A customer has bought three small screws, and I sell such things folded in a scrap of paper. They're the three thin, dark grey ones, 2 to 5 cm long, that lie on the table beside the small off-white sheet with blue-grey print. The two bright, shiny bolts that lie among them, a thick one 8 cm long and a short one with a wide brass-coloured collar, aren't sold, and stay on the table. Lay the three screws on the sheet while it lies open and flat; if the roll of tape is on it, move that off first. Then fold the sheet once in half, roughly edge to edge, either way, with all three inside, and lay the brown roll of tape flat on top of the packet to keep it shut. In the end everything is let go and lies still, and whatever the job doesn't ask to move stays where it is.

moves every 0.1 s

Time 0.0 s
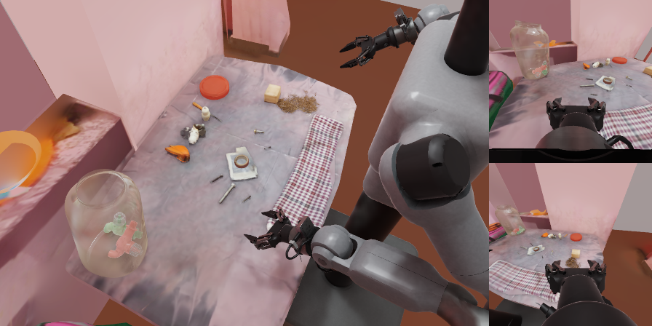C554 R586717520419558509513502599090e679695432 L506751374434557549560500580089e622679287

R493501497498498498476
R487502494495495496476
R475503491493491493483e520479547
R468505490491489490500e521471564
R481505491495491492500
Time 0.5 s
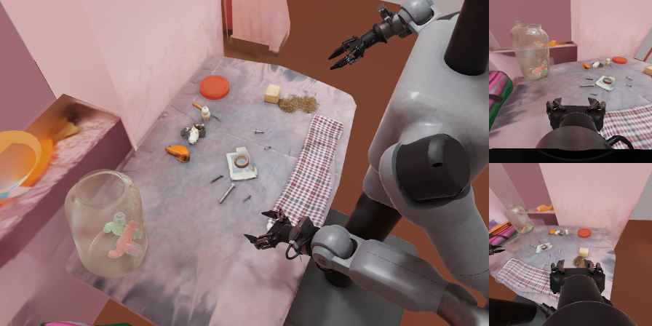C554 R577719516425565494503513599066e685687449 L506751374434557549560500580089e622679287

R480503493495491492500
R473506489490490490500e535402591
R486512489494490489500e521418574
R486515488495490488500
R477512485491490489500
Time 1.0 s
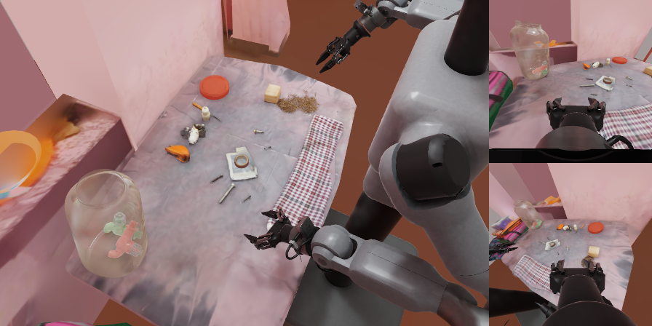C554 R565720511435571475493527596066e691659479 L506751374434557549560500580089e622679287

R480506491495491492500
R482509491496492492500e471459548
R477512485492491491500e459452553
R481512487494491491500
R480512489498493493500
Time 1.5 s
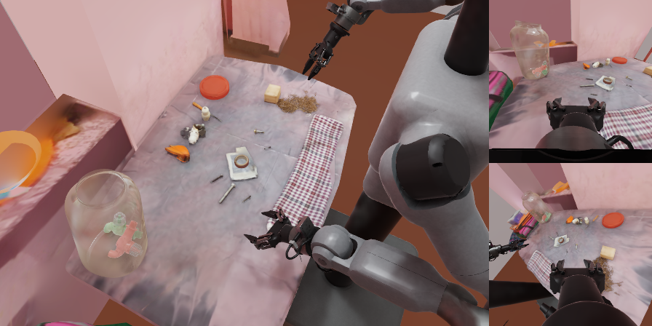C554 R554724504448574458484540590066e674639503 L506751374434557549560500580089e622679287

R476513483499495494500
R478514482499494493500
R479515481503496494500
R481520481508499495500e462473514
R481519472507500497500e467483510
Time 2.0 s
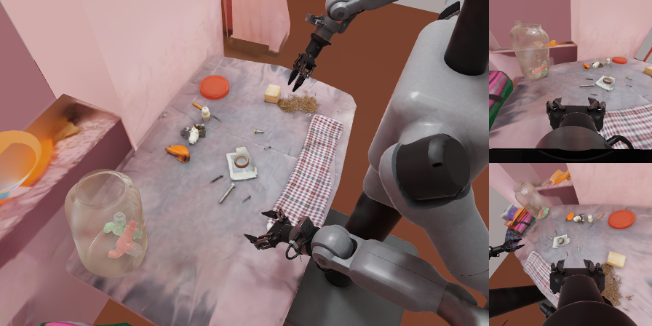C554 R541731496454579461485537592066e652620515 L506751374434557549560500580089e622679287

R489511480503499498500
R489512480503499498500
R482515479505501499500
R481518470506500498500
R490512479503499498500
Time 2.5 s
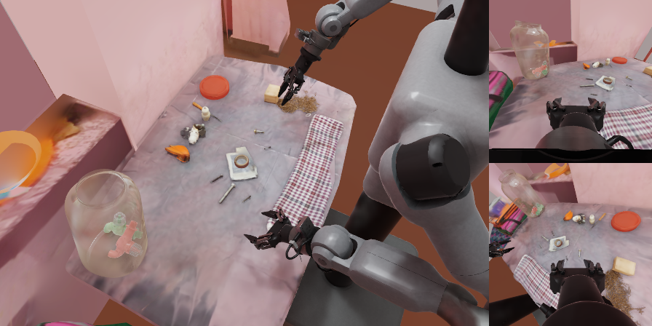C554 R533738487454583468487529595066e638615518 L506751374434557549560500580089e622679287

R490512478503498498500
R483516478505501498500
R480518469505500498500
R490512478502498499500
R490513478503498498500
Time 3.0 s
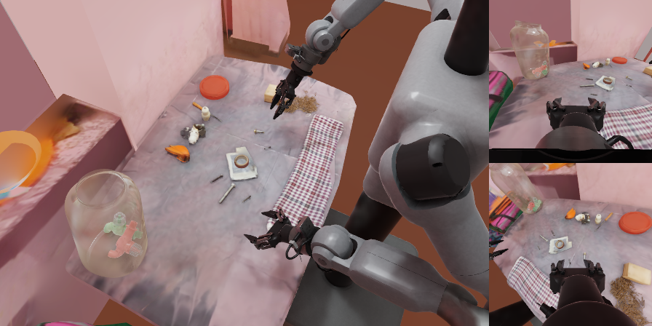C554 R525744478456586475489523597066e622614518 L506751374434557549560500580089e622679287

R483516478505501498500
R479518469505500499500
R490513477
R491513477503499498500
R483516478505501498500
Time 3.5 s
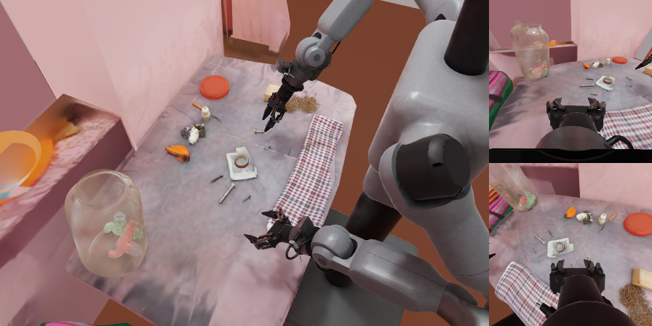C554 R517751469457589484493515599066e605617516 L506751374434557549560500580089e622679287

R478518470505500499500
R487513479
R489513479503499499500
R483516480505501499500
R480517472504500499500
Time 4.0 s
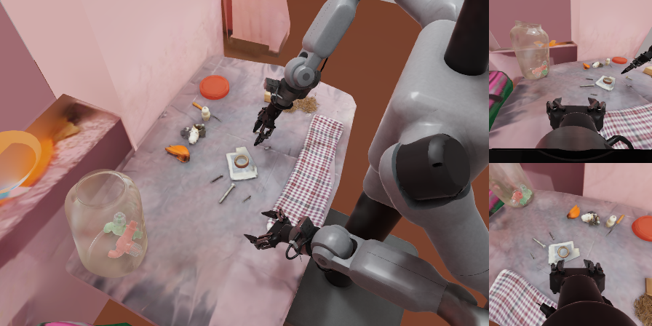C554 R509758459458590491495507600066e587623511 L506751374434557549560500580089e622679287

R487512478
R489510483503500499500
R489510487504501499500
R489509483e483513489
R492508488501499499500e489512492
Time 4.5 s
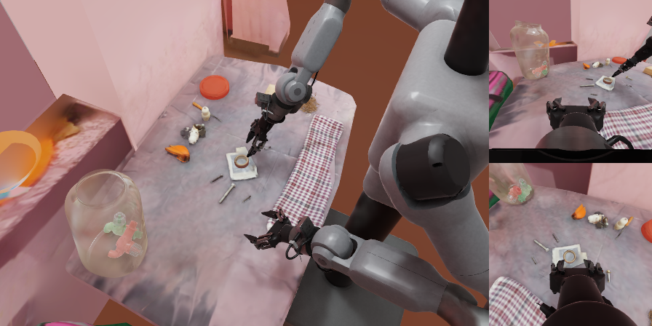C554 R503763452459591496495503600066e577628505 L506751374434557549560500580089e622679287

R494507492502500499500
R494504492
R496504492
R496503495
R497503496501501500500
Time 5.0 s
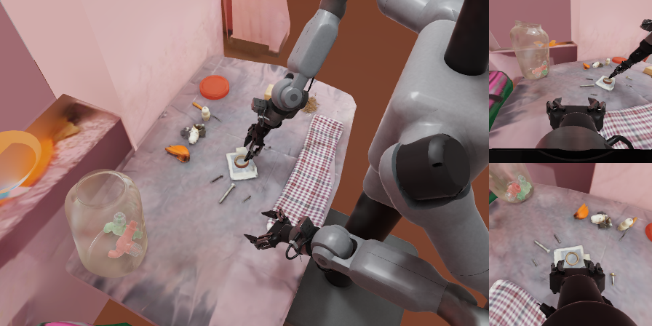C554 R501765450459591497496501600066e573631502 L506751374434557549560500580089e622679287

R496503496
R497504494
R497503496501500500500
R499501497
R499500498
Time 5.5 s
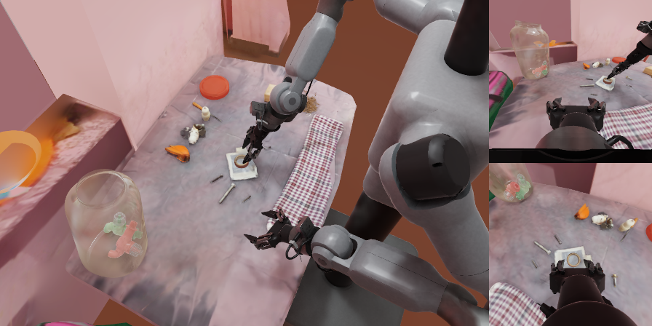C554 R500766448459591499496500600066e571632500 L506751374434557549560500580089e622679287

hold
hold
R499504499
R498508499
R497514499
R497517499
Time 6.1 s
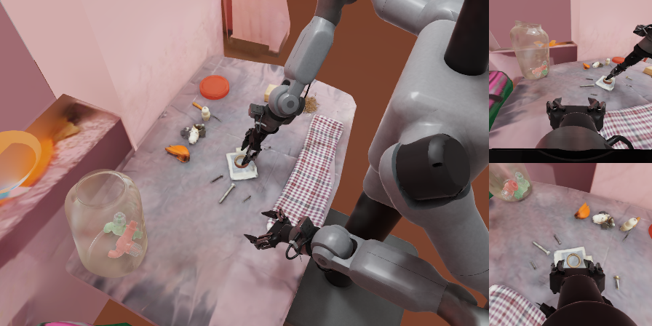C554 R499769448459591499496500600066e570634499 L506751374434557549560500580089e622679287

R499516500
R501513499
R501508499500500500476
R501504499500499499476
R500501500500499499483
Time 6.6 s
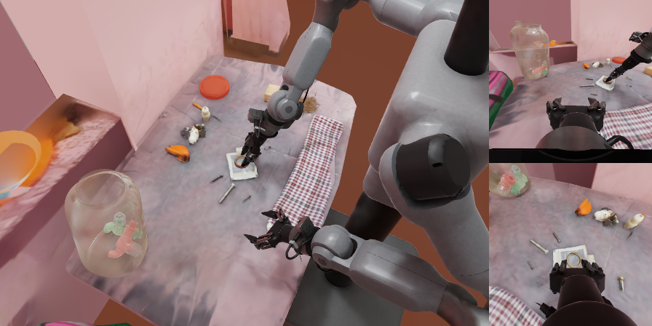C554 R499773448459591499496500600048e569637498 L506751374434557549560500580089e622679287

R500500500500500500495
R500500500500500500495
R500500501500500500495
R501493500500500500505
R500486500
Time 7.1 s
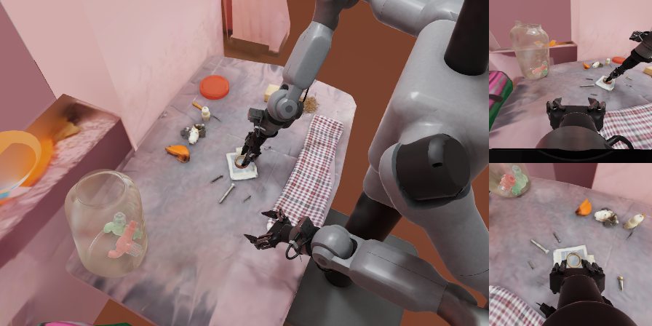C554 R499772447460592499496500600048e569636498 L506751374434557549560500580089e622679287

R499481501
R498480502
R499487501
R499495501
hold
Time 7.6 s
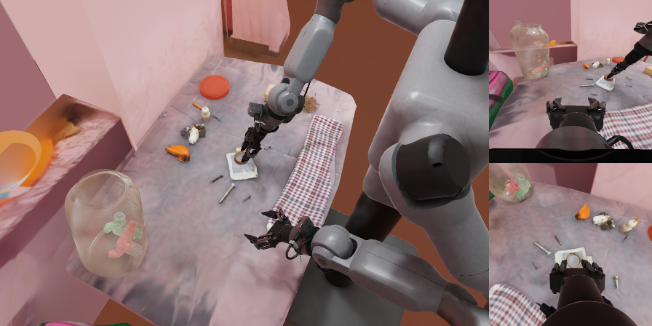C554 R499766447459591499496500600048e571633500 L506751374434557549560500580089e622679287

hold
R507499501
R513500501
R525500502
R534501502
R533501502
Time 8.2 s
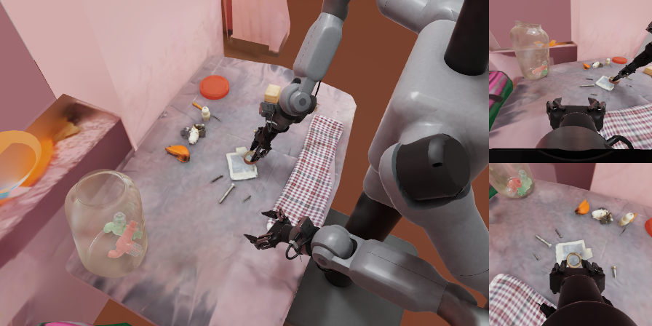C554 R509767448459591499496500600048e575632503 L506751374434557549560500580089e622679287

R533502501
R534501502
R534502501
R523510501
R513516500
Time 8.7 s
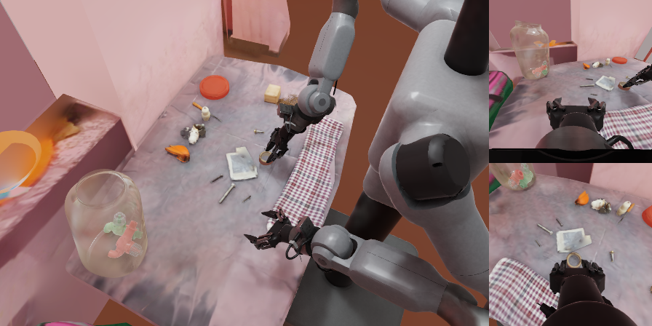C554 R522769448459591499496500600048e580633506 L506751374434557549560500580089e622679287

R509516501e503514500
R504512500e502512500
R501510500
R499506500500500500514
R499503499500500500510
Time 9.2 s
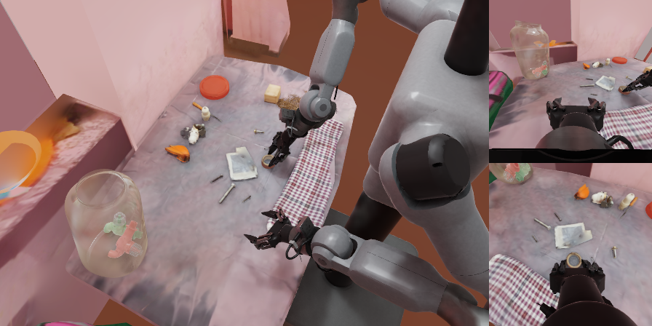C554 R523774448460591499496499600054e580637506 L506751374434557549560500580089e622679287

R499501499500500500507
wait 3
R500496499
R500492499
R499489500
R499488501
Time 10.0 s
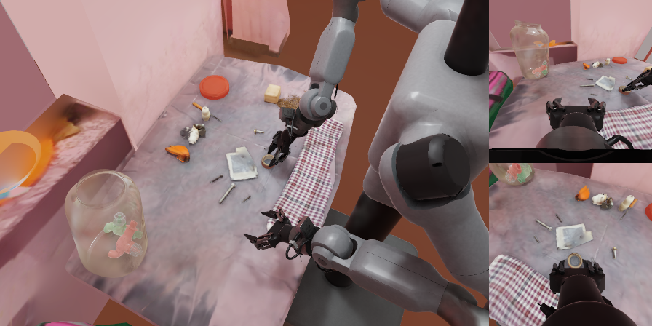C554 R523771448460592499496499600058e581636506 L506751374434557549560500580089e622679287

R499492502
R500496501
hold
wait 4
R501500514500494499500
R503500526500488499500
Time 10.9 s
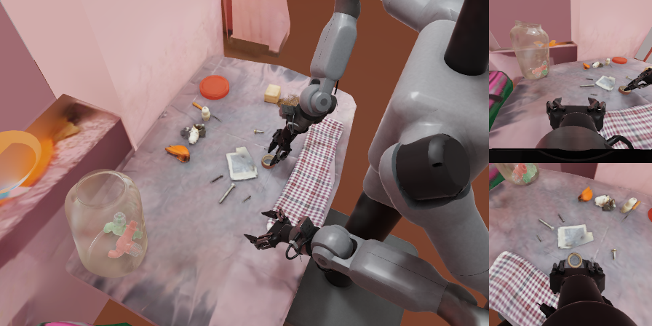C554 R524770449461592495489501599058e582633508 L506751374434557549560500580089e622679287

R500499528502493500500
R500500524502494499462
R501500518500490498462
R500500523501492499473
R499499520501493499491
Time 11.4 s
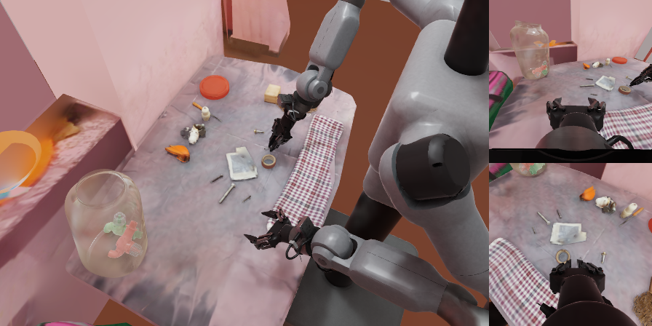C554 R525770459464593490474500596021e587626511 L506751374434557549560500580089e622679287

R501500514501492499500
R499499514501494500500
R500500511501495499500
R500500509501496499500
R499500507501495499500
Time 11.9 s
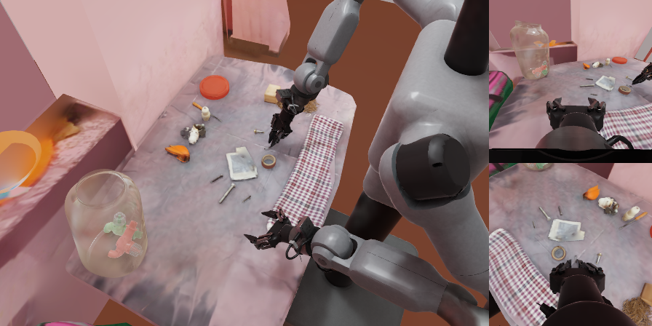C554 R525770464466593488464499593020e588623511 L506751374434557549560500580089e622679287

R500501506500493499500
R499500507500492499500e501497500
R500500507501493499500
R499500505501496500500
R499500503
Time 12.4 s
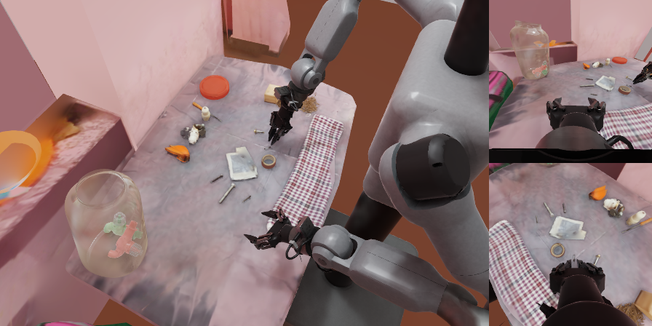C554 R525770466469594485454499589020e588622511 L506751374434557549560500580089e622679287

hold
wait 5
R497503499500505500500
R493505497500510500500
R494509495500508500500
R497511496499504500500
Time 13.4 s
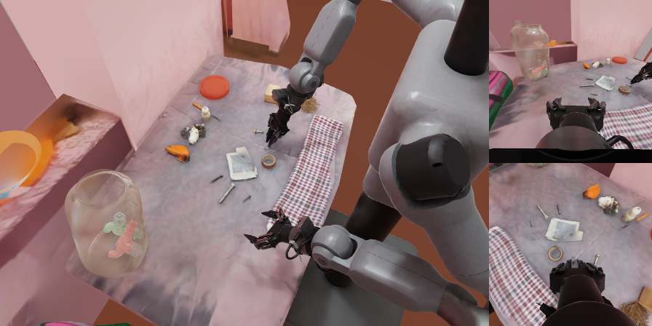C554 R523772466468594488463499593020e587624510 L506751374434557549560500580089e622679287

R499511498
R500507499
R500505498
R500505498
R500505498
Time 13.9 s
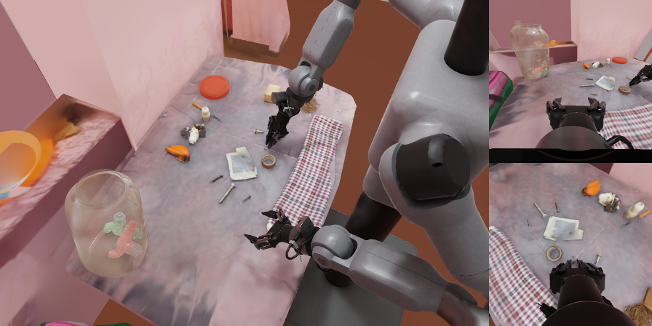C554 R523775466468594488464499593020e586627510 L506751374434557549560500580089e622679287

R500504498
R500504498
R500504498
R500504498
R499503498
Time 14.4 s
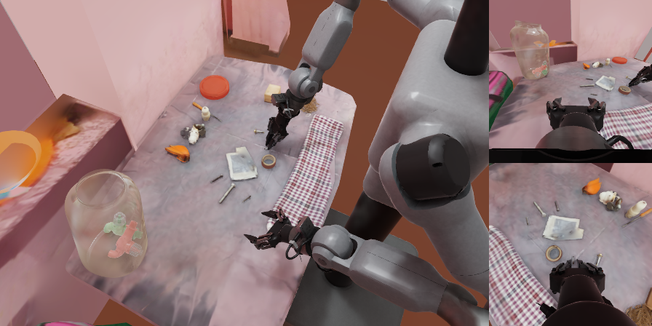C554 R523776466467594488464499593020e585628509 L506751374434557549560500580089e622679287

R500502498500500500486
R501502499500500499486
R501502500500500499492
hold
hold
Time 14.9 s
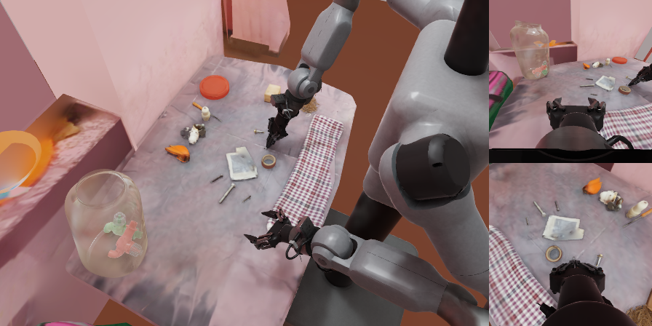C554 R522777466468594488464499593005e585628509 L506751374434557549560500580089e622679287

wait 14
R501494499
R501488499
R499483500
R498482502
R498488502
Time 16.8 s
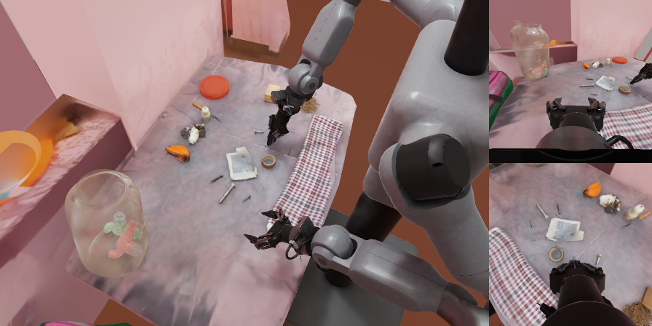C554 R523772465469594488463500593005e586625510 L506751374434557549560500580089e622679287

R498494502
R499498502
R500498501
hold
hold
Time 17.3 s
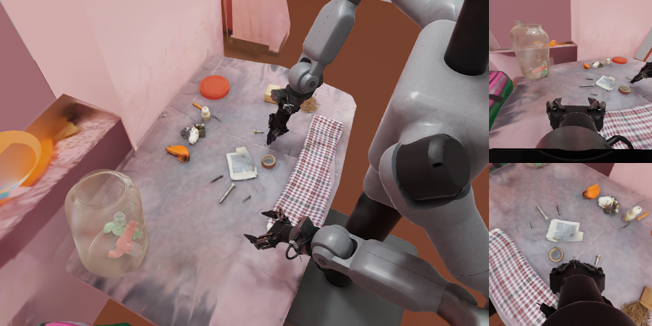C554 R523771465468594488464500593005e586624510 L506751374434557549560500580089e622679287

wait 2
R495497499
R491494497500501500500
R476494491500503501500
R465496487500504501500
R472498487
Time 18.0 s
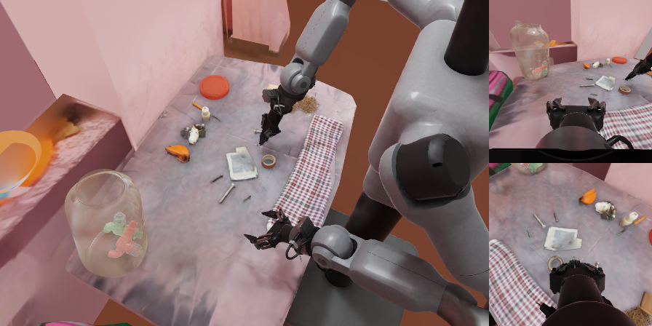C554 R514769463468594489468500595005e582625508 L506751374434557549560500580089e622679287

R473500487500502501500
R469502487500504500500
R466501484500503501500
R466501484500503501500
R467503484500504500500
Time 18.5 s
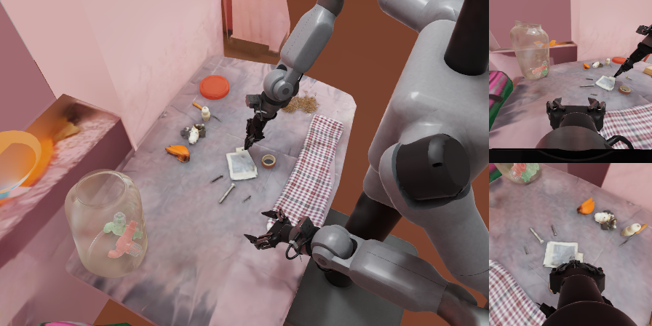C554 R500769457467594492475500597005e573629502 L506751374434557549560500580089e622679287

R468502485
R477508488500504501500e487517488
R485514491500506500500e491520490
R493515492499504499500
R496511494
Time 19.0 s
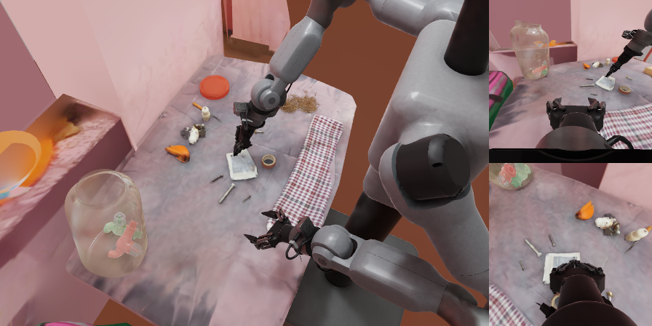C554 R491773454466594495482499598005e567635497 L506751374434557549560500580089e622679287

R498510497
R499507497500501501507
R500503497500500500507
R501501497500500500505
R499499497
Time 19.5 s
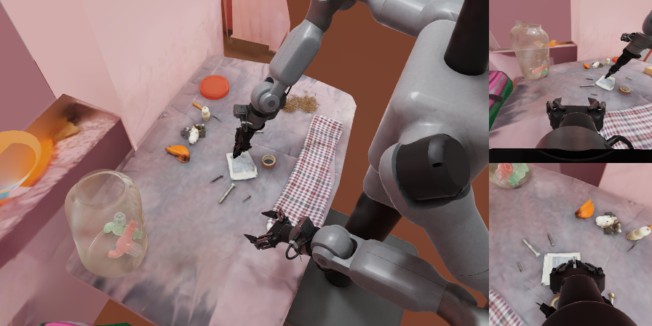C554 R491775454466594495483499599011e567637496 L506751374434557549560500580089e622679287

R501495497
R502492498
R502489500
R502489502
R501493501
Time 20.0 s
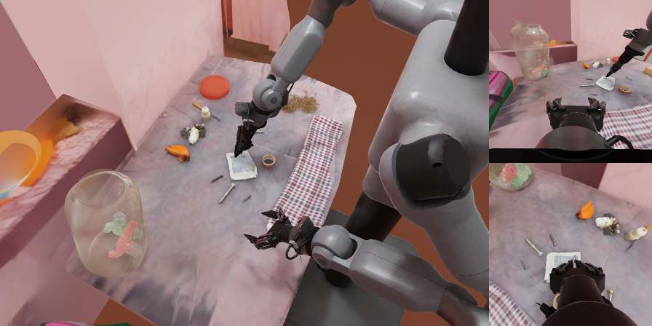C554 R493772453466594495483499599011e568634497 L506751374434557549560500580089e622679287

R500497501
hold
hold
R504495486499496501500
R508492472499492502500
R510492466499490502500
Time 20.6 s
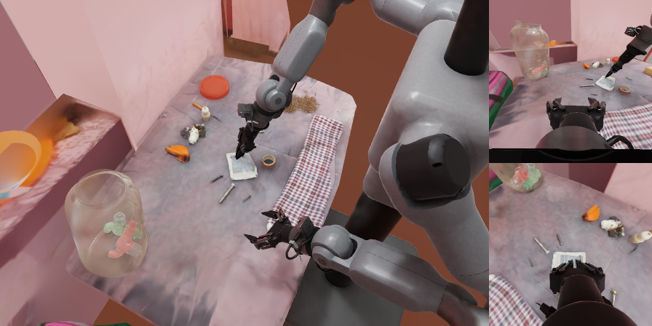C554 R494769447465593492477500597011e568633497 L506751374434557549560500580089e622679287

R511496466499490501509
R511500464499489502509
R510501467499490502506
R513503466498490501500
R513503463498488502500
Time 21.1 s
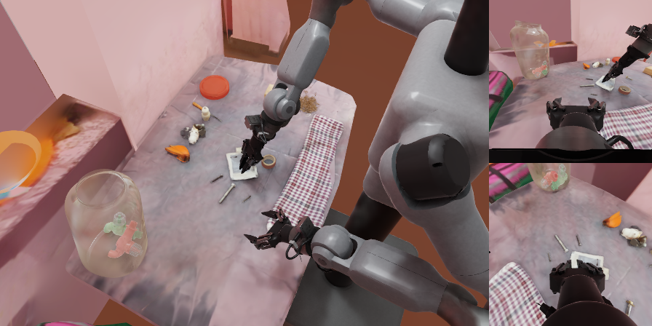C554 R499769431463591484460500592019e565633495 L506751374434557549560500580089e622679287

R511503472499491501500
R511503474499491500500e498508497
R509502475499490501500e499508498
R509502475498492501500
R508502481498492501500
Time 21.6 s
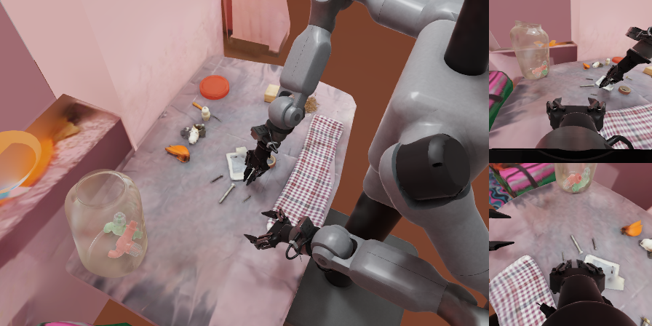C554 R502769420464590477446500584019e564635493 L506751374434557549560500580089e622679287

R507502483499492501500
R506502487499493501500
R504501487499494501500
R504502492500496501500
R504501492499495501500e503506502
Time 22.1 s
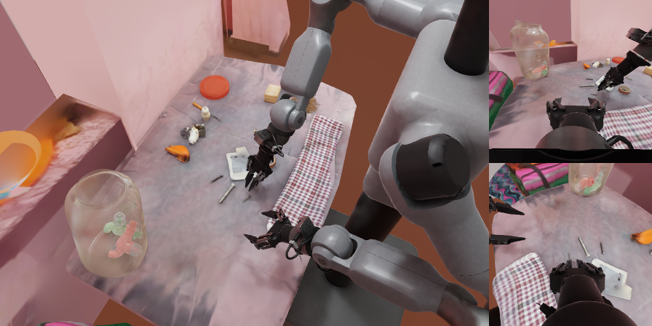C554 R504769415464589472438499578019e563636492 L506751374434557549560500580089e622679287

R504501492499494501500e504506503
R503502494499494500500
R503502494499494501500
R501501497500495501500
R502501498
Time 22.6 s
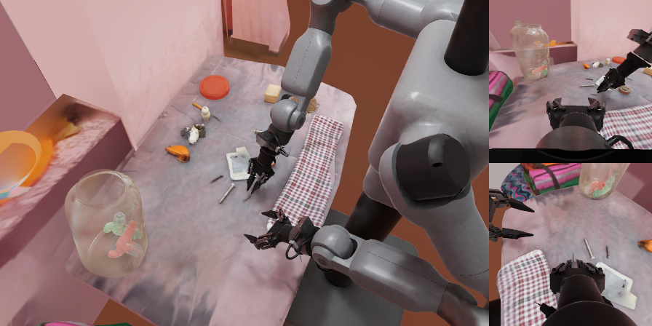C554 R505769412466588468431499572019e563637493 L506751374434557549560500580089e622679287

Re501503501
hold
hold
hold
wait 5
R496503496500502500500
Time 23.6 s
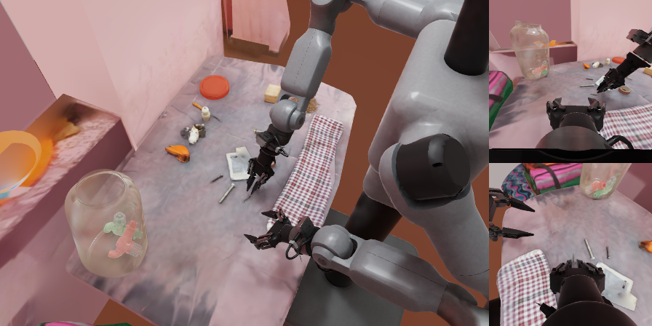C554 R505770412466588468431499572019e564638493 L506751374434557549560500580089e622679287

R492506492500504500500
R493510491
R496513493
R499513497e503516498
R501511497e505516501
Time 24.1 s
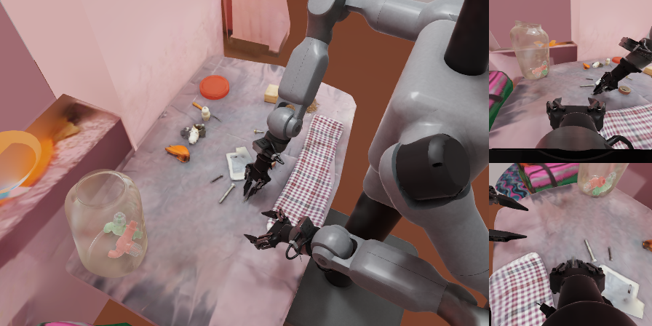C554 R503775410465588469433499574019e563643490 L506751374434557549560500580089e622679287

R501507498
R500505500
R500503500500501500487
R500501499500501500487
R500501500500500500492
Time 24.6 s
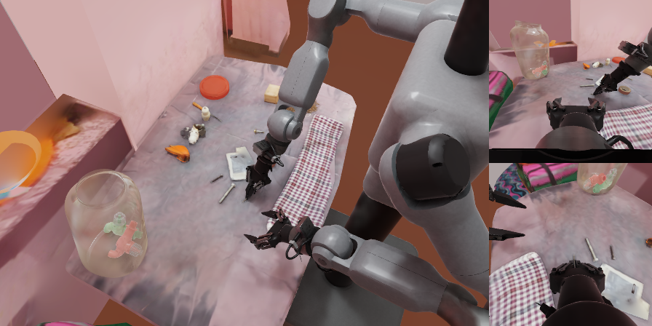C554 R503777410465588469433499575005e563646491 L506751374434557549560500580089e622679287

hold
hold
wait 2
R500493499
R500487499
R499483499
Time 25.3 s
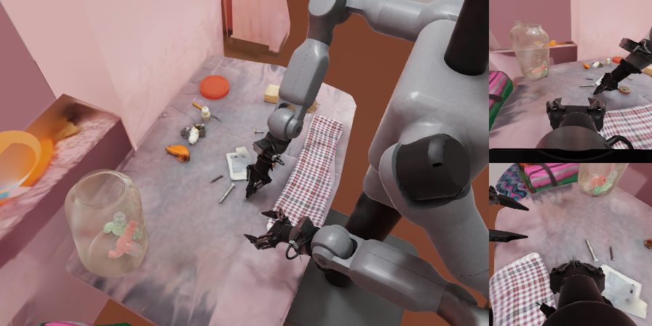C554 R503774409465588469433500574005e564644491 L506751374434557549560500580089e622679287

R498483501e506495508
R498489501e506499506
R498495500
hold
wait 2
R501497505500501500500
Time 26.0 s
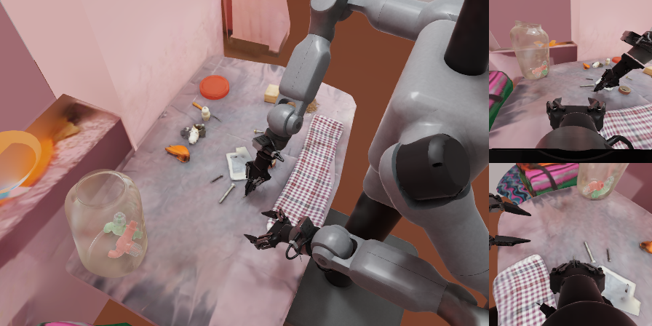C554 R503770410465588469433499575005e565643493 L506751374434557549560500580089e622679287

R500494512500503500500
R498494525500507500500
R496496535500509500500
R497498533500508500500
R497499534500509501500
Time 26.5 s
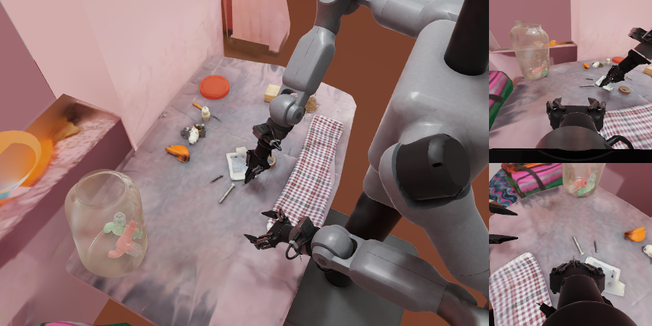C554 R502769422461588473442499582005e571641499 L506751374434557549560500580089e622679287

R498500536500510501500
R499501539500510500500
R499501538500510499500
R497501540500510500500
R495500540501510501500
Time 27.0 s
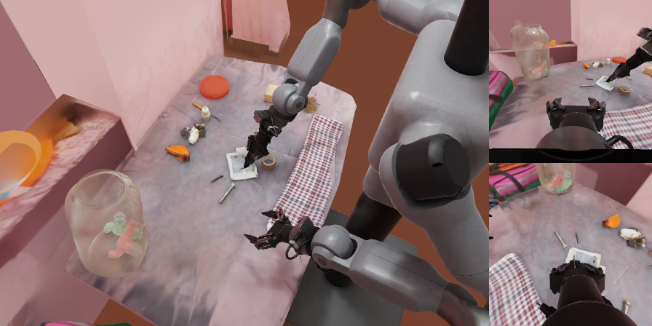C554 R501769439457588480457500590005e579640505 L506751374434557549560500580089e622679287

R497501541501511500500
R497501537500511500500e519503510
R496501532500509500500e517504508
R499509521500512500500
R499514513500515500500
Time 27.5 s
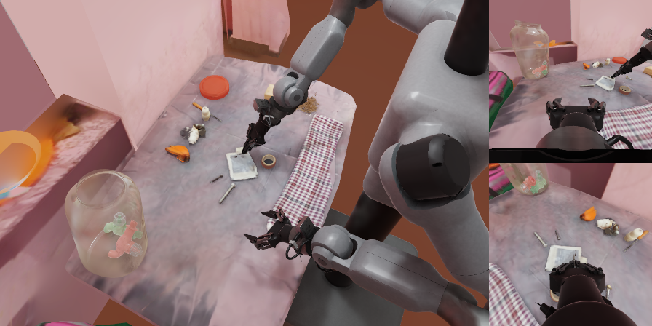C554 R500771455454588490476499597005e586643508 L506751374434557549560500580089e622679287

R502512502499510500500
R500509498499504500500
R499509499500502500500
R499506500500501500507
R500502498500500500507
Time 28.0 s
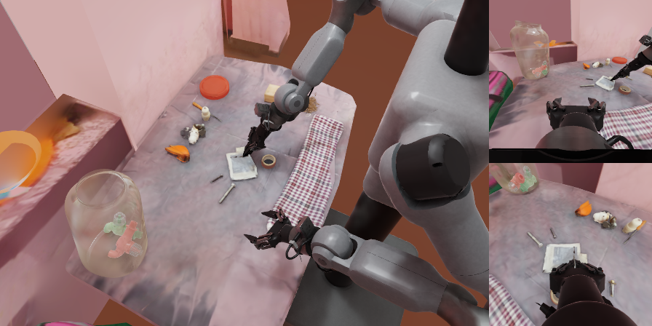C554 R500775455453588493483499599008e586647507 L506751374434557549560500580089e622679287

R499500499500500500506
R499499499
R501495499
R503492500
R504489501
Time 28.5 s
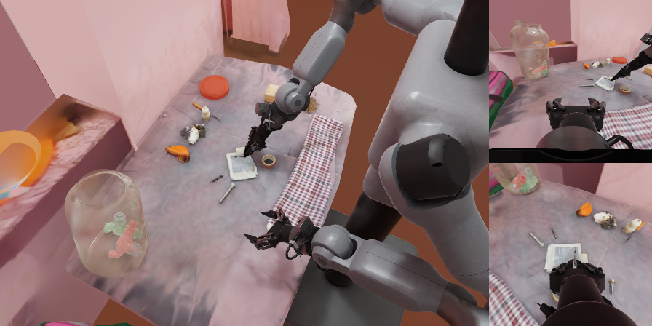C554 R501774454454588492483499598011e586646508 L506751374434557549560500580089e622679287

R505489503
R503493502
R501497502
hold
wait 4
R490496490500496500500
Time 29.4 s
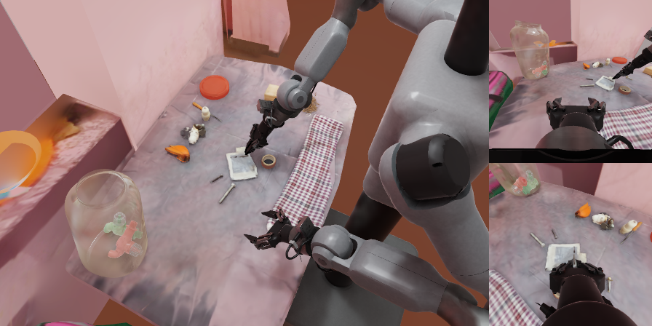C554 R502771455454588492482499598011e587644508 L506751374434557549560500580089e622679287

R479492480500491500500
R474489478500491501500
R472493477500490501508
R472499474500488501508
R477500480500491501506
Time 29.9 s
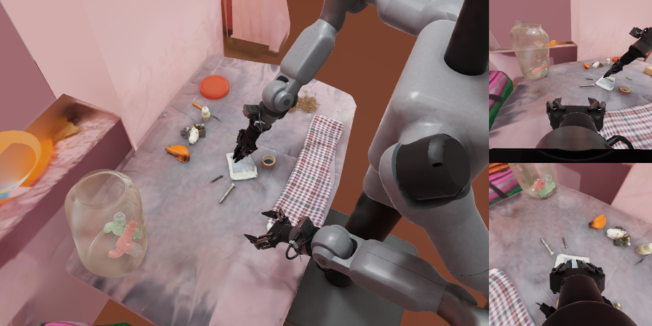C554 R491769444456588484466500594018e577643503 L506751374434557549560500580089e622679287

R481500482500491500500
R481501483500490500500
R480499484500491501500
R485500486501492501500
R488501489501492500500
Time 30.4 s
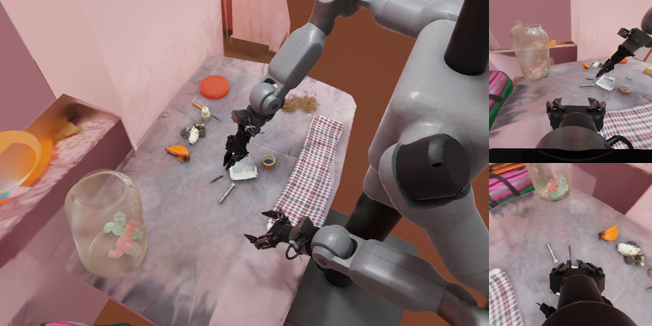C554 R484770437459588478452499588019e570642498 L506751374434557549560500580089e622679287

R490501490500493500500
R490500493500495501500
R493500494500496500500
R494500494500495500500
R494499495500494501500
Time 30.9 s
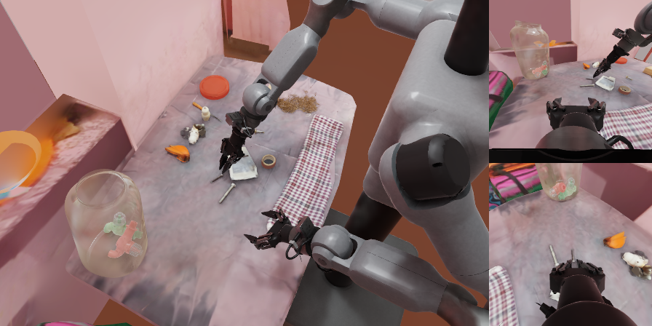C554 R481770434461588474444500583019e566642495 L506751374434557549560500580089e622679287

R494500495500494500500
R495500496500494500500e491495493
R494499496500494501500
R496500498501497500500
R498500499
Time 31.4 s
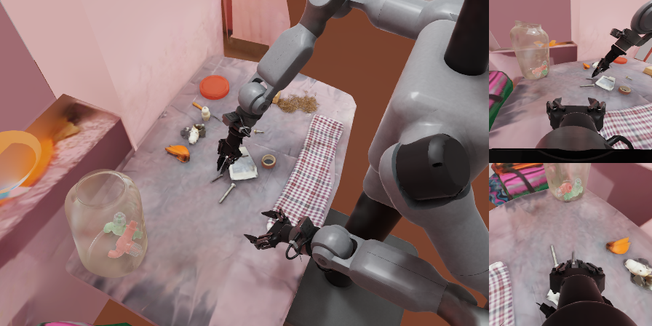C554 R479770433463588471438500578019e564640492 L506751374434557549560500580089e622679287

R498499498
R498499499
R499499498
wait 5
R496503497500499500500
R492506494
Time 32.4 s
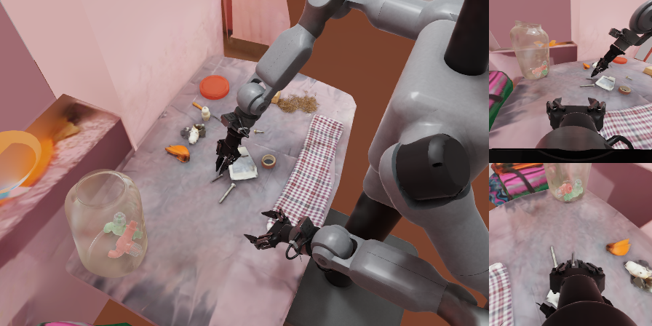C554 R477770432463588471437499578019e563641491 L506751374434557549560500580089e622679287

R494512493
R497516494499499500500
R501515497
R502512500
R502509500
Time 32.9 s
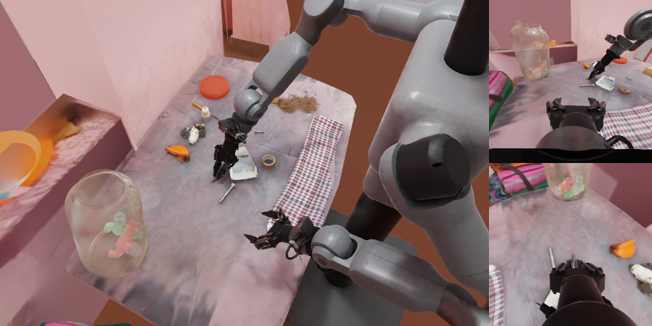C554 R476775430463588470437499578019e561645488 L506751374434557549560500580089e622679287

R502508500e504511501
R503505500500499500487e505509502
R503503500500500500487
R502502502500500500492
R502501500
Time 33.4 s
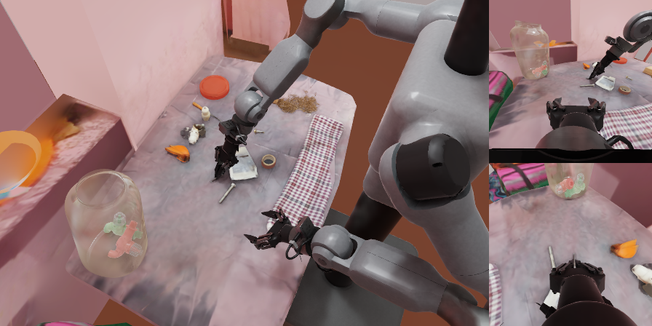C554 R476776430463588471436499577008e562646489 L506751374434557549560500580089e622679287

R502501500
R502502501
R501495500
R501489500
R499483500
R497482501
R497489501
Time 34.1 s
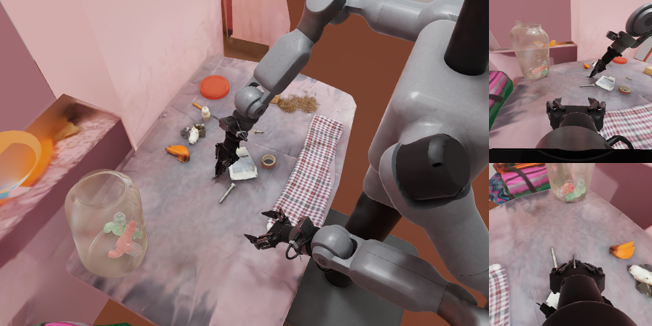C554 R476771430463588470436499577008e563644490 L506751374434557549560500580089e622679287

R498495502
R499499502
R499499502
R499499501
R499499501
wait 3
R503497505500502500500
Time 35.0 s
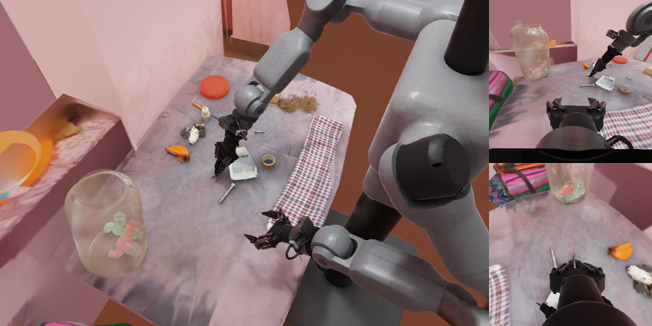C554 R476770430463588470436499577008e563643491 L506751374434557549560500580089e622679287

R507494510
R514495520500507500500
R518497529500511500500
R520500525500510499500
R519500526500510499500
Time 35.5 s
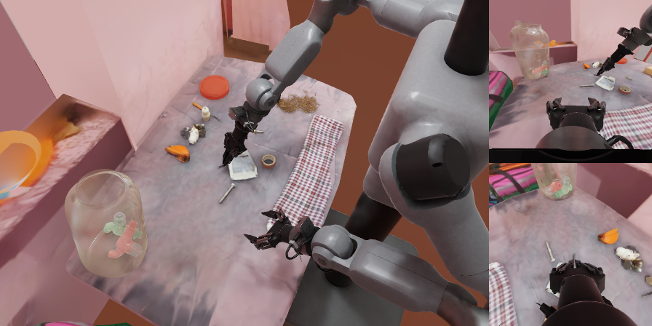C554 R483769441460588477448499585008e571641499 L506751374434557549560500580089e622679287

R520500526499511500500
R522502529499512500500
R524504529499513500500
R522503527499512500500
R520503523500510499500
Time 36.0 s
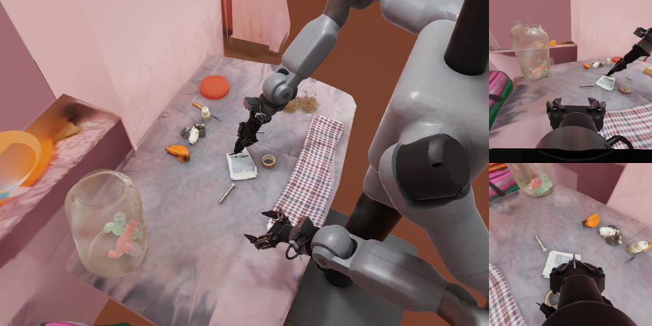C554 R493769455455588485467499594008e583642507 L506751374434557549560500580089e622679287

R512509516500513499500
R507514508499515500500
R506513500499509500500
R505511497499504499500
R500509498
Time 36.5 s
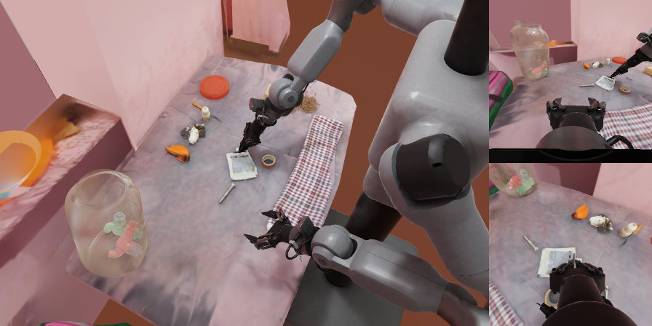C554 R496774459454588492483499598008e586646507 L506751374434557549560500580089e622679287

R499507499500501500506
R500503498500500501506
R500501498
R501500498
R503497500
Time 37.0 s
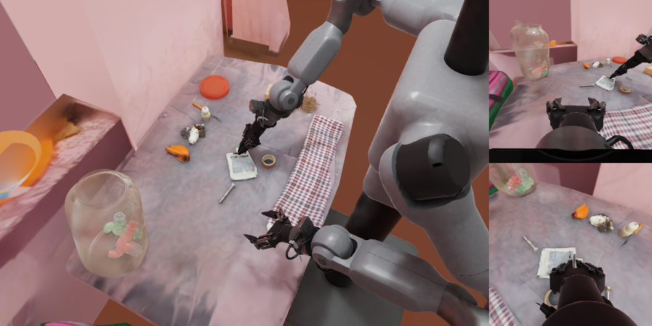C554 R496775458453588492483499599013e585647507 L506751374434557549560500580089e622679287

R505493501
R505491502
R505491502
R503495501
R501498501
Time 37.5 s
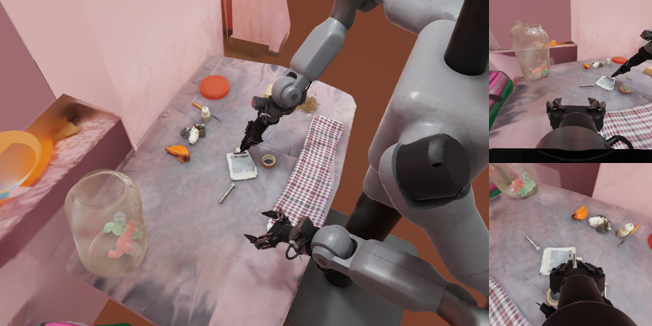C554 R498771458453588492483499599013e587645508 L506751374434557549560500580089e622679287

hold
hold
R502496485497500495500
R503492471493499491500
R495487467493498494500
R495492469493498494512
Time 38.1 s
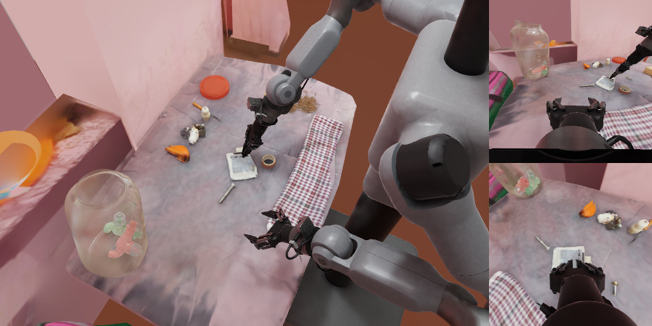C554 R500769449463592485483509598015e584643507 L506751374434557549560500580089e622679287

R499498469492498492512
R497499473493498493509
R496498479494499494500e479491489
R497499482495499494500e479488489
R496499487497498495500
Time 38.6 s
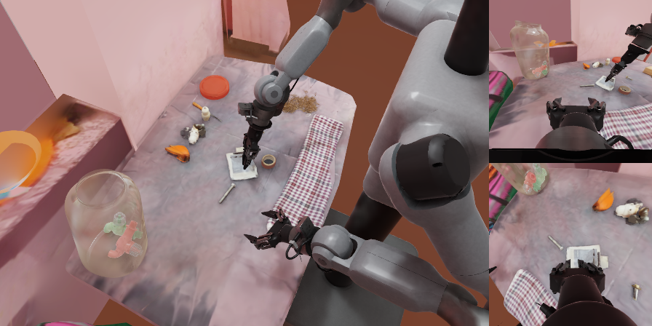C554 R501769438476593473483523596025e576641502 L506751374434557549560500580089e622679287

R497499488497498496500
R498500490497499497500
R497499491496500497500e485488491
R498500492496499496500e482484489
R497500497498498496500
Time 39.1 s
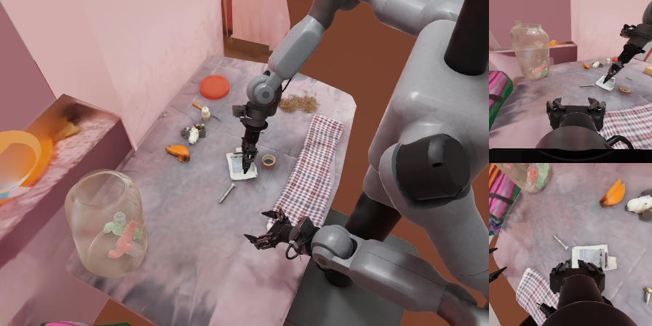C554 R501769433484593467483531594025e570638499 L506751374434557549560500580089e622679287

R497499495497499496500
R498500494496499496500
R498500495497499497500e485488488
R498501497e487487490
R498500501
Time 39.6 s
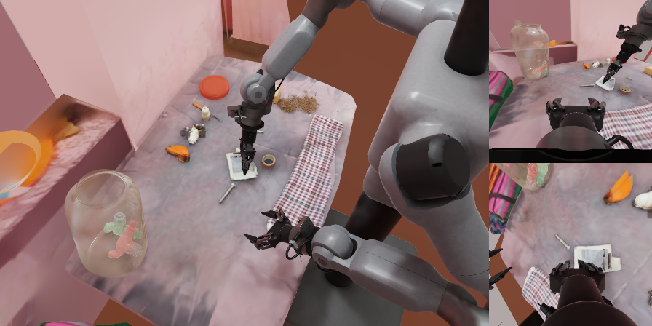C554 R501769432489592463484535592025e565635495 L506751374434557549560500580089e622679287

R498500499
R499500498
R498499498
hold
hold
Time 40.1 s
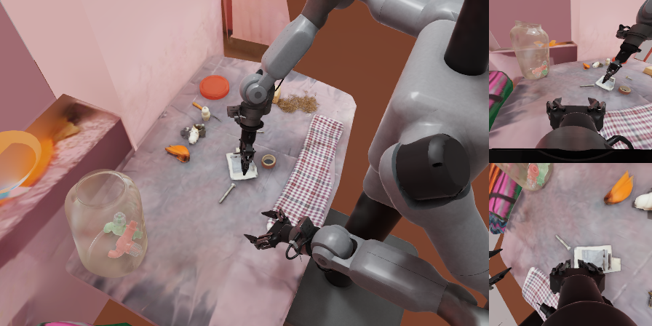C554 R501769431489592463484535592025e565635494 L506751374434557549560500580089e622679287

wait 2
R500504499
R500508499
R502513498
R502516498e490501490
R502514498e489499489
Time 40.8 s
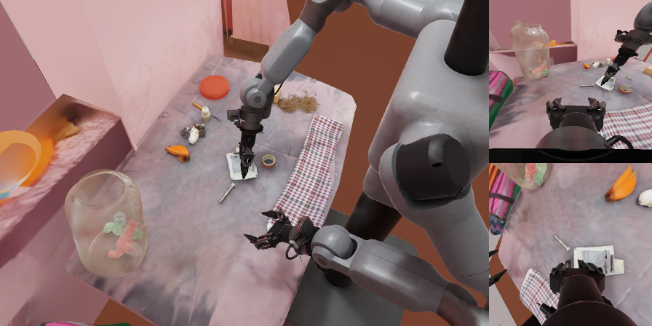C554 R500773431489592462484536592025e563636493 L506751374434557549560500580089e622679287

R502511501
R500505501500499500482
R502503501500500500482
R502502500500500500488
R502502500
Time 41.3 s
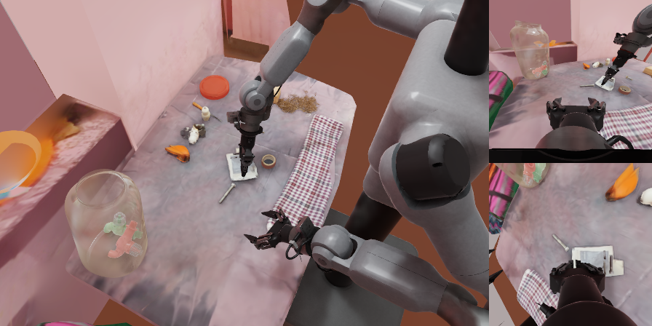C554 R500775431489592462483536592009e562636491 L506751374434557549560500580089e622679287

R502502500
R502502500
R501495503
R500488506
R499482507e499480502
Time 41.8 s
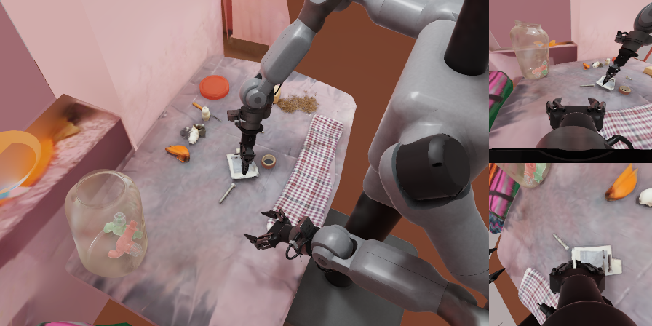C554 R501773432489592462484536592009e562635492 L506751374434557549560500580089e622679287

R498481507e498478500
R498489505
R499496501
R501499499
R500499498
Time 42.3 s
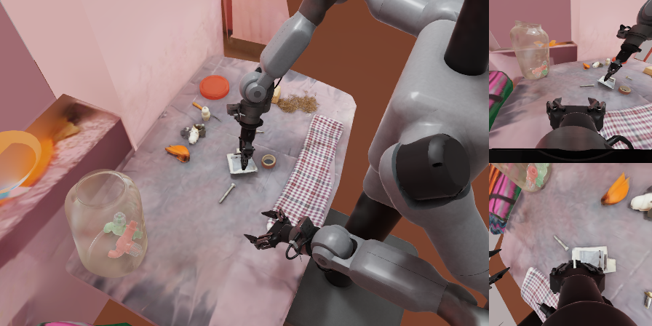C554 R500769434489592462484536592009e562630492 L506751374434557549560500580089e622679287

R500499498
hold
hold
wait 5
R499494504
R499489509498500500500
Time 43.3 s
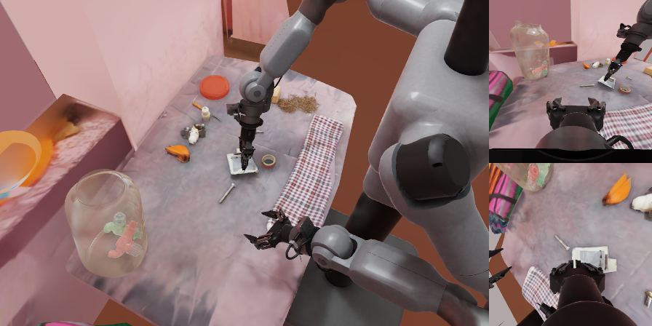C554 R500767433489592461483537591009e562629492 L506751374434557549560500580089e622679287

R496482520496500500500
R495480530496501499500e506481506
R490484538497502500500e503483503
R490490541497501500500
R492499541497501499500
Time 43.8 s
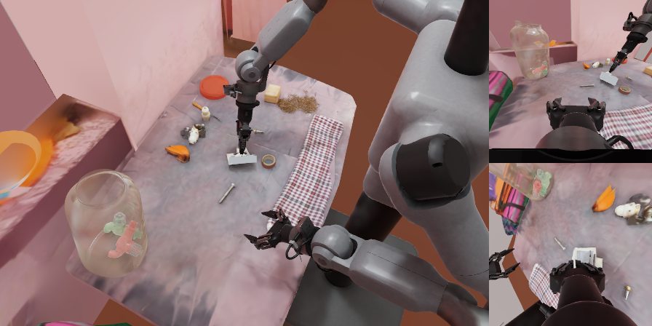C554 R498760446491588453483545588009e564624494 L506751374434557549560500580089e622679287

R492506542497501499500
R497508526e494504494
R498513521499502500500e491506491
R498513517498500500500
R497514520
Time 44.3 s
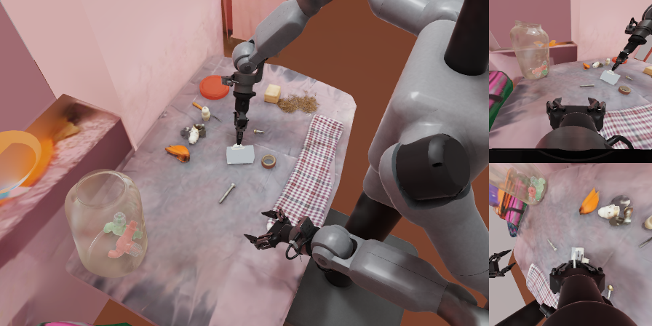C554 R496763457491585449484550585009e562628492 L506751374434557549560500580089e622679287

R498515516499500499500
R499513510
R500512509
R500507505500500500511e495504494
R500503503500500500511e495501495
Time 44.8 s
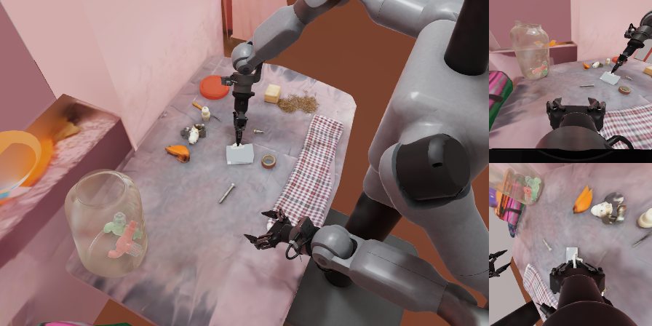C554 R495767461492585447485551585014e561633491 L506751374434557549560500580089e622679287

R501502502500500500509
R499500502
R499500502
R499501503
R500501502
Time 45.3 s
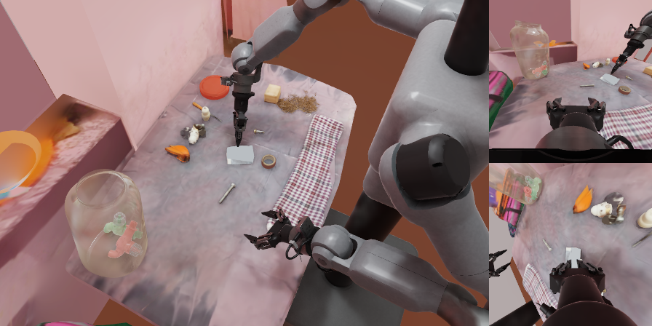C554 R495767461491584447485551584019e561633490 L506751374434557549560500580089e622679287

R501498503
R502494504
R501491504
R500490504
R500494503e497493497
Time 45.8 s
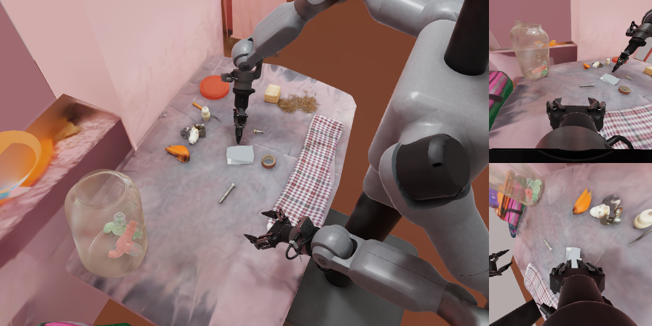C554 R495765463491584447485551584019e561631491 L506751374434557549560500580089e622679287

R501497502e497495497
R501500500
R499499498
R499499498
hold
hold
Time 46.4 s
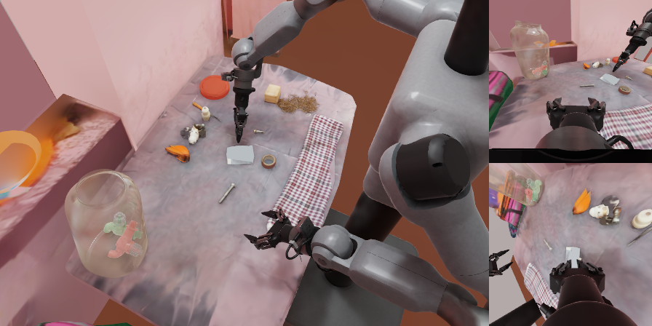C554 R496764463491584447485551585019e561629491 L506751374434557549560500580089e622679287

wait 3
R513502493505501501500
R526504486509502501500
R531501481508502500500
R530500482509503501540
R531501482511503502540
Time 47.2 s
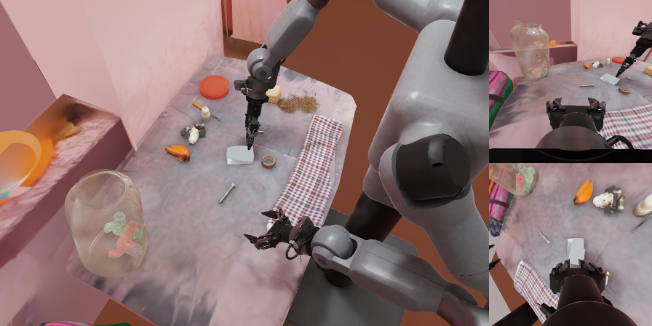C554 R507767457487592463487535593040e564619494 L506751374434557549560500580089e622679287

R526500484507502501535
R524501486507502501516
R521503491510503502506
R523502487508502500500
R518501488507501500500e501499501
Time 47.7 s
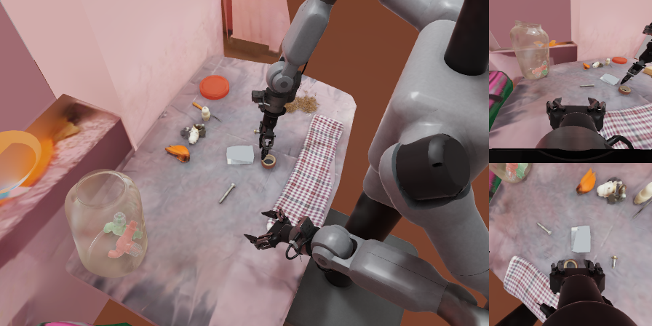C554 R517768452483596479491520598065e565613493 L506751374434557549560500580089e622679287

R513501491507501501500e501502502
R511501490505502501500
R511502493505502501500
R508501494504501501500
R508501494504501500500
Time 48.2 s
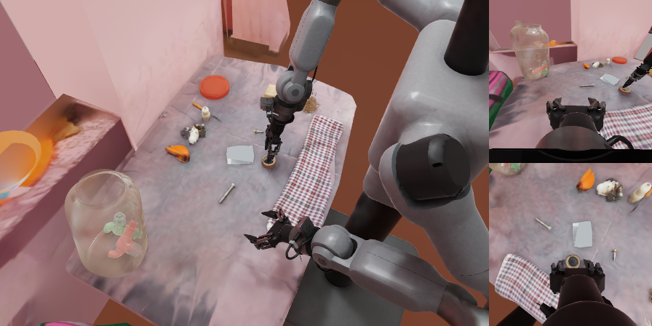C554 R522768450480598489494509599065e564614493 L506751374434557549560500580089e622679287

R506502496505501500500
R506502494506501501500e498509500
R506501494506501501500e500511502
R506501493504501500500
R503501497
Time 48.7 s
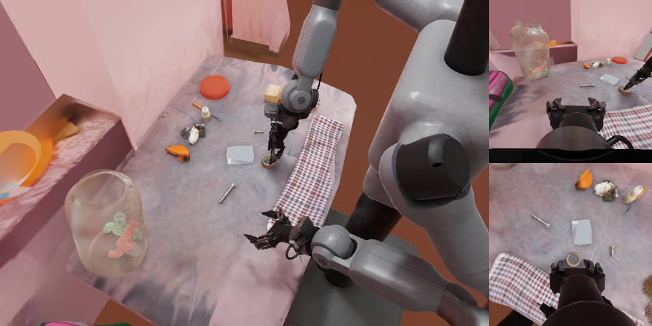C554 R524769449479598499496500600065e562616492 L506751374434557549560500580089e622679287

R501501497
hold
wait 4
R499505500
R498510500
R498513500
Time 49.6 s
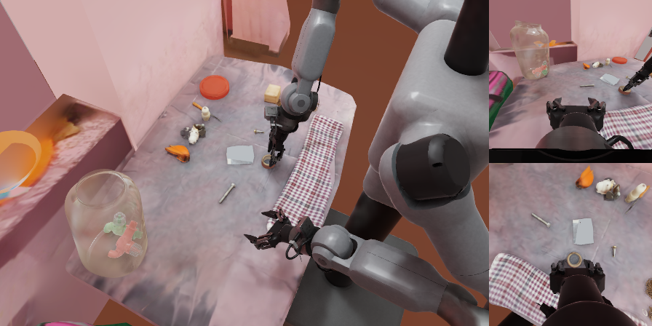C554 R524771448479598500496499600065e561618491 L506751374434557549560500580089e622679287

R499514500e503518505
R500509500500500500477e505514506
R501504501500501500477
R499500502500501500483
R499500502500501500495
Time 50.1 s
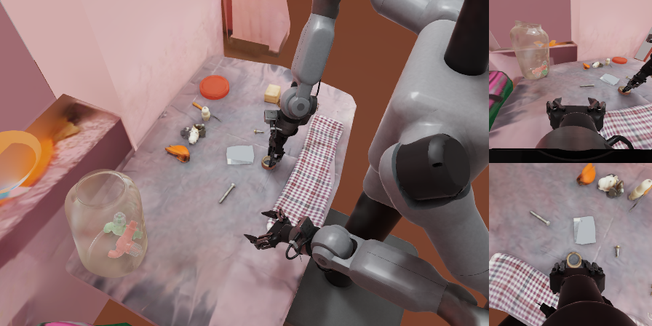C554 R524774447480598500496500600048e562622492 L506751374434557549560500580089e622679287

R499500502500500501495
R499500502500500501495
R501493502500500500505
R501486500
R498482501
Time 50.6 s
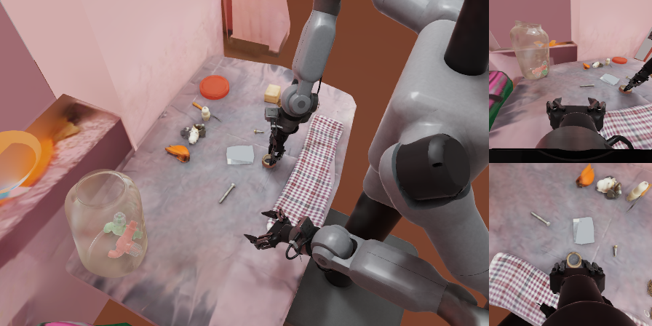C554 R524771448479598500496500600048e563620493 L506751374434557549560500580089e622679287

R497481501
R498488501e508495507
R498494500e506500506
hold
hold
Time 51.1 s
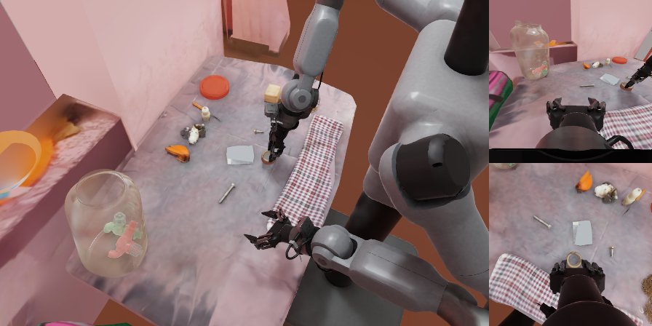C554 R524767448479598500496499600048e565618495 L506751374434557549560500580089e622679287

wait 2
R493499502500502500500
R486499505500504500500
R473498510500507500500
R466498512500509500500
R464497511500508502500
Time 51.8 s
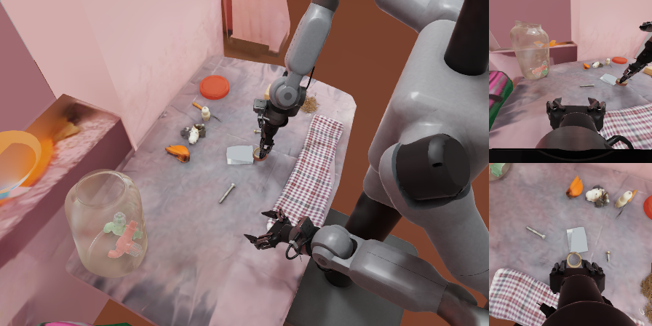C554 R514767452480598501506500600048e564619494 L506751374434557549560500580089e622679287

R466498510500508501500e499511500
R466498511500509500500e499515500
R462498512500510501500
R469505511500508501500
R476512507500505501500
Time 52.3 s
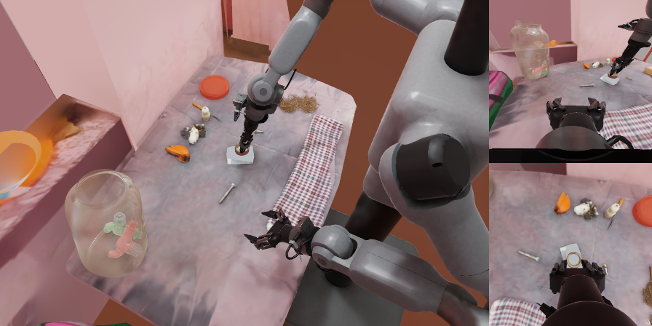C554 R499767458480598505521500598048e563625493 L506751374434557549560500580089e622679287

R489514502e500523500
R496512499e504521503
R500507499500501500514
R500502501500501500510
R498500500500500500507
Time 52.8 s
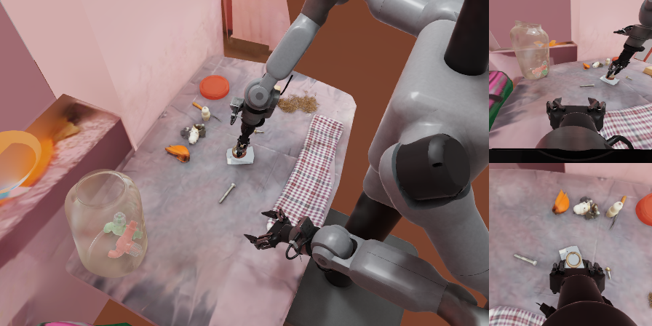C554 R497771458480598505522499598057e563631493 L506751374434557549560500580089e622679287

hold
hold
hold
R499495499
R500491500
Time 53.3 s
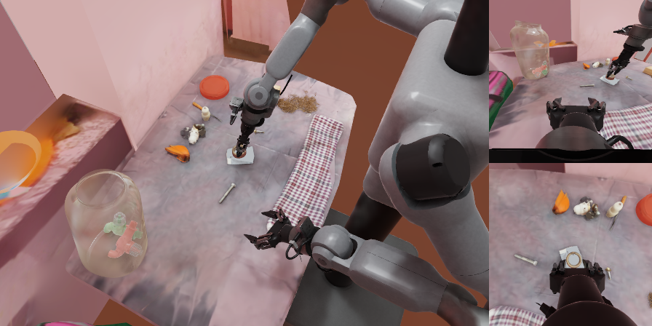C554 R497770457480598505522500598058e563630493 L506751374434557549560500580089e622679287

R501478500
R503468501e514486514
R503462501e517485516
R504464500
R504473501
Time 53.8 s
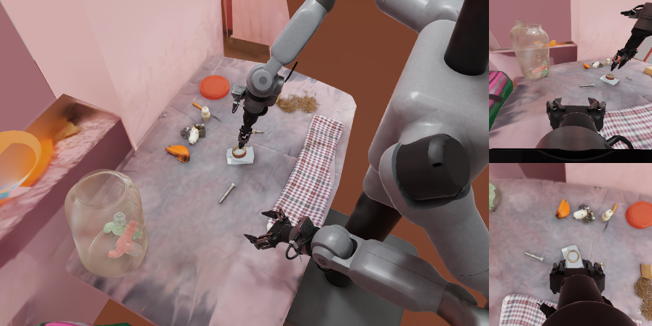C554 R499756457480598505522500598058e568623498 L506751374434557549560500580089e622679287

R502481501
R501491502
R500496501e504502504
Re503504503
hold
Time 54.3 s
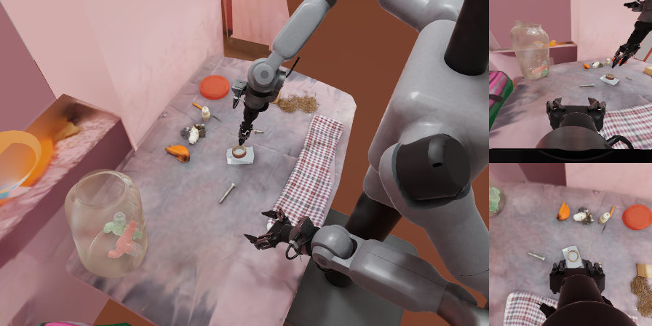C554 R499752457480598505522500598058e570622499 L506751374434557549560500580089e622679287

hold
hold
hold
hold
hold
hold
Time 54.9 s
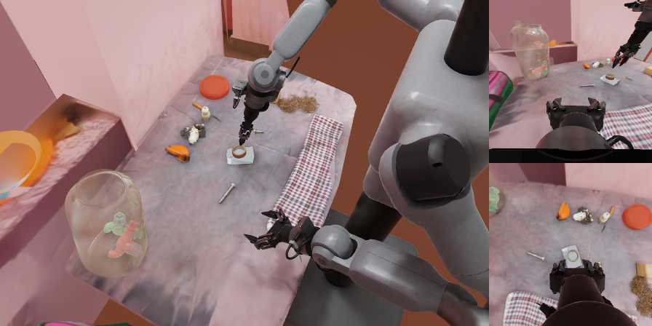C554 R500752457480598505522499598058e570622499 L506751374434557549560500580089e622679287

hold
hold
hold
hold
hold
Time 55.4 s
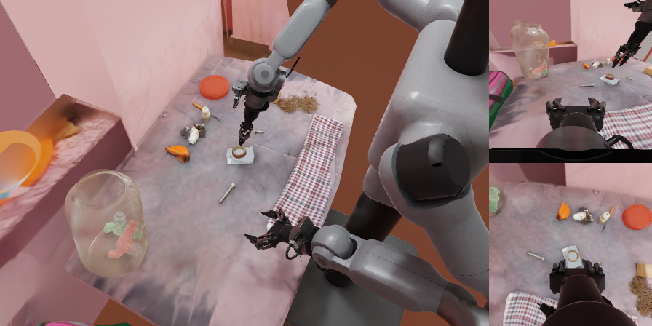C554 R499752457480598505522499598058e570622499 L506751374434557549560500580089e622679287

hold
hold
hold
hold
hold
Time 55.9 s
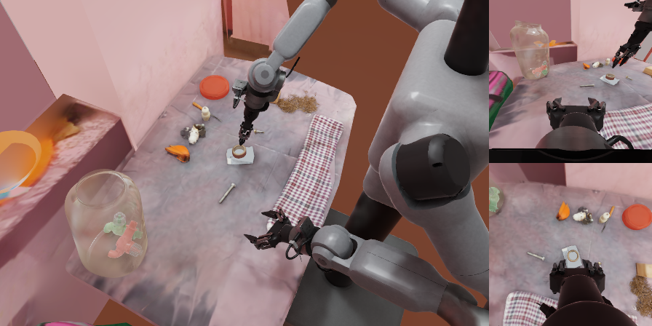C554 R499752457480598505522499598058e570622499 L506751374434557549560500580089e622679287

done
